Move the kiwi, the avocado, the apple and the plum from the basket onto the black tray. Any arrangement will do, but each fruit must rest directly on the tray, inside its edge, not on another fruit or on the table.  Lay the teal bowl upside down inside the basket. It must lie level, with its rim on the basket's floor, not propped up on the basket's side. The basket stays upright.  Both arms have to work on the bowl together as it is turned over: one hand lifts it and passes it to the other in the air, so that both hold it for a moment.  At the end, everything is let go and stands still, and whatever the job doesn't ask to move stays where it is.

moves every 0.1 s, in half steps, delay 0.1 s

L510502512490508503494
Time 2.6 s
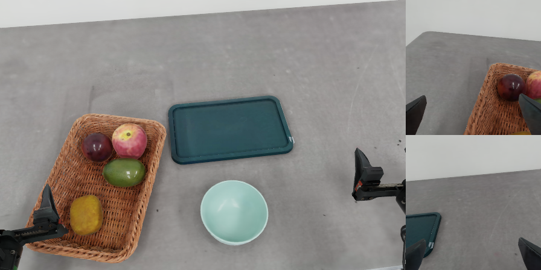C555 R579628334489522597599511509090 L427624311487522597598491516091

L521504523481514507494
L533500535476522511500
L537496540474526512500
L538498542472528512500
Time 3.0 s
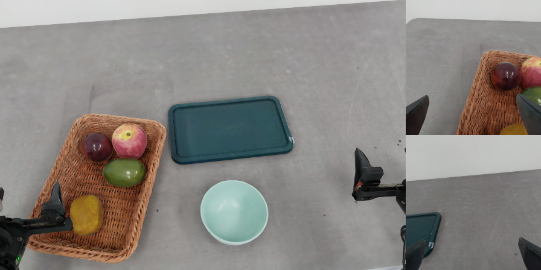C555 R579628334489522597599511509090 L431626316494536593600496508085

L539500540470528512500
L539502540470528512500
L537506538468528514500
L537510536468528514500
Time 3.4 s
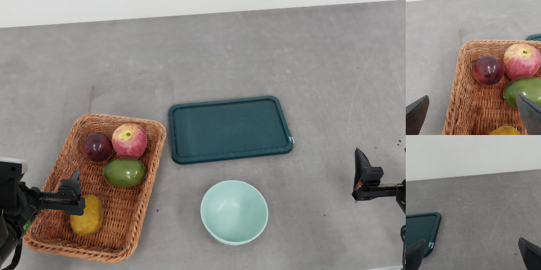C555 R579628334489522597599511509090 L438626324506554584600503491085

L538510534466528511500
L538512534466528511500
L538512534466528511500
L538514532466528511500
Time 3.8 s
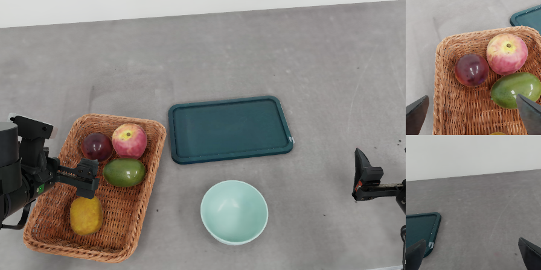C555 R579628334489522597599511509090 L445627332514571569596507474085

L538512532464530511500
L538514530464530511500
L536514527464528511500
L525512512475518506500
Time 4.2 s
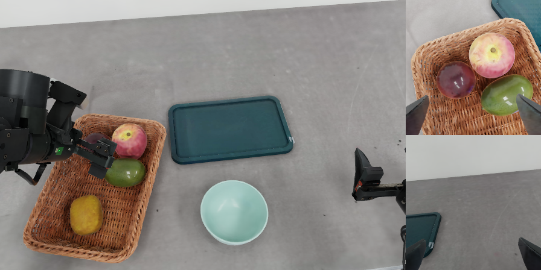C555 R579628334489522597599511509090 L451628340518585550590506457085

L521510509479516505500
L521510511479516505500
L522510515479518505500
L517510507481514503500
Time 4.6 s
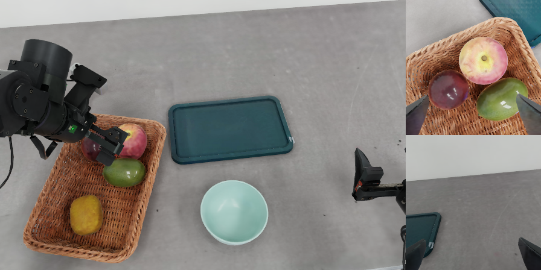C555 R579628334489522597599511509090 L455629343518591537585504448085

L514508504485512504500
L514508504486510502500
L513508506486510502500
L513510506486510502500
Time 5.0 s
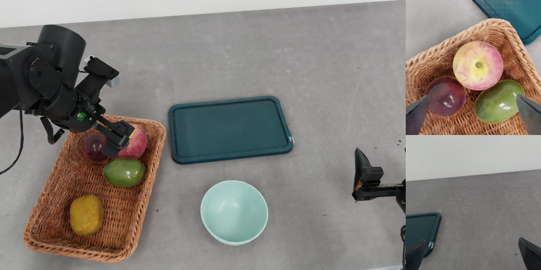C555 R579628334489522597599511509090 L458629346518594528582502442085

L514510504486510502500
L512508502490508503500
L507508497492504501500
L503506496
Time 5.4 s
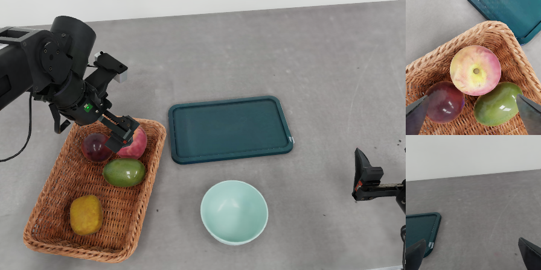C555 R579628334489522597599511509090 L460630347517596523579500439085

L501508496
L503508496
L503508496
L503504496
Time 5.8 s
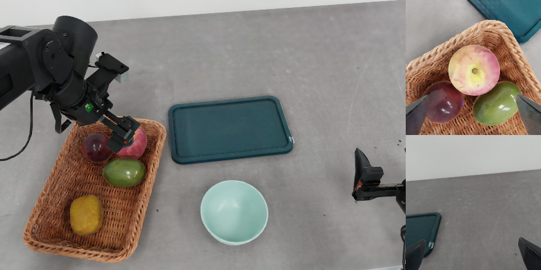C555 R579628334489522597599511509090 L460630347517596521579500439085

L502502498
hold
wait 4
L509526509500502500505
L516550518500502500505
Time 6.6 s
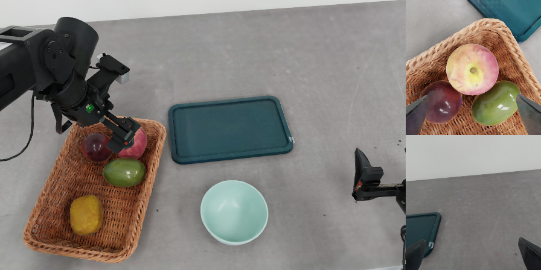C555 R579628334489522597599511509090 L460631347518596520579499438086

L517558521
L512536516
L506528513
L505530511
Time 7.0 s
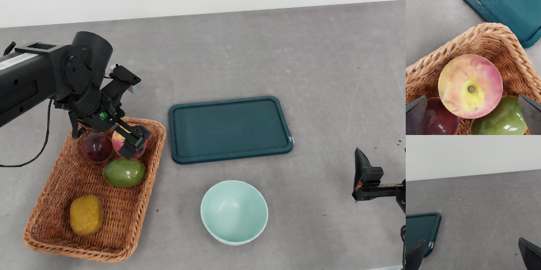C555 R579628334489522597599511509090 L463640350518596520577498437090

L503534508
L503526508
L501520508
L501518506
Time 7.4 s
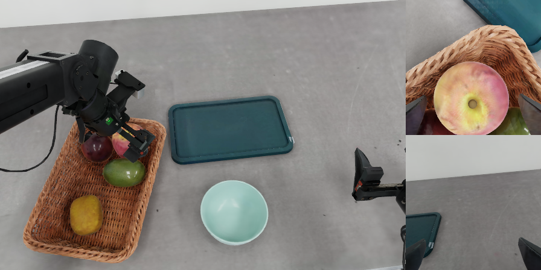C555 R579628334489522597599511509090 L464645351518596520577498437090

L499518504
L499518504
L499518504
L497514504
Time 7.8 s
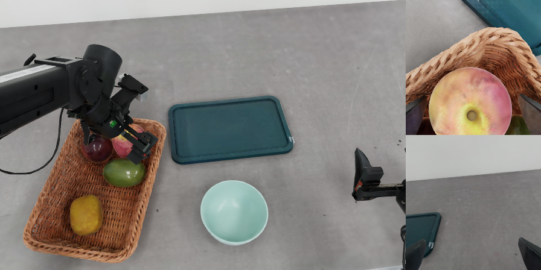C555 R579628334489522597599511509090 L465647352519596520577498437090

L496508501
L496504501
L496504501
L496504501
L496504501
L496504501
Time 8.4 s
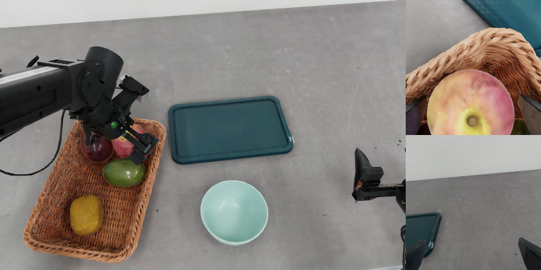C555 R579628334489522597599511509090 L465648352518596520578498437090

hold
hold
hold
hold
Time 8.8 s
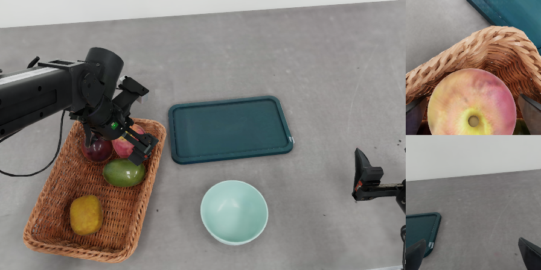C555 R579628334489522597599511509090 L465649352518596520578498437090

L500500500500500500460
L500500500500500500460
L500500498500500498460
L500500498500500500460
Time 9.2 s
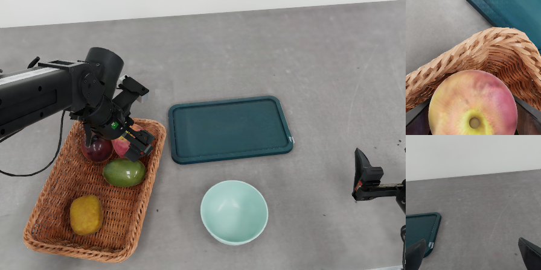C555 R579628334489522597599511509090 L465649352518596520578499437070

L500500498500500500460
L500500498500500500460
L502466498
L502432500500498498490
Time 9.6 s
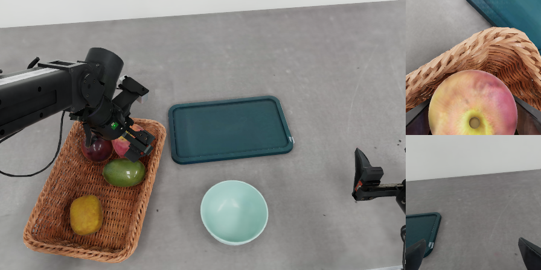C555 R579628334489522597599511509090 L464649352518596520578499438070

L524404514507498495490
L547398525511496492490
L564434529509496493490
L570468530505496493490
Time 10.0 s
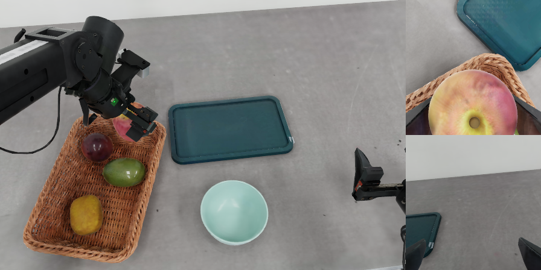C555 R579628334489522597599511509090 L469633356520595525579500439070

L566492532505496495490
L566498534505496495490
L567496542509496495490
L568500544509496495490
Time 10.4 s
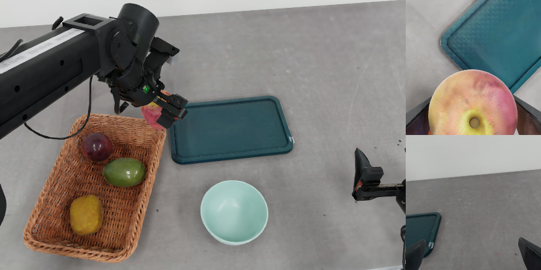C555 R579628334489522597599511509090 L482632361522594527580498440070

L569500542509496495490
L571500543509496495490
L571498541509496495490
L569504542509494495490
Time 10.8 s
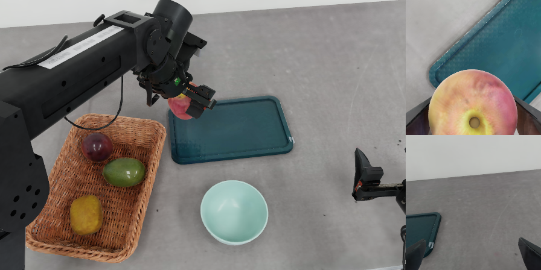C555 R579628334489522597599511509090 L495633369524592531581499441070

L567508540509494495490
L567510540509496495490
L558524535509496495490
L544534529509496495490
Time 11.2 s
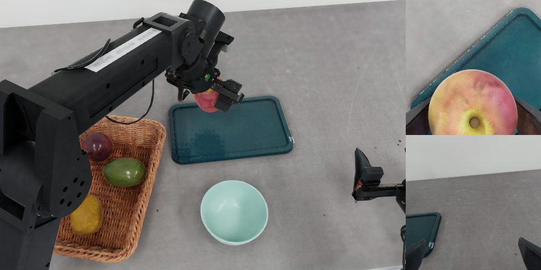C555 R579628334489522597599511509090 L507637375526590535582499443070

L535538525507496495490
L531528525509496495490
L519512519507496495490
L512508514507498497490
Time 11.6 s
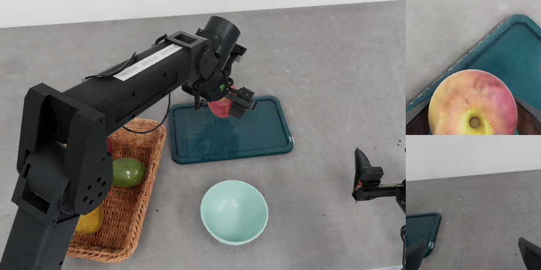C555 R579628334489522597599511509090 L514644378527589537583499444070

L509512509507500497490
L507518507
L505516507
L507510509
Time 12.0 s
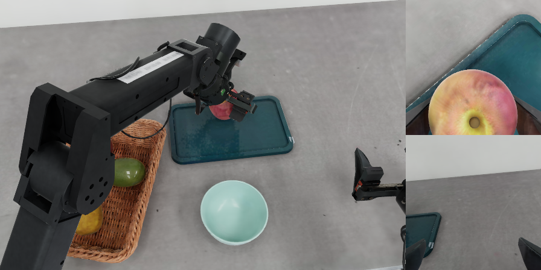C555 R579628334489522597599511509090 L514647378527588539583499445070

L507512509
L505512507
L505510507
L505506507
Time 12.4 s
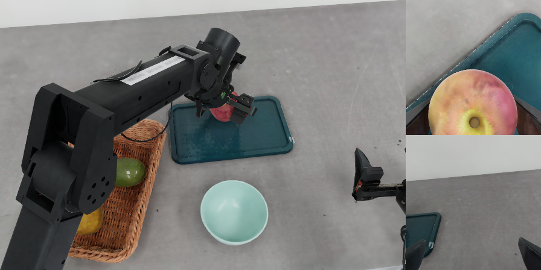C555 R579628334489522597599511509090 L514650379528587540583499445070

L503504505
L502504502
L502504502
L502506502
L502506502
L502504502
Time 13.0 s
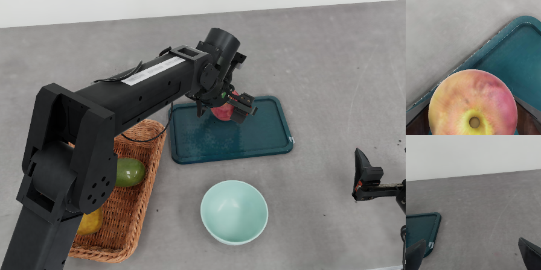C555 R579628334489522597599511509090 L515650380528587540583499445070

L500504500
L500504500
L500504498
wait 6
L498502498500498500515
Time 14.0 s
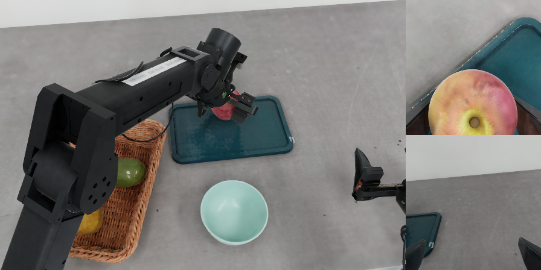C555 R579628334489522597599511509090 L515650380528587541583499445070

L498502500500498500515
L498502498498500500513
L501488504
L503484507
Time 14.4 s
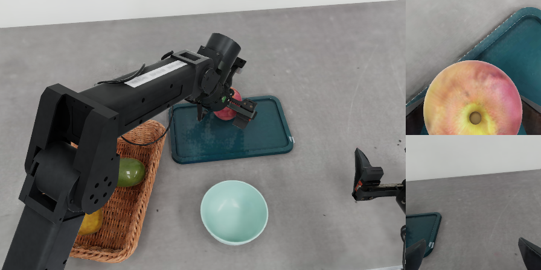C555 R579628334489522597599511509090 L515652379527588539583499445083

L503488505
L502492502
L495460493
L488426484
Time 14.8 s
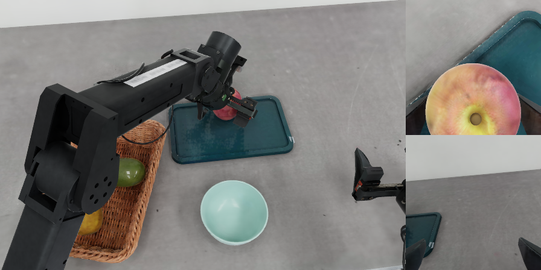C555 R579628334489522597599511509090 L515651379528587540583499445083

L470414469499514504500
L458424458497528508500
L445452450493538509494
L439470449492538511494
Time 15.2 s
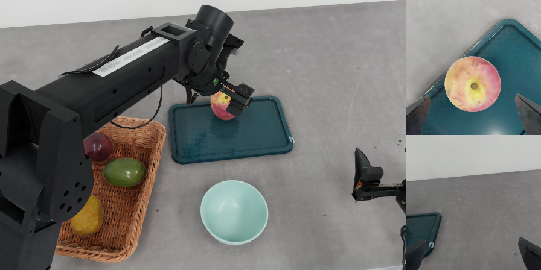C555 R579628334489522597599511509090 L510635374530587538578500437082

L455484459495530507500
L456494457495530507500
L448502454495534507500
L447504458495530505500
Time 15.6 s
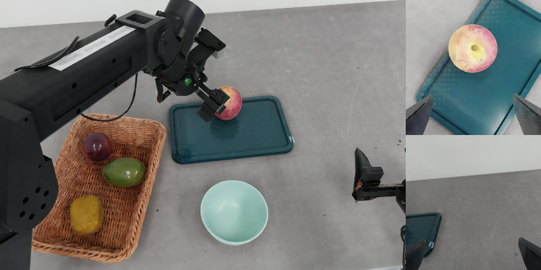C555 R579628334489522597599511509090 L501631366532590529564502424078

L447502460497530506500
L446502454497534506500
L450502456495530505500
L448502456495530505500
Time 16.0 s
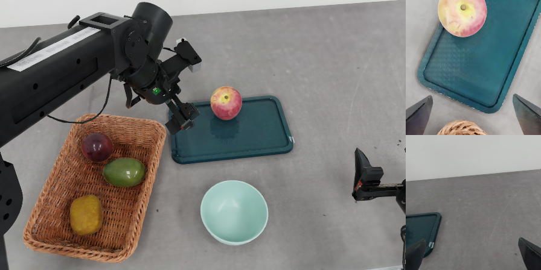C555 R579628334489522597599511509090 L490631359533592522550502414078

L444504452495534505500
L450504454495532503500
L448504454495532503500
L447504450493534505500
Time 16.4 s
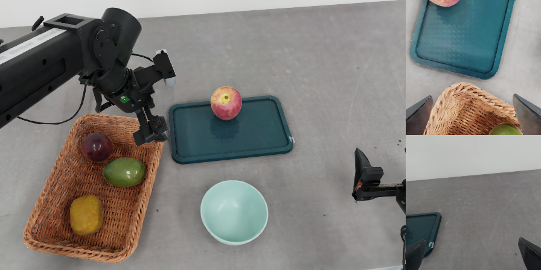C555 R579628334489522597599511509090 L479632352533593514535502406078

L450502452493530503500
L450502452493530503500
L454502455493530503500
L458500458493528503500
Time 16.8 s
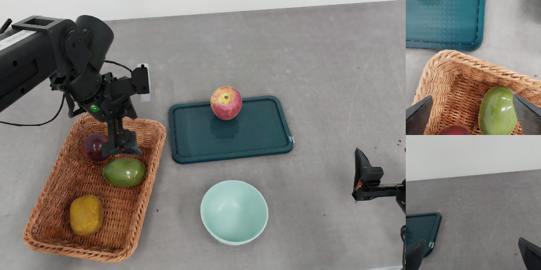C555 R579628334489522597599511509090 L469632345531595507518501402078

L471500463496522501500
L476500468496518499500
L480502473496514499500
L481502475494512499500
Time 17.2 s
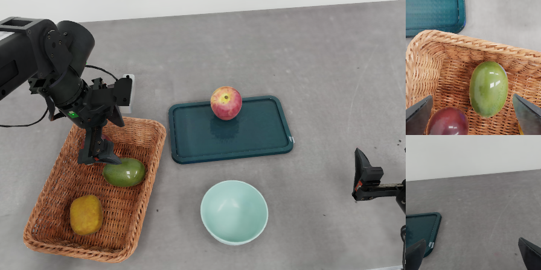C555 R579628334489522597599511509090 L463632340529596502506501400078

L487500478496512499500
L489500480496510499500
L489500480496508499500
L487500480494508499500
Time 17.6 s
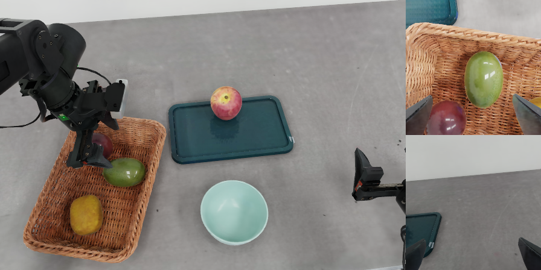C555 R579628334489522597599511509090 L460632339529596501500501400078

L487500478494508499500
L492500483496506499500
L498500488
L499500490
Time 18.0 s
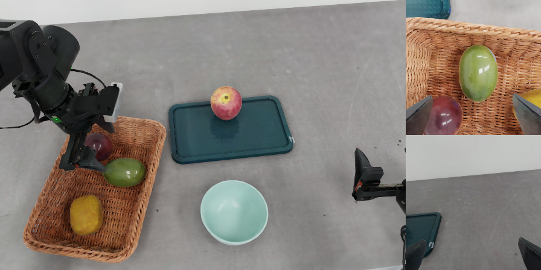C555 R579628334489522597599511509090 L459632337528596499497500400078

L499500490
L499500490
L499500490
L499500492
L501500494
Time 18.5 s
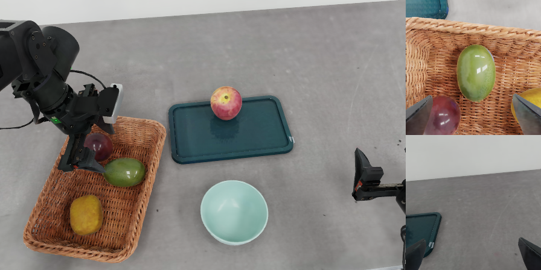C555 R579628334489522597599511509090 L458632336528596498497499400078

hold
hold
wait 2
L510528497
L517552496500498500500
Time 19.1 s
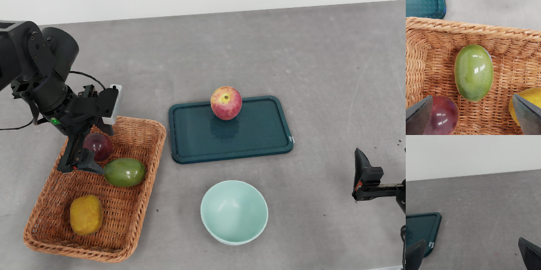C555 R579628334489522597599511509090 L458633335528596497496498400078

L518560499500496500500
L513536506
L511530508
L509530505
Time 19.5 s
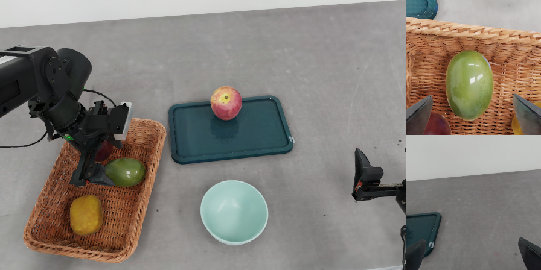C555 R579628334489522597599511509090 L461641334529596497497498400078

L510534501
L510526503
L509522505
L507520505
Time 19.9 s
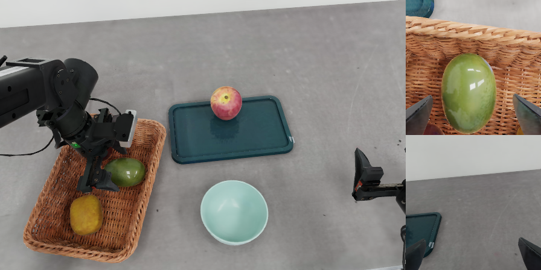C555 R579628334489522597599511509090 L462646334529596497497497400078

L506518503
L504518503
L506518503
L504514503
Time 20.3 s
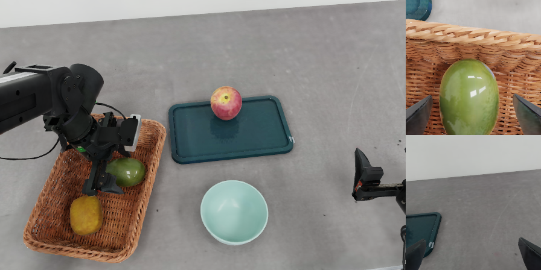C555 R579628334489522597599511509090 L464649334529596497497498400078

L501508504
L499504504
L500504502
hold
L500502502
hold
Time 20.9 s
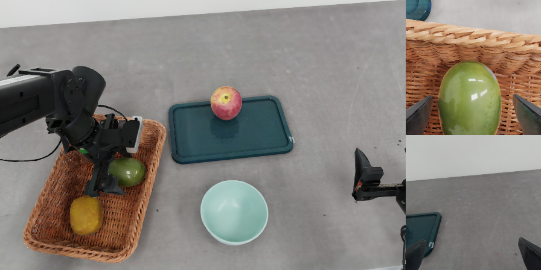C555 R579628334489522597599511509090 L464650334529596497497498400078

hold
hold
hold
L500500502500500500460
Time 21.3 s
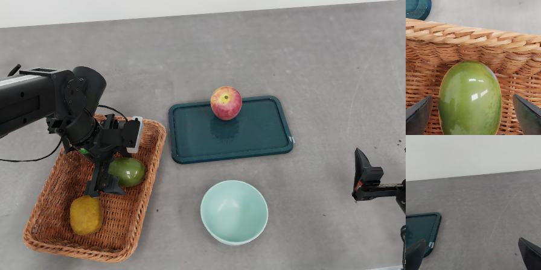C555 R579628334489522597599511509090 L464651334529596497498498400078

L500500502500500500460
L500500502500500500460
L500500500500500500460
L500500500500500500460
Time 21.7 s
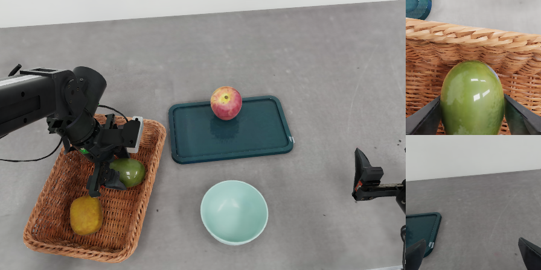C555 R579628334489522597599511509090 L464651334528596497498497400057

L500500500500500500460
L502466502500496500490
L502430502500494498490
L512404512501480496490
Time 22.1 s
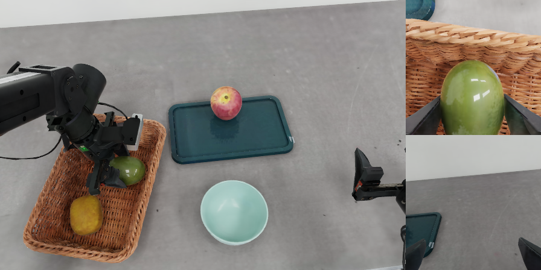C555 R579628334489522597599511509090 L464648335528596498499498400057

L521402519501468494490
L536432533499462494490
L546458545499464492490
L540480542499470494490
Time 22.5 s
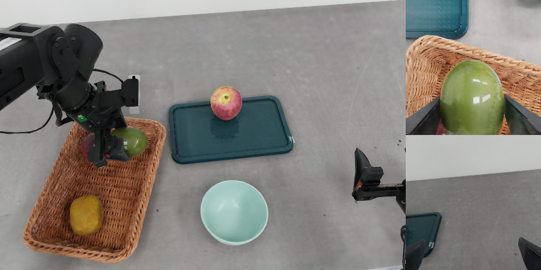C555 R579628334489522597599511509090 L468632341530595505517500401057

L540494546499474496490
L542502557501474496490
L547508563503472496490
L549506564503472494490
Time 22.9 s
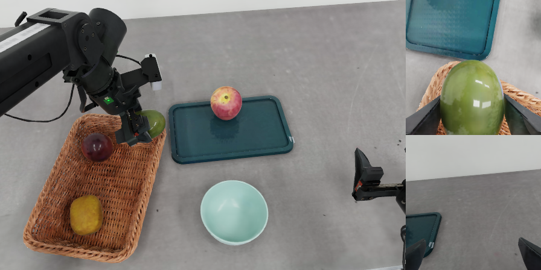C555 R579628334489522597599511509090 L476632351531595509533499406057

L549504566503472494490
L549506566503472494490
L547514563503472496490
L546522561503470496490
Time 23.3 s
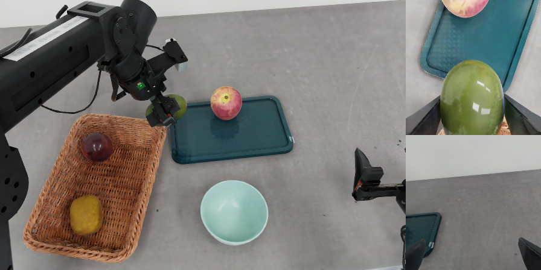C555 R579628334489522597599511509090 L485634362531594515548499412057

L540524556503470496490
L533536549505470495490
L525542540505472495490
L519544533505476497490
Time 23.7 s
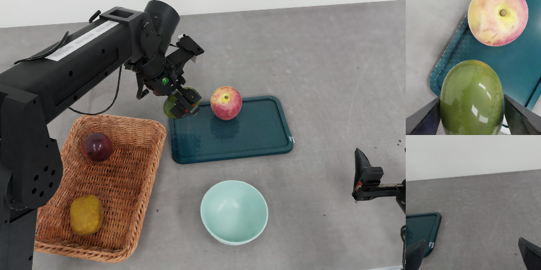C555 R579628334489522597599511509090 L492640371529593521563498422057

L516538529503480496490
L509520520504488499490
L506516513504494499490
L503518510504496499490
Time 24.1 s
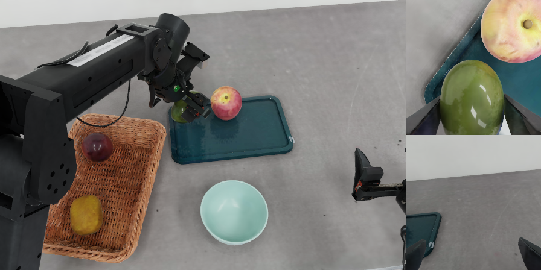C555 R579628334489522597599511509090 L494647374527593524570498429057

L503520510
L503520508502496498490
L503518508
L503516508
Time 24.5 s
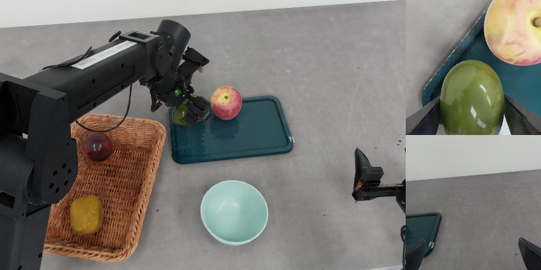C555 R579628334489522597599511509090 L494650375528593525571498430057

L503516508504496501490
L501514508
L501510508
L501504506
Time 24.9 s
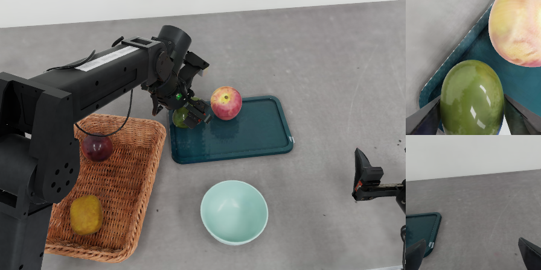C555 R579628334489522597599511509090 L494652375527593526573498431057

L501504506
L501504504
L501502504
L501504504
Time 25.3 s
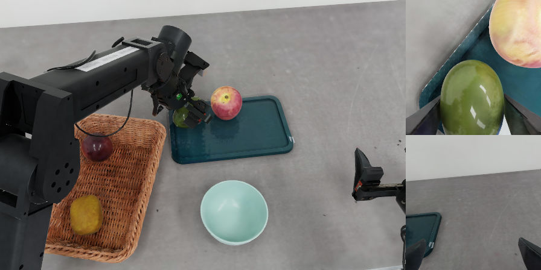C555 R579628334489522597599511509090 L495652375527593526573498431057

L499504504
hold
hold
hold
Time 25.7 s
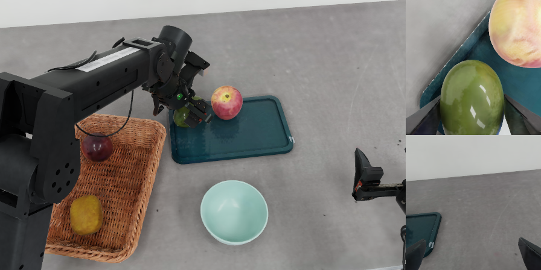C555 R579628334489522597599511509090 L495652376527592527573499431057

L500502500500500500515
L498502500500500500515
L498502500500500500513
hold
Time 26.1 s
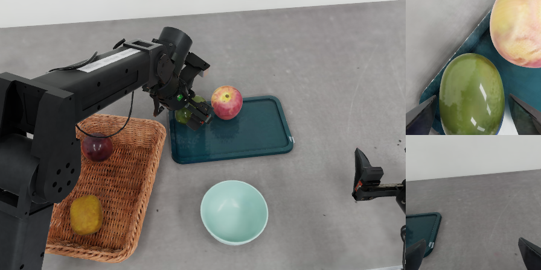C555 R579628334489522597599511509090 L495653376527592527573499431070

L502496500
L502496500
L500496500
L495464493
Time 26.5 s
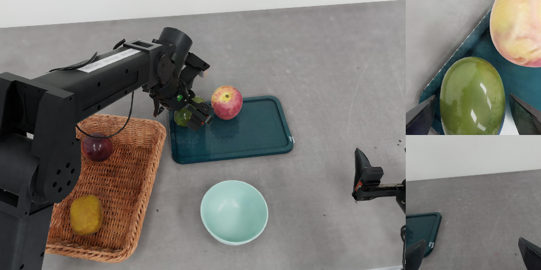C555 R579628334489522597599511509090 L495653376527592527573499431070

L488430488
L467406477500514500500
L450402469500526498500
L431436462498532500512
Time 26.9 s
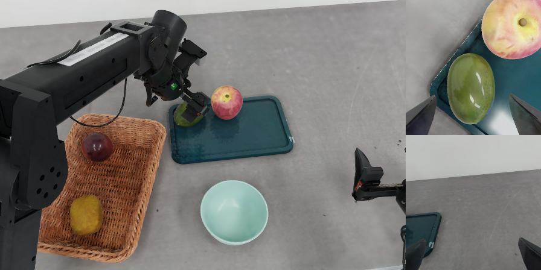C555 R579628334489522597599511509090 L492641373528592526570499428070

L429464459498532500512
L437482459498532500507
L439488461498530500500
L435492462500530498500
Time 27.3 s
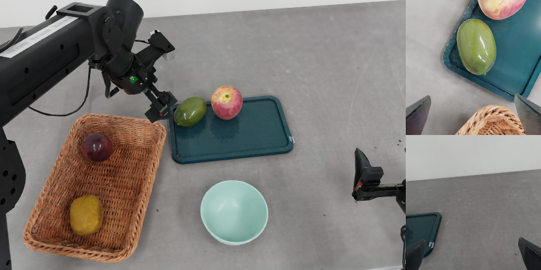C555 R579628334489522597599511509090 L478634367532592520557498418082

L433496462500530498500
L433496462500530498500
L435494460500530498500
L435494460500530498500
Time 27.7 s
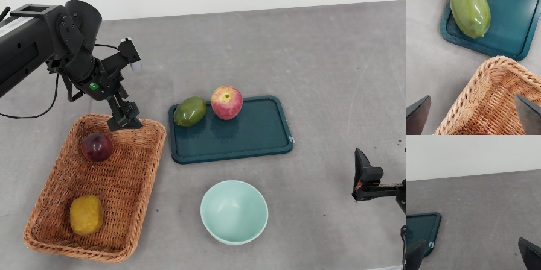C555 R579628334489522597599511509090 L465633361535592515543498410082

L435494460500530498500
L441494461498530498500
L449494464499526496500
L462494470499522496500
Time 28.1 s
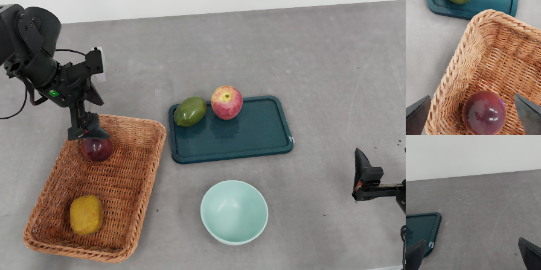C555 R579628334489522597599511509090 L452633355537592509528498404082

L471494476501518496500
L477494478501516496500
L481492479499512496500
L484494482499510496500
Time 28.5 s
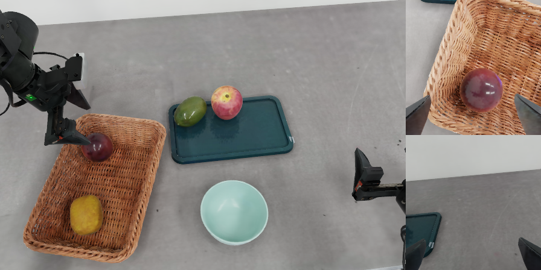C555 R579628334489522597599511509090 L445633352538592506519499402082

L490494484499508496500
L492494487499508496500
L490494486499508496500
L490494486499508496500
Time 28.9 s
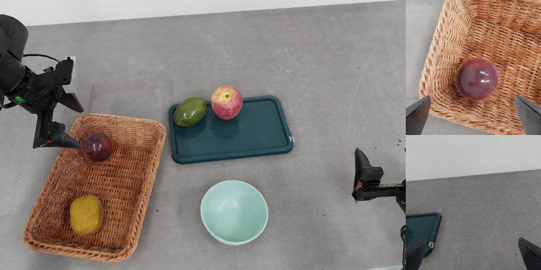C555 R579628334489522597599511509090 L442632350538592504514498401082

L492496489499506496500
L499496492499504496500
L503496492
L505496493
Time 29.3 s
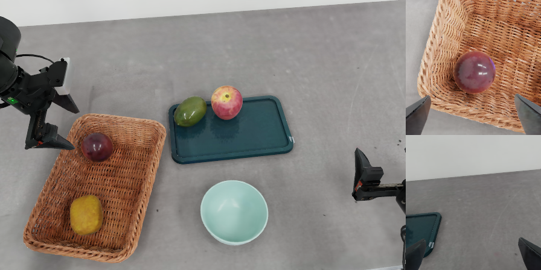C555 R579628334489522597599511509090 L440632349538592504512499401082

L505496493
L505496493
L505496493
L503498494
L502498498
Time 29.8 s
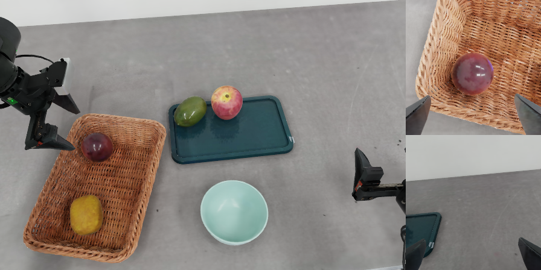C555 R579628334489522597599511509090 L441632349539592503511498401082

hold
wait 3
L512528502500500500495
L520550501500500500495
L522558503
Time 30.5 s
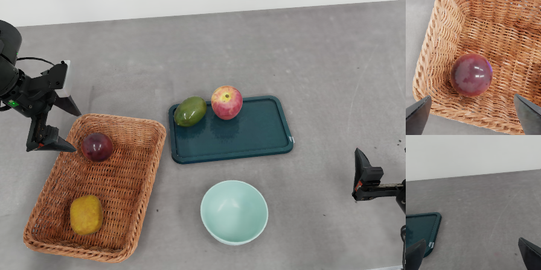C555 R579628334489522597599511509090 L442634348540592502511498401079

L515536506
L511530508
L509530505
L512532504
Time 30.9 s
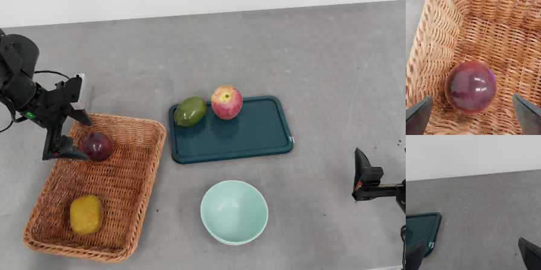C555 R579628334489522597599511509090 L445641348540591503511498401077

L510528503
L510522503
L508520501
L506518501
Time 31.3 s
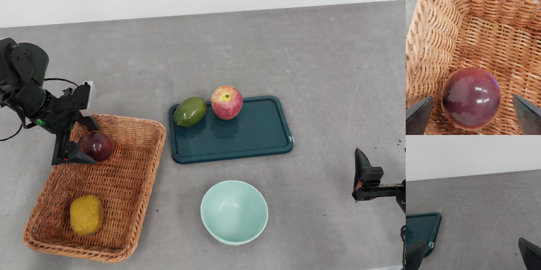C555 R579628334489522597599511509090 L447646349540591503510498401077

L506518503
L506520503
L504516501
L502510500
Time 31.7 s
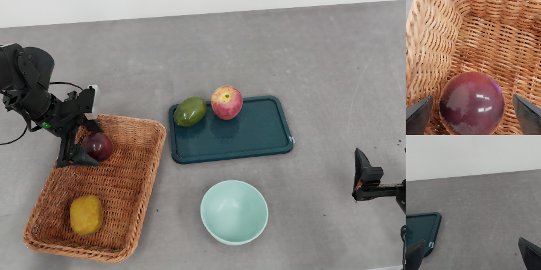C555 R579628334489522597599511509090 L448648349540591503511498401077

L500506500
L500504500
L500504500
L498504500
L498504500
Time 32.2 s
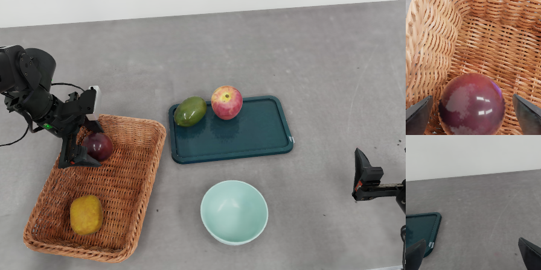C555 R579628334489522597599511509090 L449649349540591503511498401077

L498504500
hold
hold
hold
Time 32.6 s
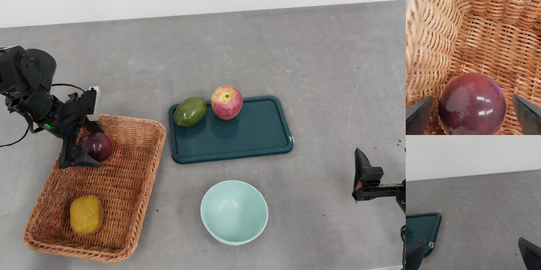C555 R579628334489522597599511509090 L449649349540592503511498401077

hold
L500500500500500500460
L500500500500500500460
L500500500500500500460
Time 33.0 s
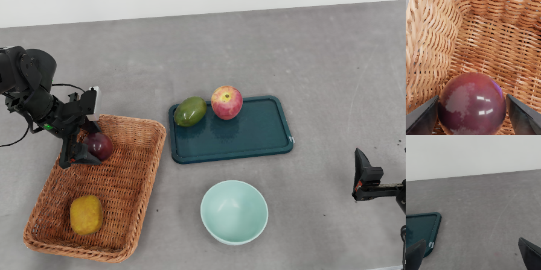C555 R579628334489522597599511509090 L449649349540592503511498401063

L500500500500500500460
L500500500500500500460
L500500500500500500460
L502462500500496500490
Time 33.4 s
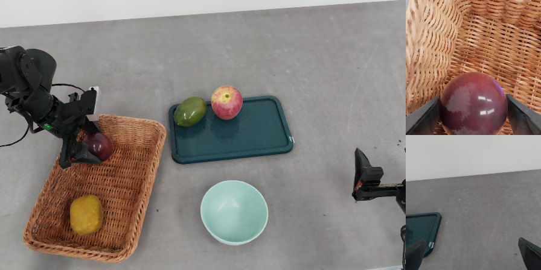C555 R579628334489522597599511509090 L449649349540592503511498401061

L504426501500492498490
L523402505503476496490
L542402506503464494490
L563434509501460494490
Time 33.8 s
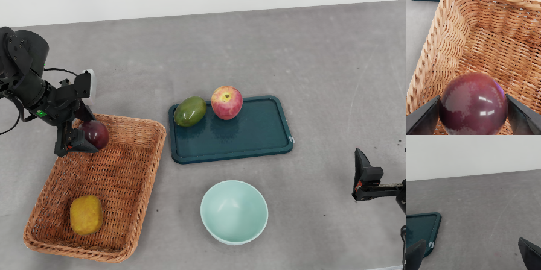C555 R579628334489522597599511509090 L450637350539592507521499402061

L573460513503462494490
L564480515503468496490
L562488519505468497490
L566494522505468497490
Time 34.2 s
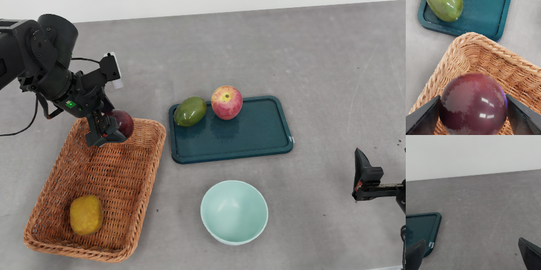C555 R579628334489522597599511509090 L463631350539591515540498408061

L574496523505468497490
L554492520505478497490
L552494520507476497490
L557498522506472499490
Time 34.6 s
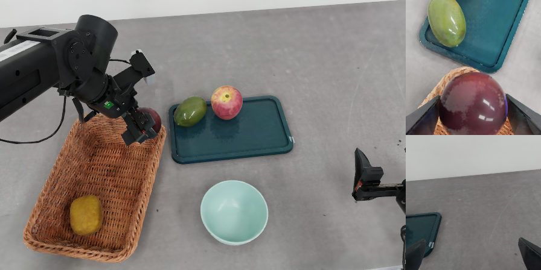C555 R579628334489522597599511509090 L475632352536591521554498416061

L575498523507470497490
L554494520505478497490
L551492524507476497490
L559492527508472497490
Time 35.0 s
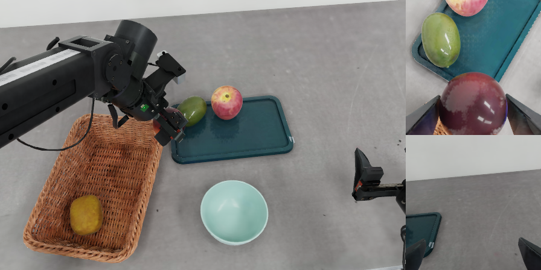C555 R579628334489522597599511509090 L486633354533591526565499424061

L577494525509470495490
L558492520507478495490
L553490524507476497490
L557492528507472497490
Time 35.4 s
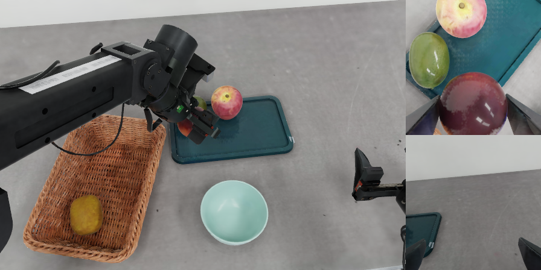C555 R579628334489522597599511509090 L498634356529590532575499434061

L573494525507470497490
L556494516507478497490
L550498519507476497490
L557502524507470497490
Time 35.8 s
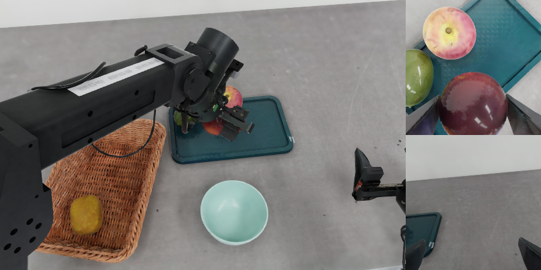C555 R579628334489522597599511509090 L510635358525590537583500445061

L565508526507468497490
L560524517507468497490
L542534516507468497490
L532534519507470497490
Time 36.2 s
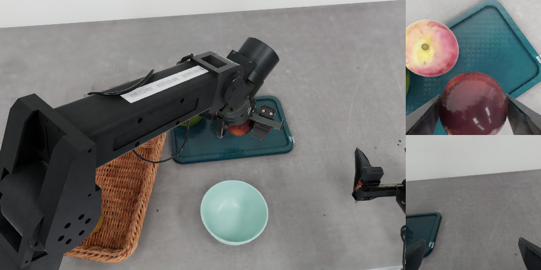C555 R579628334489522597599511509090 L521640360518589542592500460061

L521520521508476497490
L514514518509482495490
L508512517508488497490
L506514515507492497490
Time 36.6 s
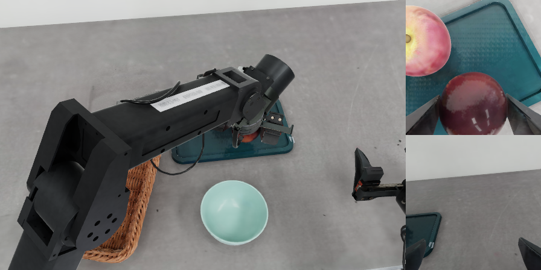C555 R579628334489522597599511509090 L524646361513589545596500472061

L502514512506494499490
L502508512506494499490
L504506513506494499490
L504508513506494499490
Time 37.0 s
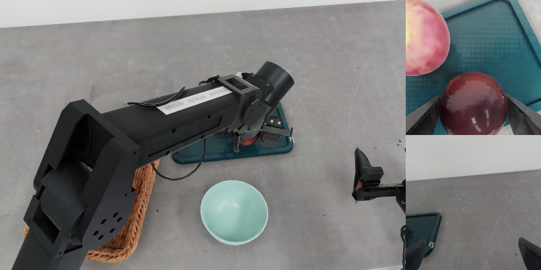C555 R579628334489522597599511509090 L524650361512588545597500474061

L504508513506496499490
L503506510506496499490
L499504508
L499504506
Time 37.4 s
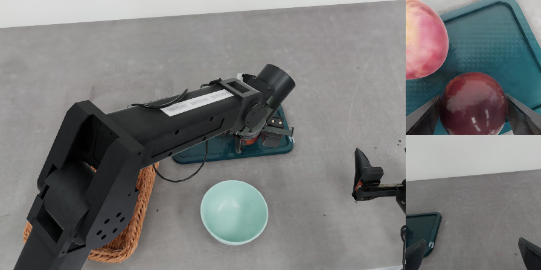C555 R579628334489522597599511509090 L525651362512587547597499476061

L499504504
L500504502
L497504504
L497504504
L500504502
hold
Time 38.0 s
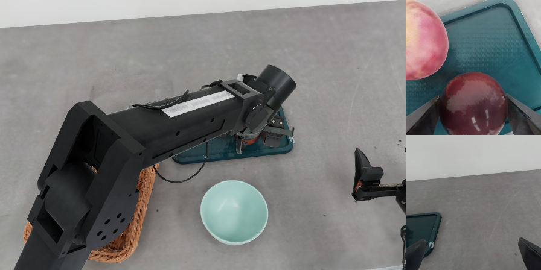C555 R579628334489522597599511509090 L525651363512587548597500477061

hold
hold
hold
L500502498500500500515
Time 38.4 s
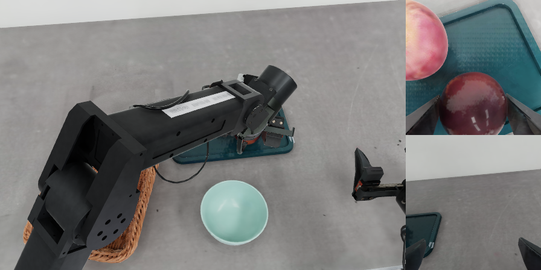C555 R579628334489522597599511509090 L525651363512587549597500477061

L500502498500500500515
L500502500498500502513
L501490504
L501484504
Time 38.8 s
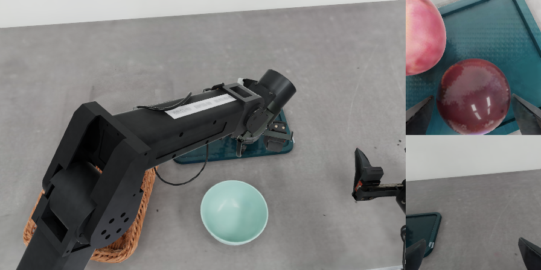C555 R579628334489522597599511509090 L525653362511588547597501477075

L500490502
L500492502
L497460493
L492430483
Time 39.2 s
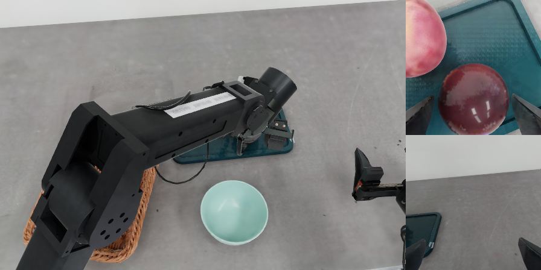C555 R579628334489522597599511509090 L525652362511588547597501477075

L467412463500500500500
L447416450496502501500
L435446446493502503500
L436470450492502503500
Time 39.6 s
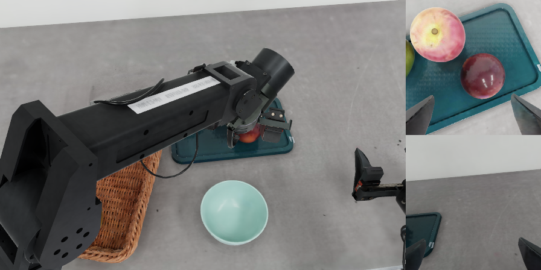C555 R579628334489522597599511509090 L520637356512587547597500477075

L436482456492502503500
L435488458492502503500
L435494458493504503500
L433502458493504503500
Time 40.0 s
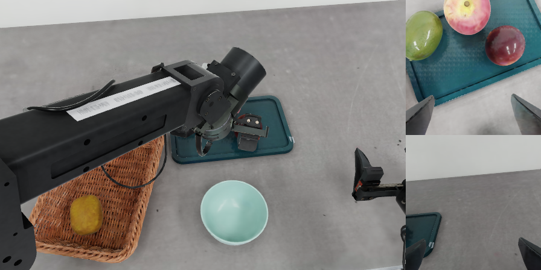C555 R579628334489522597599511509090 L507632347511590543597500476075

L461502476
L461498478
L450500469496504499500
L435498460494502501500
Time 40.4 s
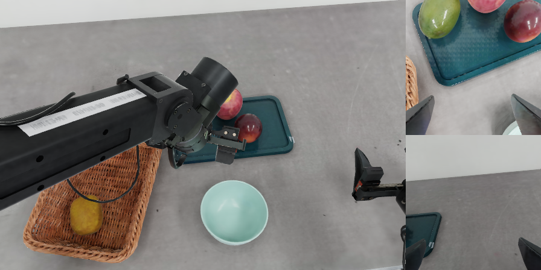C555 R579628334489522597599511509090 L497632340510591540597500475075

L461498476
L459500474496504501500
L448502466496504501500
L433500460496504501500
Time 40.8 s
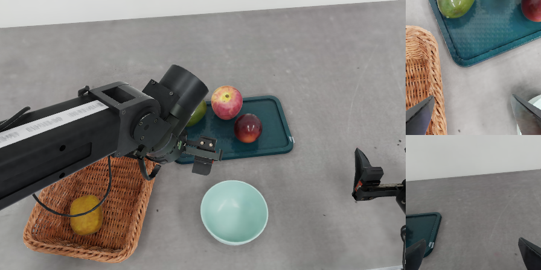C555 R579628334489522597599511509090 L487632335510592538597500475075

L459500474
L459500474496504501500
L448500466494504501500
L433500458493502503500
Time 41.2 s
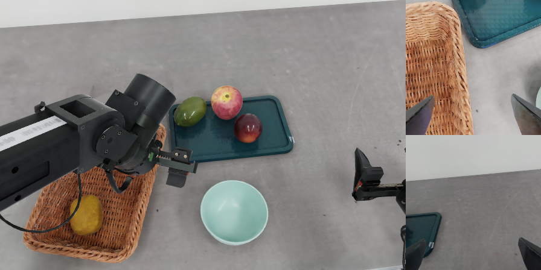C555 R579628334489522597599511509090 L478632329510593536597499474075

L460500472
L460502472496504501500
L449502464494504499500
L433500458494504501500
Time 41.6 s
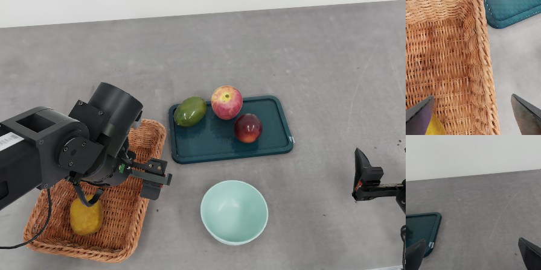C555 R579628334489522597599511509090 L468632323509594533597500474075

L460500472496504501500
L462502470496506501500
L455502465494506499500
L447500462494504501500
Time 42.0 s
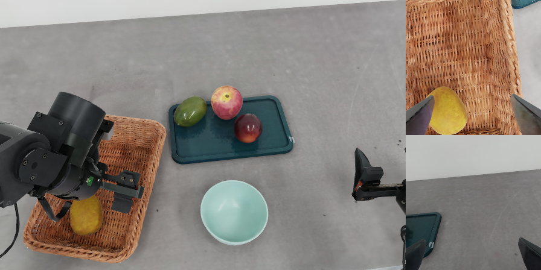C555 R579628334489522597599511509090 L458632318508595531597500474075

L460500470494504501500
L469502473496504501500
L475502478
L479500481496504499500
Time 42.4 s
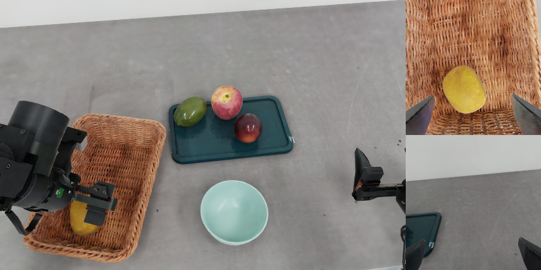C555 R579628334489522597599511509090 L450632313508595529596500474075

L482500485
L486500486
L490500486
L490500486
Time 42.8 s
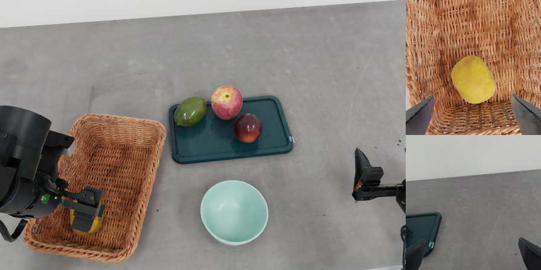C555 R579628334489522597599511509090 L447632311507596528596500473075

L490500488
L492500489498504498500
L497500492
L501500494
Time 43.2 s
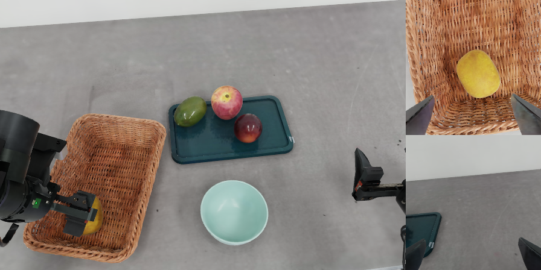C555 R579628334489522597599511509090 L444632309508596527596500473075

L503498496
L503498496
L503498496
L503498496
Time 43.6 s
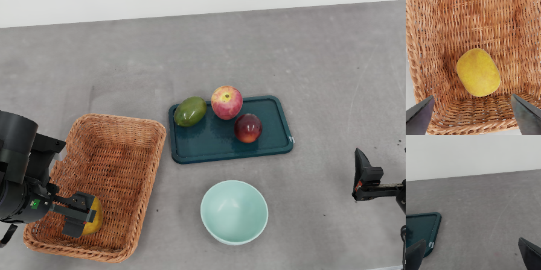C555 R579628334489522597599511509090 L444632309508596527596500472075

hold
hold
hold
hold
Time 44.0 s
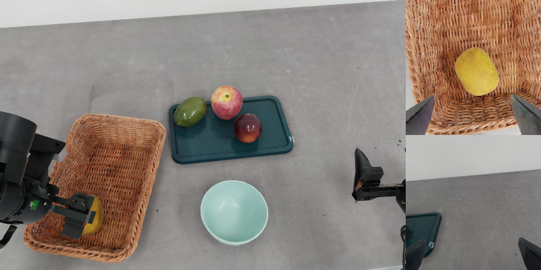C555 R579628334489522597599511509090 L445632309509596527596499472075

L504508501500490500500
L508514503498478502500
L509522507500468502500
L507524509502462502500
L506538515502468500500
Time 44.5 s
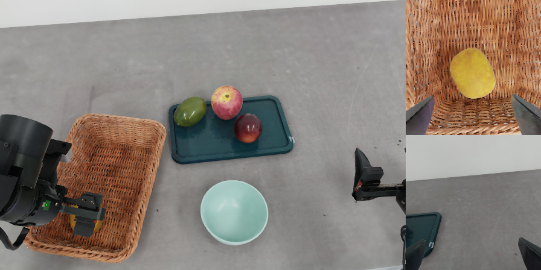C555 R579628334489522597599511509090 L447635309506596526598499483075

L505546519502478500500
L503546519502486500500
L502526514504490503500
L500520514504494503500
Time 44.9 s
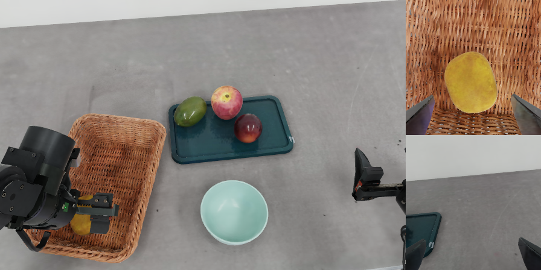C555 R579628334489522597599511509090 L448643311503596526600498494075

L498522514
L496524512
L497518510
L497514510
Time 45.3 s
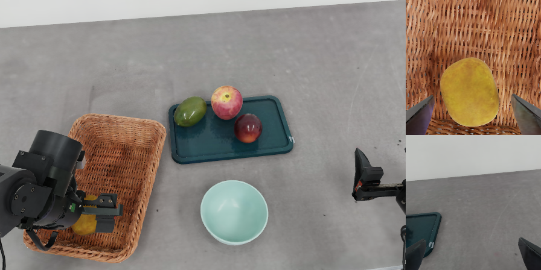C555 R579628334489522597599511509090 L448647312503596527600498496075

L495514509
L495516507
L497516508
L497512508
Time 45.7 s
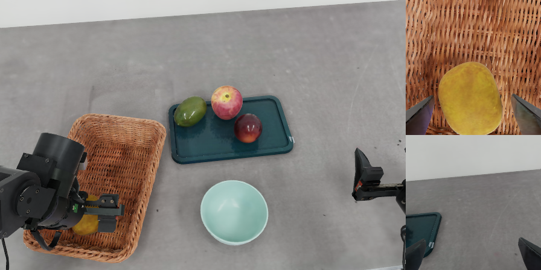C555 R579628334489522597599511509090 L448650313503596527600498496075

L497504506
L495502503
L496502501
L496502501
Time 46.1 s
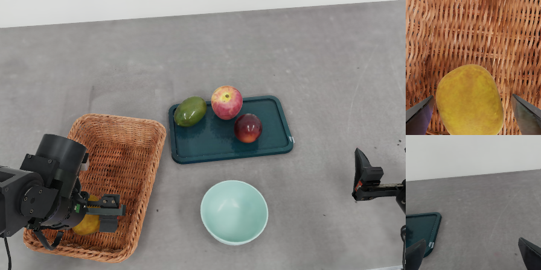C555 R579628334489522597599511509090 L448651314503596527600498496075

L496500501
L496500501
hold
hold
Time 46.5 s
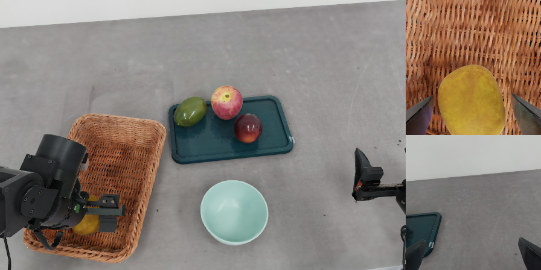C555 R579628334489522597599511509090 L448651314502596527600499497075

hold
L500500500500500500460
L500500500500500500460
L500500500500500500460
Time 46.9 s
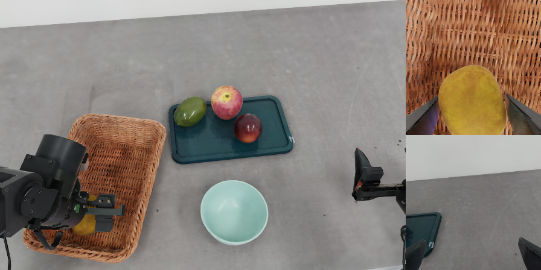C555 R579628334489522597599511509090 L448651314501596527600499497059

L500500500500500500460
L500500500500500500460
L500500500500500500460
L502462502
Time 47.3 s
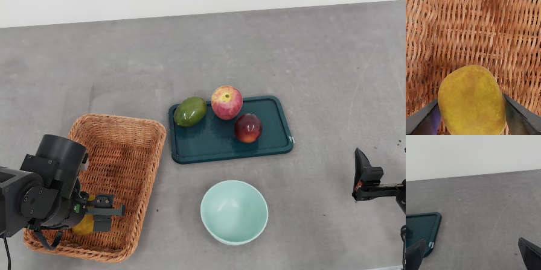C555 R579628334489522597599511509090 L448651314501596527600499497056

L502426502
L520398515500504500490
L536398519498508500490
L548436531496508499490
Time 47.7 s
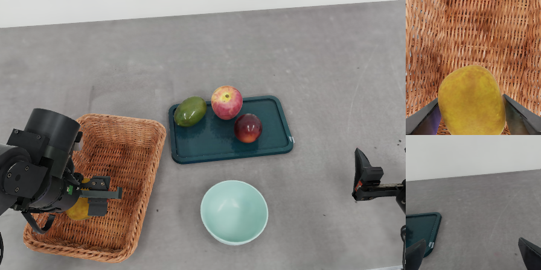C555 R579628334489522597599511509090 L450636317502596529600499495056

L553474536496506501490
L559494541
L540492528
L540496532500500498490
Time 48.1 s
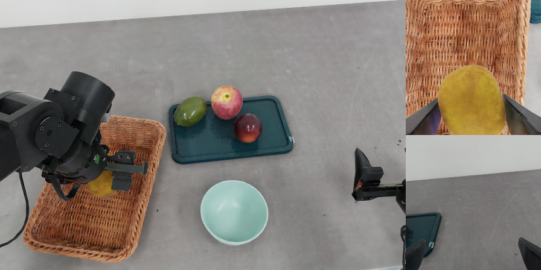C555 R579628334489522597599511509090 L460631324503596527599500490056

L547502539500502500490
L560504549500504500490
L545500535
L544500535502502498490
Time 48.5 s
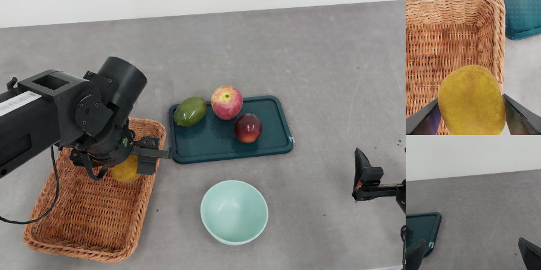C555 R579628334489522597599511509090 L469631331503596526599500487056

L551502542
L560504549500502500490
L544504533
L542504532500502500490
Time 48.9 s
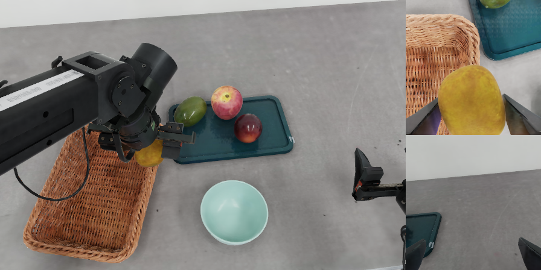C555 R579628334489522597599511509090 L478632339504596527599500485056

L549504539
L560506549500504500490
L542506530
L540512528
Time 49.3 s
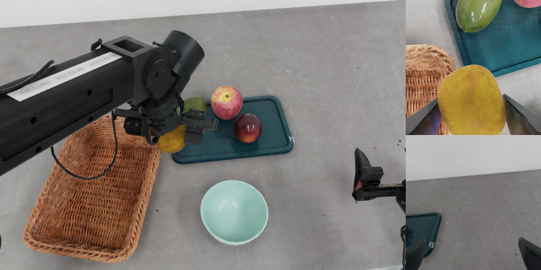C555 R579628334489522597599511509090 L487633347505596527599500483056

L549516535498502502490
L558522545500504500490
L541516526
L531530521498504500490
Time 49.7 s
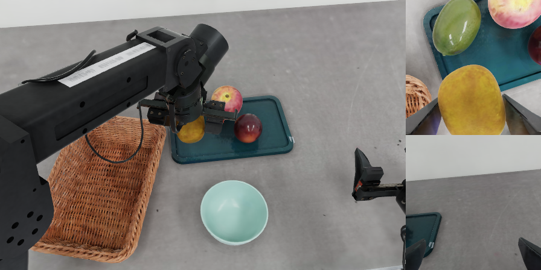C555 R579628334489522597599511509090 L496636354506596527598500481056

L531544523
L531554523498504502490
L530546518
L520524513
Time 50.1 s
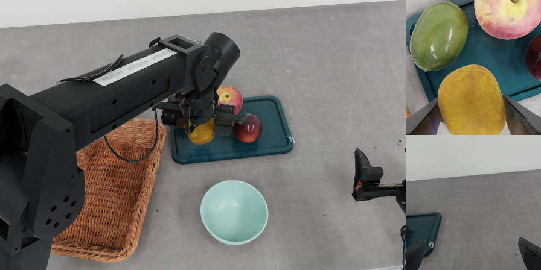C555 R579628334489522597599511509090 L501644358505597526598500479056

L513522508
L508524503500502500490
L508530503
L504528501
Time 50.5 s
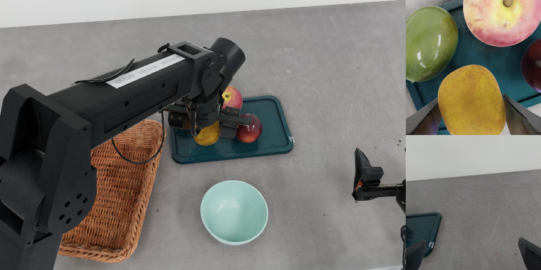C555 R579628334489522597599511509090 L503647360506596526598500478056

L504524501
L506522499
L506524499500502500490
L504524499
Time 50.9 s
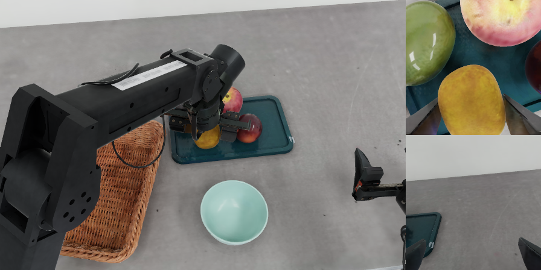C555 R579628334489522597599511509090 L503651360506596526598500478056

L504518501
L504512501
L504508499
L504506499
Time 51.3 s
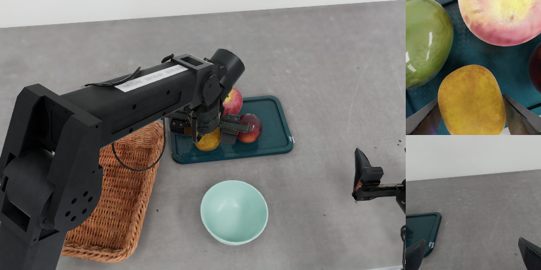C555 R579628334489522597599511509090 L503652360506596527597500478056

L502508498
L502504498
hold
hold
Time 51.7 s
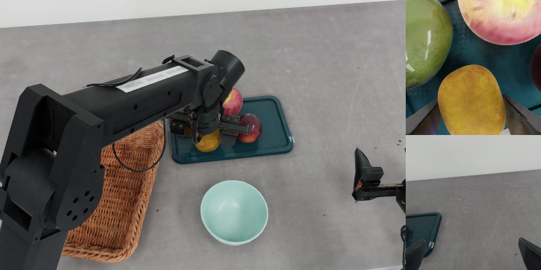C555 R579628334489522597599511509090 L503653360506596526597500478056

L500500500500500500515
L500500500500500500515
L500500500500500500513
hold
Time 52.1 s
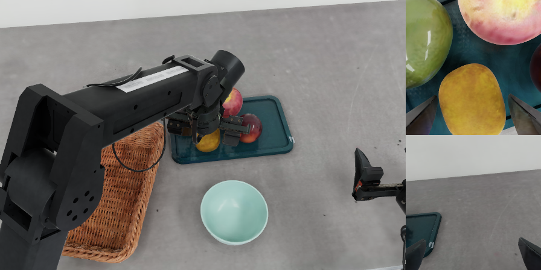C555 R579628334489522597599511509090 L503653360506596526597500478069

hold
hold
hold
R488502498492494497460 L499470496
R476502497485490494460 L495442489
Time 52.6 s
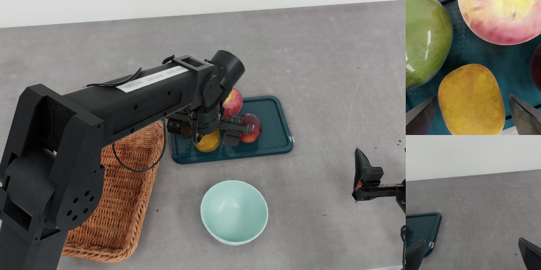C555 R579628334488523597599510509084 L503653360506596526597500478069

R476502497485490494465 L494436487
R472506496479488491484 L492442489513506492500
R463508493471484488494 L486452486522514485500
R455506491468480485500 L487450490531518478500
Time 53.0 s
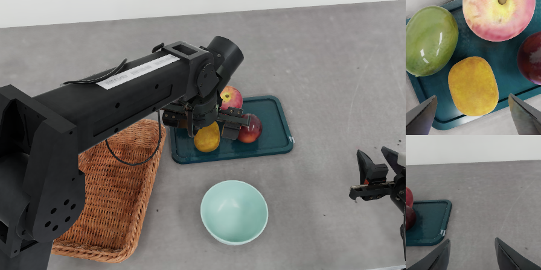C555 R573628333481535592598508517043 L502643357509595530597499475069

R455508491466480483500 L488444496538518475500
R455512491466480483500 L482450497538518475521
R457510490468480485500 L480452497538520475521
R457510490468480485500 L477456495538520475512
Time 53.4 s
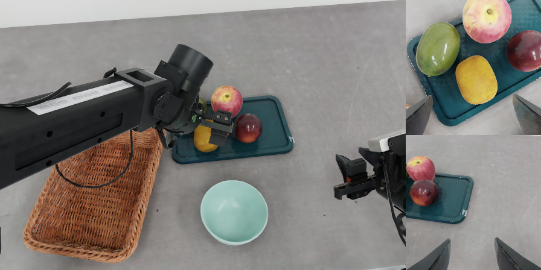C555 R563629331474555579595503530042 L498635354525585547593493464084

R455510489466480485500 L473456494538520477500
R451510487466478485500 L471456492538520477500
R454510485466478485500 L469456491538520475500
R454510485464478487500 L469456490540522475500
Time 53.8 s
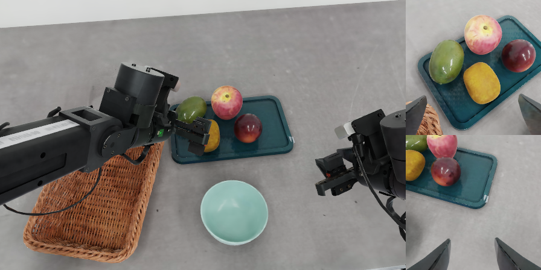C555 R554630329470573561591501542042 L491629351542569560587489452090

R454510485464478487500 L469454490540522475500
R454510483466478485500 L469452488540522475500
R456510484466478485500 L470452486540522475500
R456510484464478485500 L470452484540522477500
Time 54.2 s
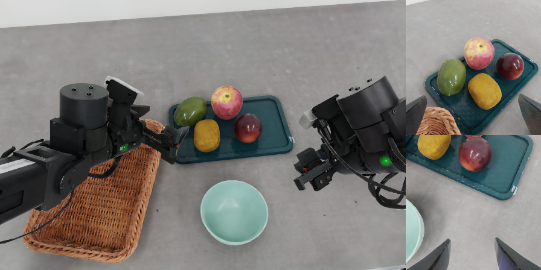C555 R545631328471587540584504554042 L484623349558547567579488440090

R456510482464478485500 L468452481540522477500
R456510480464476485500 L469452479540522477500
R460508480464478485500 L469454479538520477500
R476508484475486488500 L482466485527516484500
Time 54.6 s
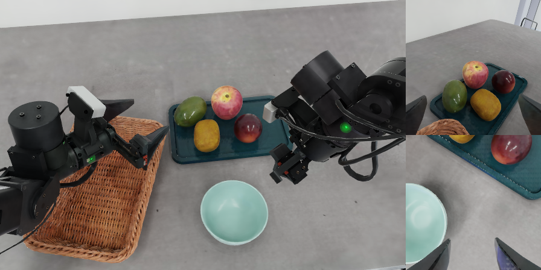C555 R536631326475595517577509564042 L476617346570523568571492430090

R482508483477488491500 L488472486522512487500
R482506485477486491500 L488478486518510488500
R478508487477486491500 L486480486516510490500
R486506486481490491500 L490482486513508492500
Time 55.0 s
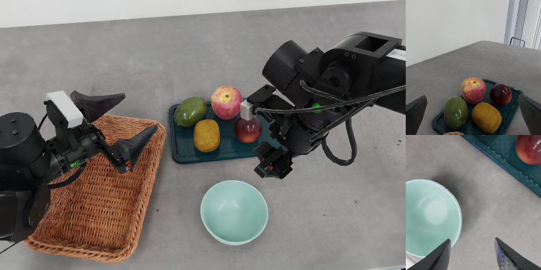C555 R531631325479598503572514569042 L473613345575508565566497425090

R490506486485492492500 L495488489507506495500
R490506486485492494500 L499494492
R488506488485492494500 L499498494
R490506488485492494500 L499498496
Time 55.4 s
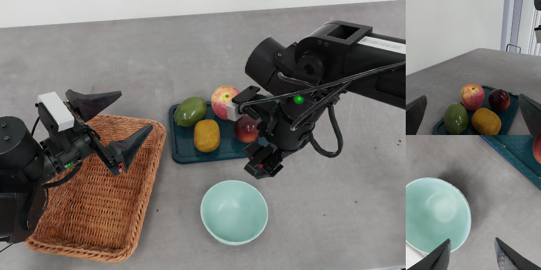C555 R528632324483598494568516571042 L472611344577504564564499423090

R492506487485492494500 L501498494
R498506488489496494500 L501498494
R501506490492498497500 L501498496
R503504492494498497500
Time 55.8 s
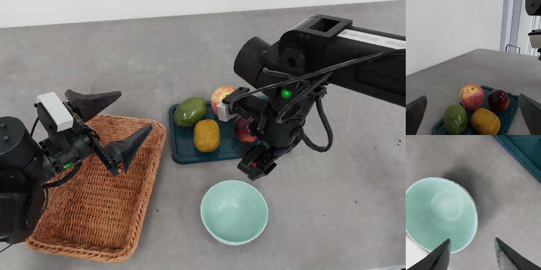C555 R526632324485598489566519573042 L472611344577503563563498423090

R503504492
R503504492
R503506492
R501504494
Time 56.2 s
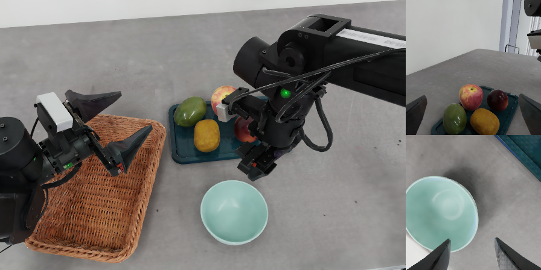C555 R526632323485598488566519573042 L472611343578503563563498422090

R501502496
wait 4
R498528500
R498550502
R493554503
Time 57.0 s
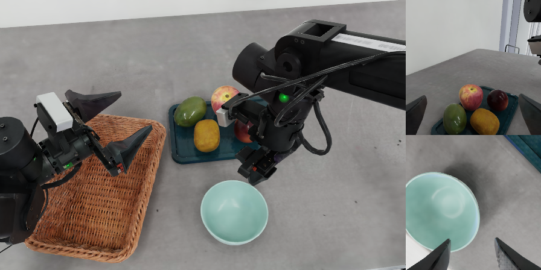C555 R527635322487598485566520573042 L472611343578503563563498422090

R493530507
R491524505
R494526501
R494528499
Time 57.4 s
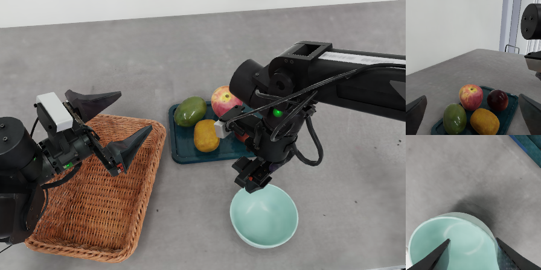C555 R526642322487598486566520573042 L472611343578503563563498422090

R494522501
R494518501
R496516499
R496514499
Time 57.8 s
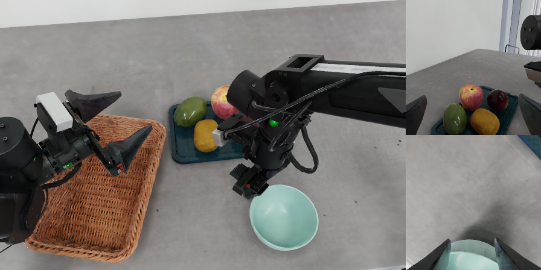C555 R526647322487598486565520573042 L472611343578503563563498422090

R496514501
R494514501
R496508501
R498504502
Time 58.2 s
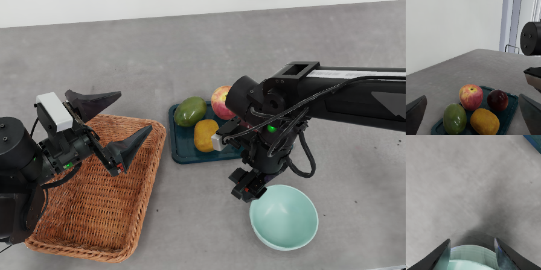C555 R525649321487598486565520573042 L472611343578503563563498422090

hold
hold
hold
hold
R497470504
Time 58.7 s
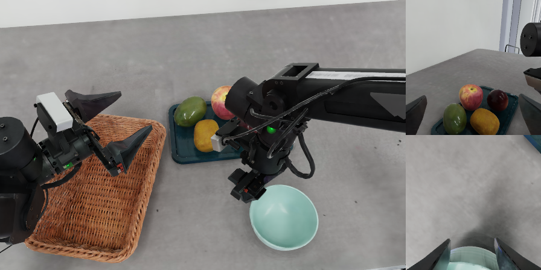C555 R525649321486598486565520573042 L472611343578503563563498422090

R495440505
R518418501500498500500
R546416490500492498500
R570444492498490498500
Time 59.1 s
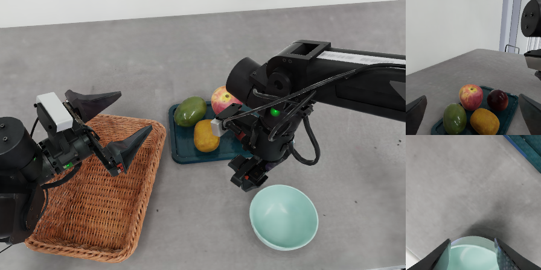C555 R526639322485598487565520573042 L472611343578503563563498422090

R571472498498490498500
R564490503498492498500
R546492505500492498500
R536492503502492498500
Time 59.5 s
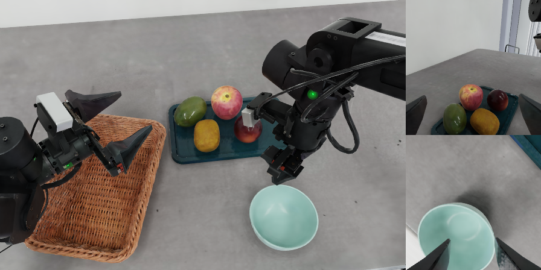C555 R537633322486598485563520575042 L472611343578503563563498422090

R532494503502494498500
R530494502
R524496501500496500500
R520496501
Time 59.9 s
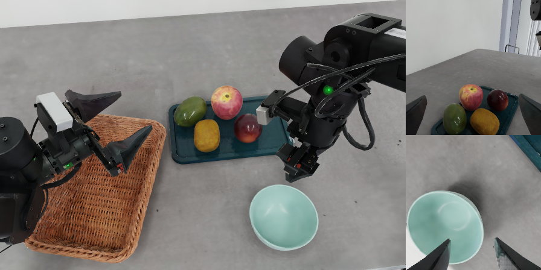C555 R543632323487598485561520577042 L472611343578503563563498422090

R518496501
R518496501502496500500
R518496501
R514496500
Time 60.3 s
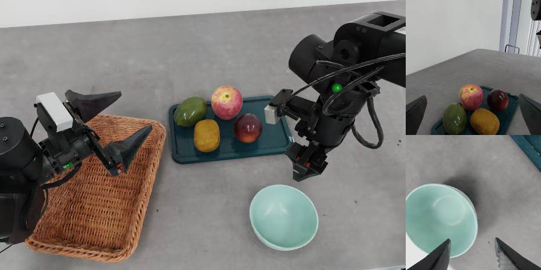C555 R545632324487598485560520577042 L472611343578503563563498422090

R508496499
R506496499
R504496499
R504496501
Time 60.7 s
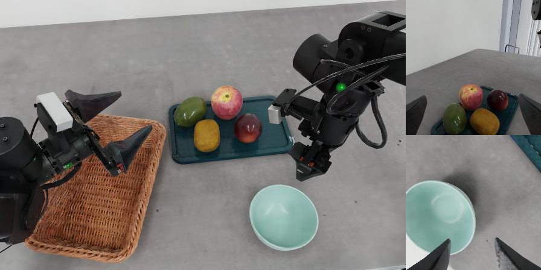C555 R546632324487598485560520578042 L472611343578503563563498422090

R504496501
hold
hold
hold
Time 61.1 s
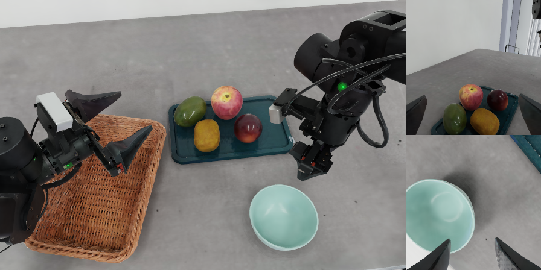C555 R547632324487598486559519578042 L472611343578503563563498422090

hold
R499528494
R497552490
R494558489500498500500
R492532499
R492528501
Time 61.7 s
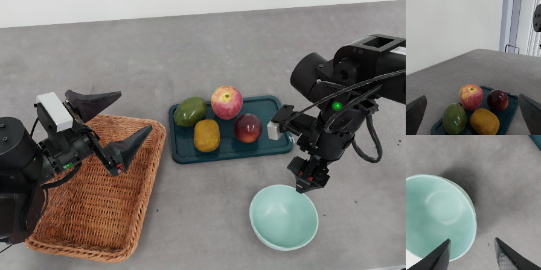C555 R547639321488598485558520579042 L472611343578503563563498422090

R492530499
R495532495
R494524499
R494520499
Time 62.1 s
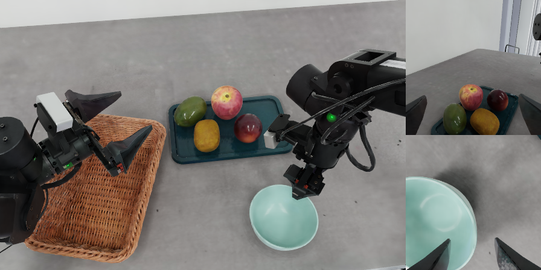C555 R547644321488598485558519579042 L472611343578503563563498422090

R494518499
R494518497
R494518497
R494518497
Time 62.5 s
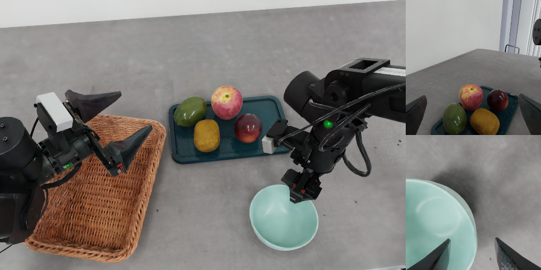C555 R546647320488598485558519579042 L472611343578503563563498422090

R494512499
R496506501
R496504501
R498504500
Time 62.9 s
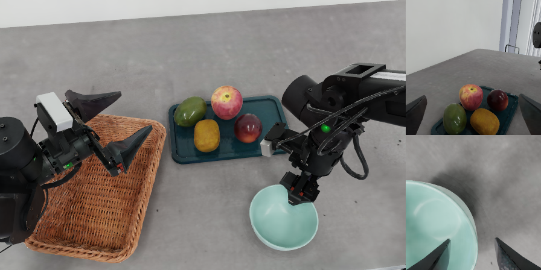C555 R546649320488598485558519579042 L472611343578503563563498422090

R498504500
hold
hold
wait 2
R498500498500500500460
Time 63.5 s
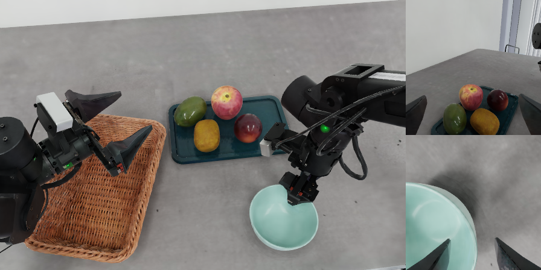C555 R546649320488598485558519579042 L472611343578503563563498422090

R498500498500500500460
R498500500500500500472
R500498500500500500492
hold
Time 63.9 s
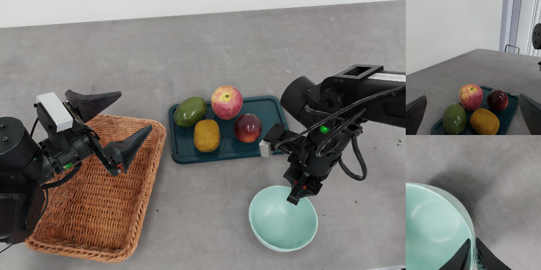C555 R546649320488598485558519579004 L472611343578503563563498422090

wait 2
R500468502503500505497
R498438502505500509497
R491428507513498522497
R484436510516496531497
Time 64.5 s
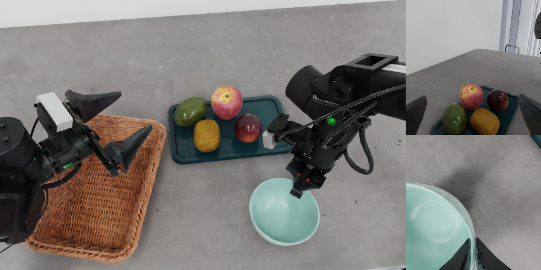C555 R545642321483598489558519579004 L472611343578503563563498422090

R472452524519494535497
R458460538523494540497
R446468549525496540497
R441470556527496540497
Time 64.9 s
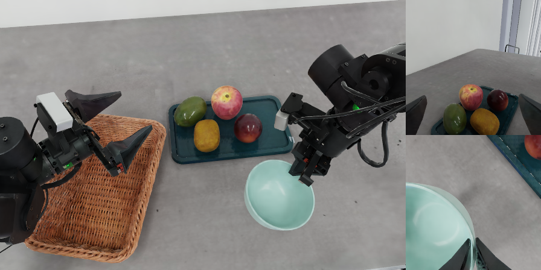C555 R540634326464593500553521582004 L472611343578503563563498422090

R439470560527496540497
R439468560526494542497
R437466560526494542497
R439468560526494542497
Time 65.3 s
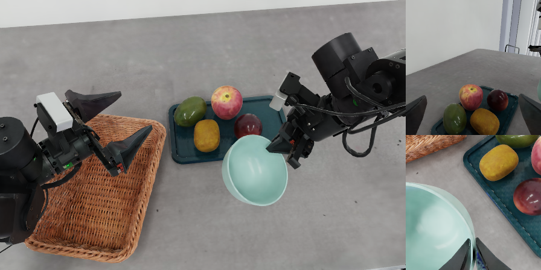C555 R530630336443581512546520586004 L472611343578503563563498422090

R439466562528496542497
R439464562528496542497
R439462562528496542497
R441460562528496542497
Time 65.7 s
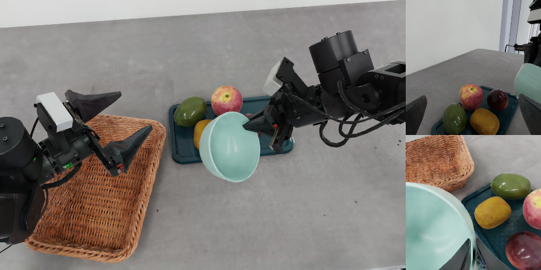C555 R519626346425563521540517590004 L472611343578503563563498422090

R441458560528496542497
R441456560528496542497
R441456558528496542497
R444456555529496540497
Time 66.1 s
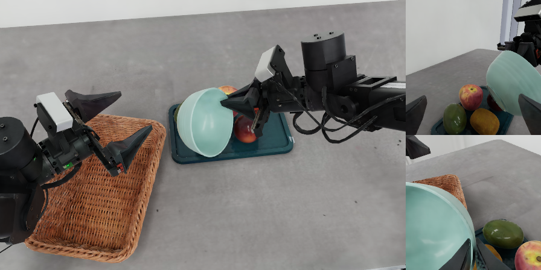C555 R508622357413540527535512593004 L472611343578503563563498422090

R463466535520498529497
R469466532519498525497
R469468530517498525497
R469474530517498523497
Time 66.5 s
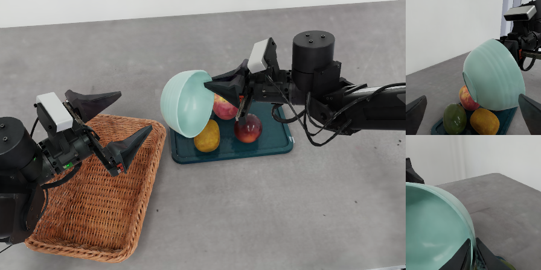C555 R501618364407521530532508595004 L472611343578503563563498422090

R476476523515498520497
R481476519514500516497
R484480516510500514497
R486482514508500511497
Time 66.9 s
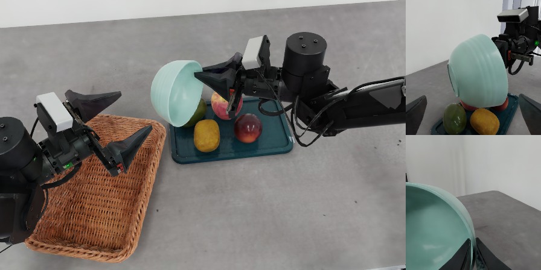C555 R497616368405510530530505595004 L472611343578503563563498422090

R490486515508500511497
R490488513508500511497
R490488513508500511497
R488486510507500509497
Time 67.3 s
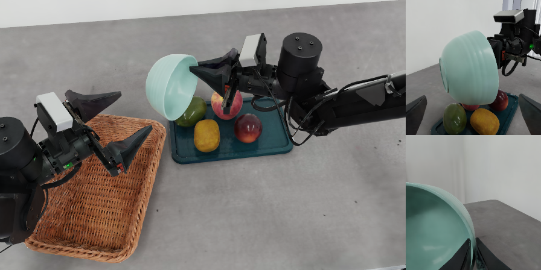C555 R494614371404503529530503596004 L472611343578503563563498422090

R493488507505500507497
R497492504503502505497
R500496502
R500496502
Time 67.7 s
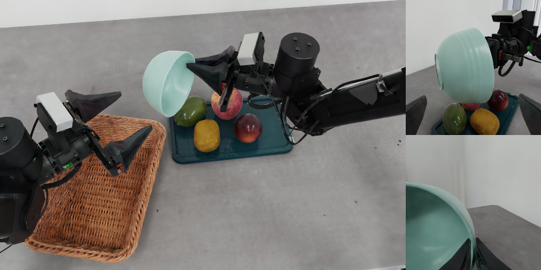C555 R493613371404500529529502596004 L472611343578503563563498422090

R501496504
R501496504
R501496504
R501498504
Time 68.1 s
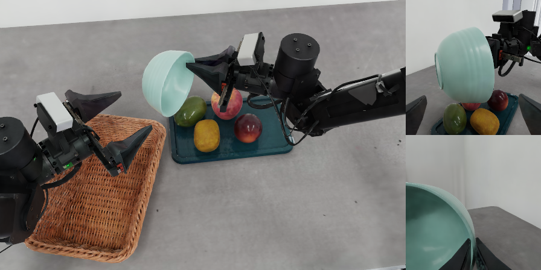C555 R493613371404499529529502596004 L472611343578503563563498422090

hold
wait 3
L514498518
L524496532
L525496536
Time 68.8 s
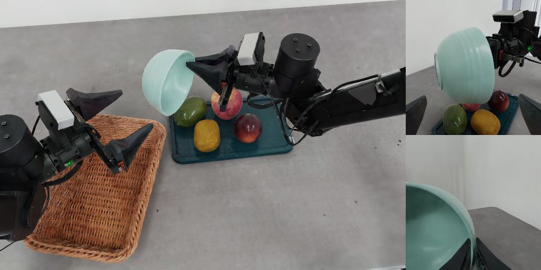C555 R493613372405499530530502595004 L473611345578503563563498422090

L518496529500500500500
L515498524
L516500518
L514502514
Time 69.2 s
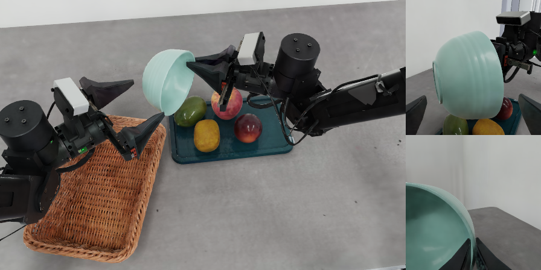C555 R493613372405499530530502595004 L477610350579503562562498421090

L512500514
L512500514
L512500514
L512500514
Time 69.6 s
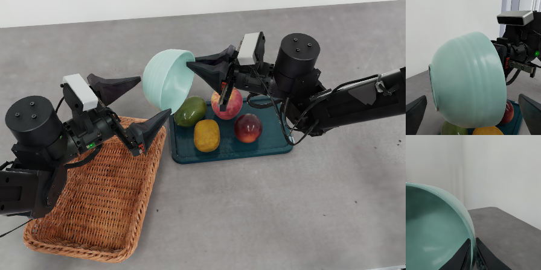C555 R493613372405499530530502595004 L480610352579503562562498421090

L507500509
L503500507500498500460
L501500504500498500460
L502500502500500500460
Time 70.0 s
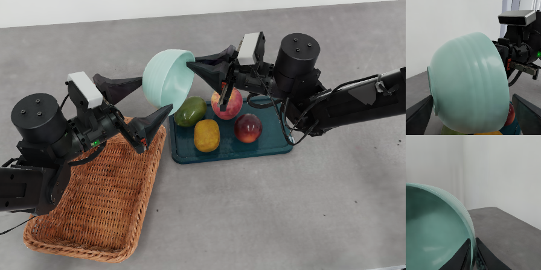C555 R493613372404499530530502595004 L481610353578503563563498422073

L504500499500502500460
L504500499500502500460
L504500499500502500460
hold
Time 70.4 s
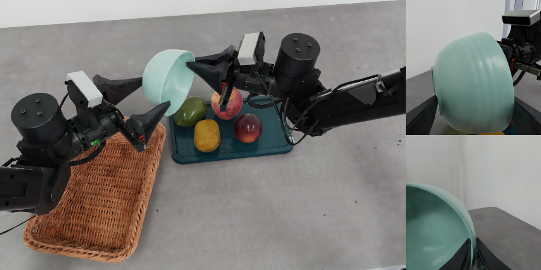C555 R493613372405499530530502595004 L480610354577503563563498423068

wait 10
R500500500500500500529
R500500500500500500529
R498502498500498500521
R499504496 L495496507
R499502496 L493498507
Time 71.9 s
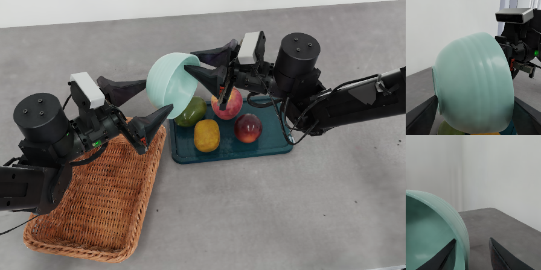C555 R493612372405498531531501595032 L482611352579504561561497421068

R499502496 L493498505
R500502498 L495496503
R530502490500500500540 L497498504
R557502482500500500540
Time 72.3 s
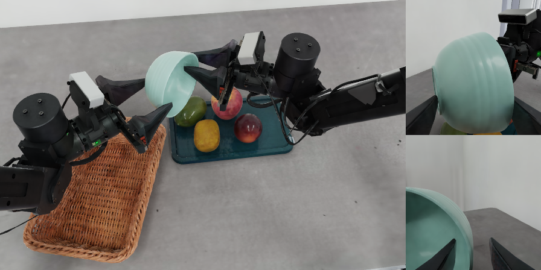C555 R494613371404499530530502596039 L481610353579504562562498421068

R548494489502500500540
R548486487504500501526
R560490478502500500514
R547492484
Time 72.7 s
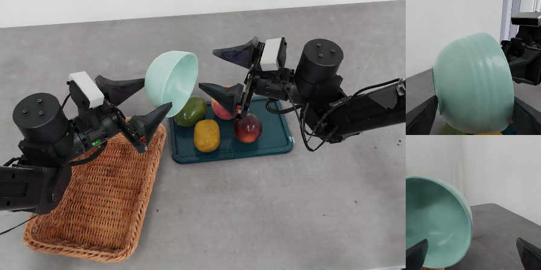C555 R504614368405500530530503595088 L481610353578504562562498422068

R521490497 L493502493504500513490
R502492498 L488506486506498525490
R499494496 L483510479507498535490
R500494498 L483520477506498541490
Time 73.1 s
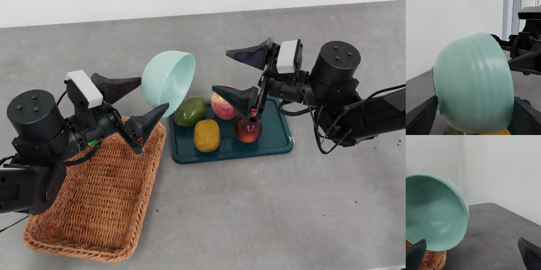C555 R508613368405500530530502595090 L480609352577508563563506422068

R500494498 L481524475506498543490
R500494500 L479524475506500543490
L479522475506500543490
L479522475506500543490
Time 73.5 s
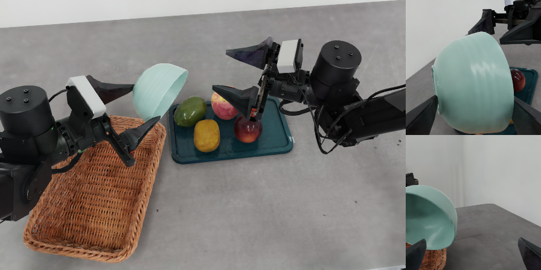C555 R508613367405499530530502595090 L476612348572524565560526424068

L481518477508500544490
L483518477508500544490
L483518475508500544490
L481518475508500544490
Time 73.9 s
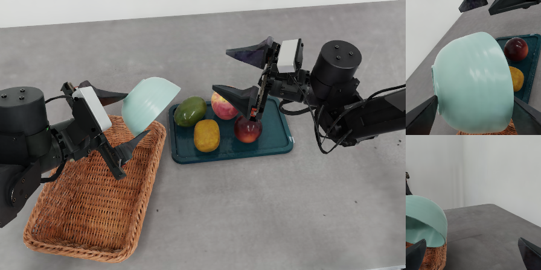C555 R508613367405499530530502595090 L473615344562539568551545427068

L481516475508500544490
L481516477508500544490
L483516477508500542490
L483518477508500542490
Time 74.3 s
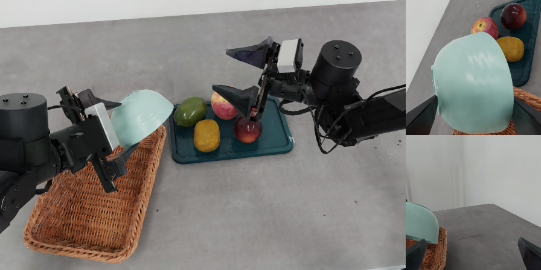C555 R508613367405499530530502595090 L469617340549551571538561430068

L481520475506500541490
L479520475506500543490
L481520475506500543490
L481520477506500541490
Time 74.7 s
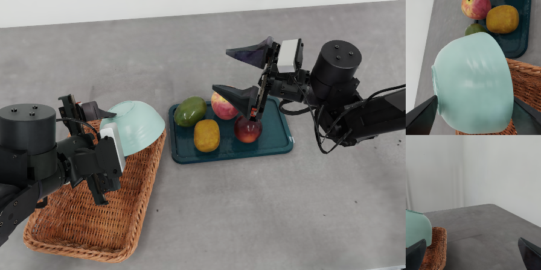C555 R508613367405499530530502595090 L466620336534558574520573434068

L488512486504500527490
L490510486505500523490
L492510487505500521490
L490510486505500523490
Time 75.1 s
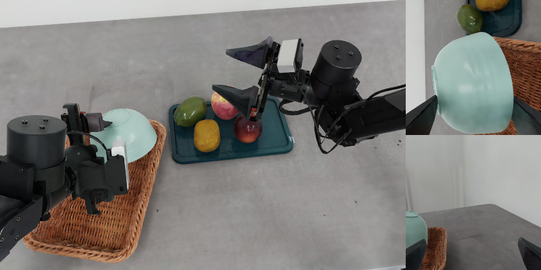C555 R508613367405499530530502595090 L463622333522560577506578437068

L493506491504500517490
L493506491504500517490
L494508489503500519490
L492508487503500521490
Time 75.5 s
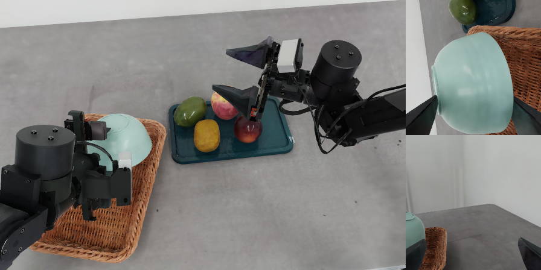C555 R508613367405499530530502595090 L462624332514560578497580439068

L495506491502502512490
L497502495
hold
hold
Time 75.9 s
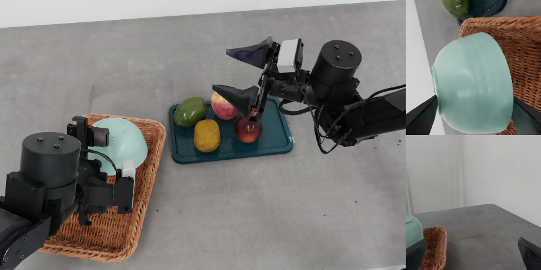C555 R508613367405499530530501595090 L460625331510560579491580440068

L505500497
L504500499
L504500499
hold
hold
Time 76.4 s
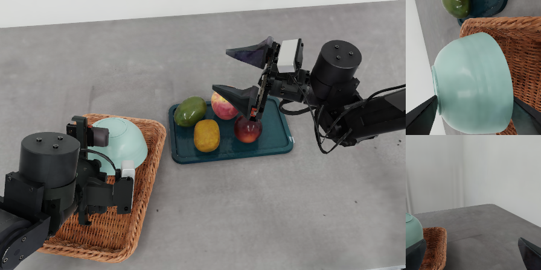C555 R508613367405499530530501595090 L460625330510560579491580441068

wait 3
L487524506502500500490
L472546514504498501490
L471556516
L484544516506502499490
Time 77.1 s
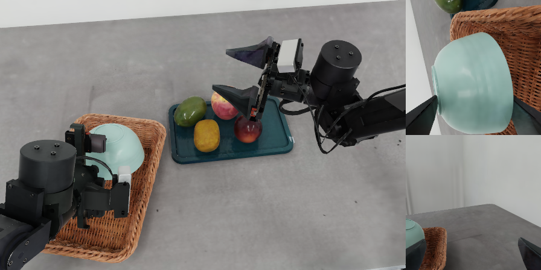C555 R508613367405499530530501595090 L457632331510561579491580440068

L494534513506502499490
L495526509506502499490
L495518507
L497514506
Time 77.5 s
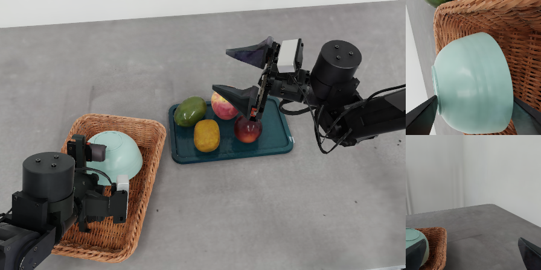C555 R508613367405499530530501595090 L456639333511559580491581442068

L499514504
L498514502
L498514502
L498514502
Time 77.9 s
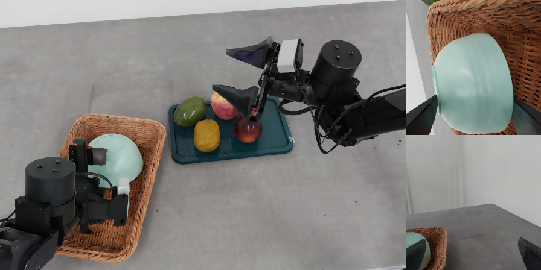C555 R508613367405499530530501595090 L456642333511558580491581442068

L500514502
L500510502
L498504502
hold
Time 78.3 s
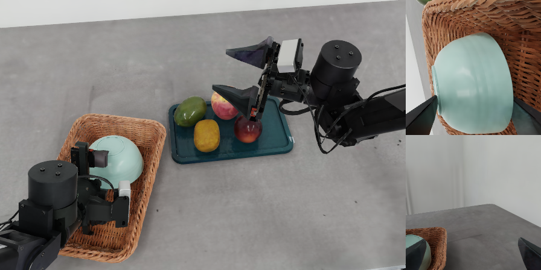C555 R508613367405499530530502595090 L456644333511558581492582443068

hold
hold
hold
L498502500500500502524
L498502500500500500524
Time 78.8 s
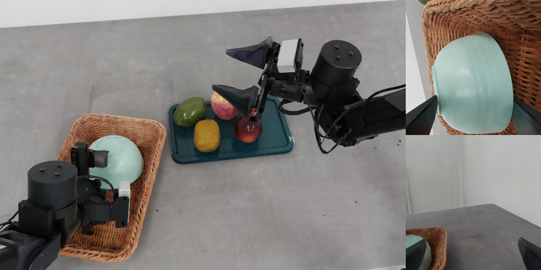C555 R508613367405499530530502595090 L456644333511557581491582443069

L498502500500498500520
hold
hold
hold
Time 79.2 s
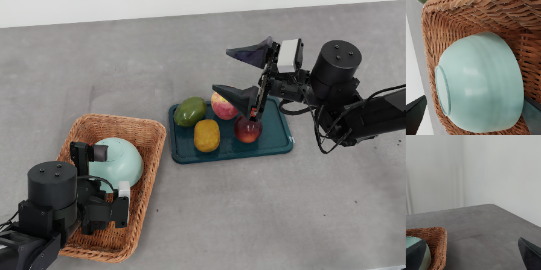C555 R508613367405499530530502595090 L455644333511557581491582443090

hold
L500502488
L497502477
L496498473
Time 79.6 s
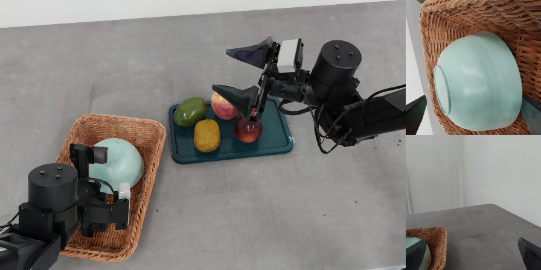C555 R508613367405499530530502595090 L455645332511558581491582443090

L496492473
L494480471
L494472469
L493444465
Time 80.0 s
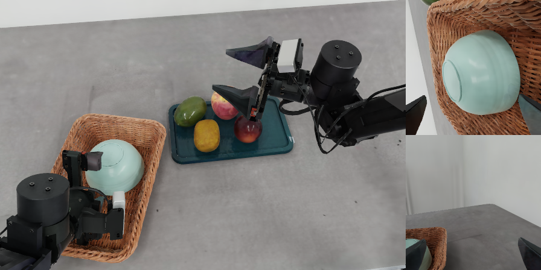C555 R508613367405499530530502595090 L455640327511556582492583445090

L493420465494500501500
L493416465494500501500
L493428465492500503500
L494464475492500503500
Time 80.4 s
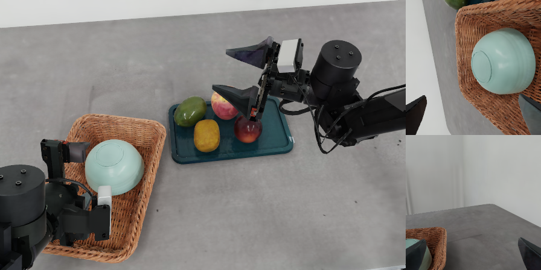C555 R508613367405499530530502595090 L454624322511555583492583445090

L496490487
L499506494
hold
hold
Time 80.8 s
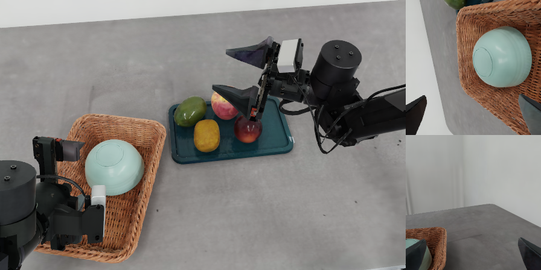C555 R508613367405499530530502595090 L453622320511558581491582443090

hold
hold
hold
hold
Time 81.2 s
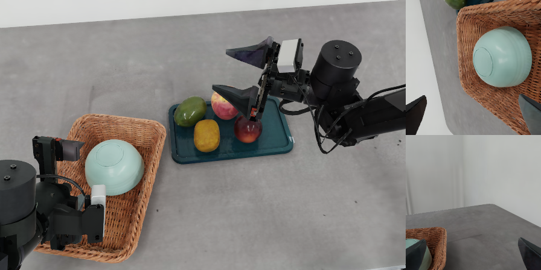C555 R508613367405499530530502595090 L453621320511558581491582443090

hold
hold
hold
hold
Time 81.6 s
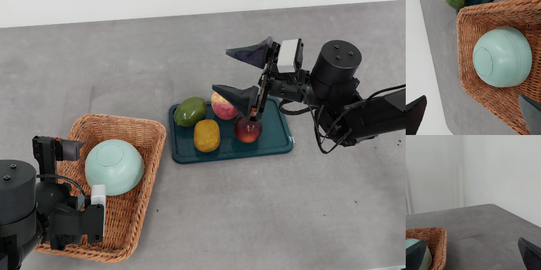C555 R508613367405499530530502595090 L453621320511558581491582443090

hold
hold
hold
hold
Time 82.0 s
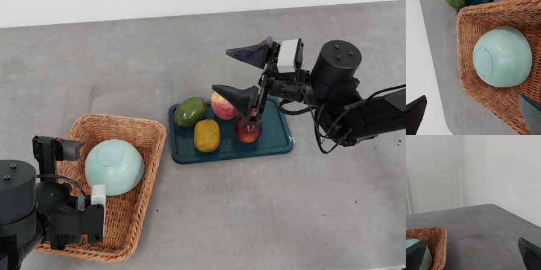C555 R508613367405499530530502595090 L453621320511558581491582443090

done
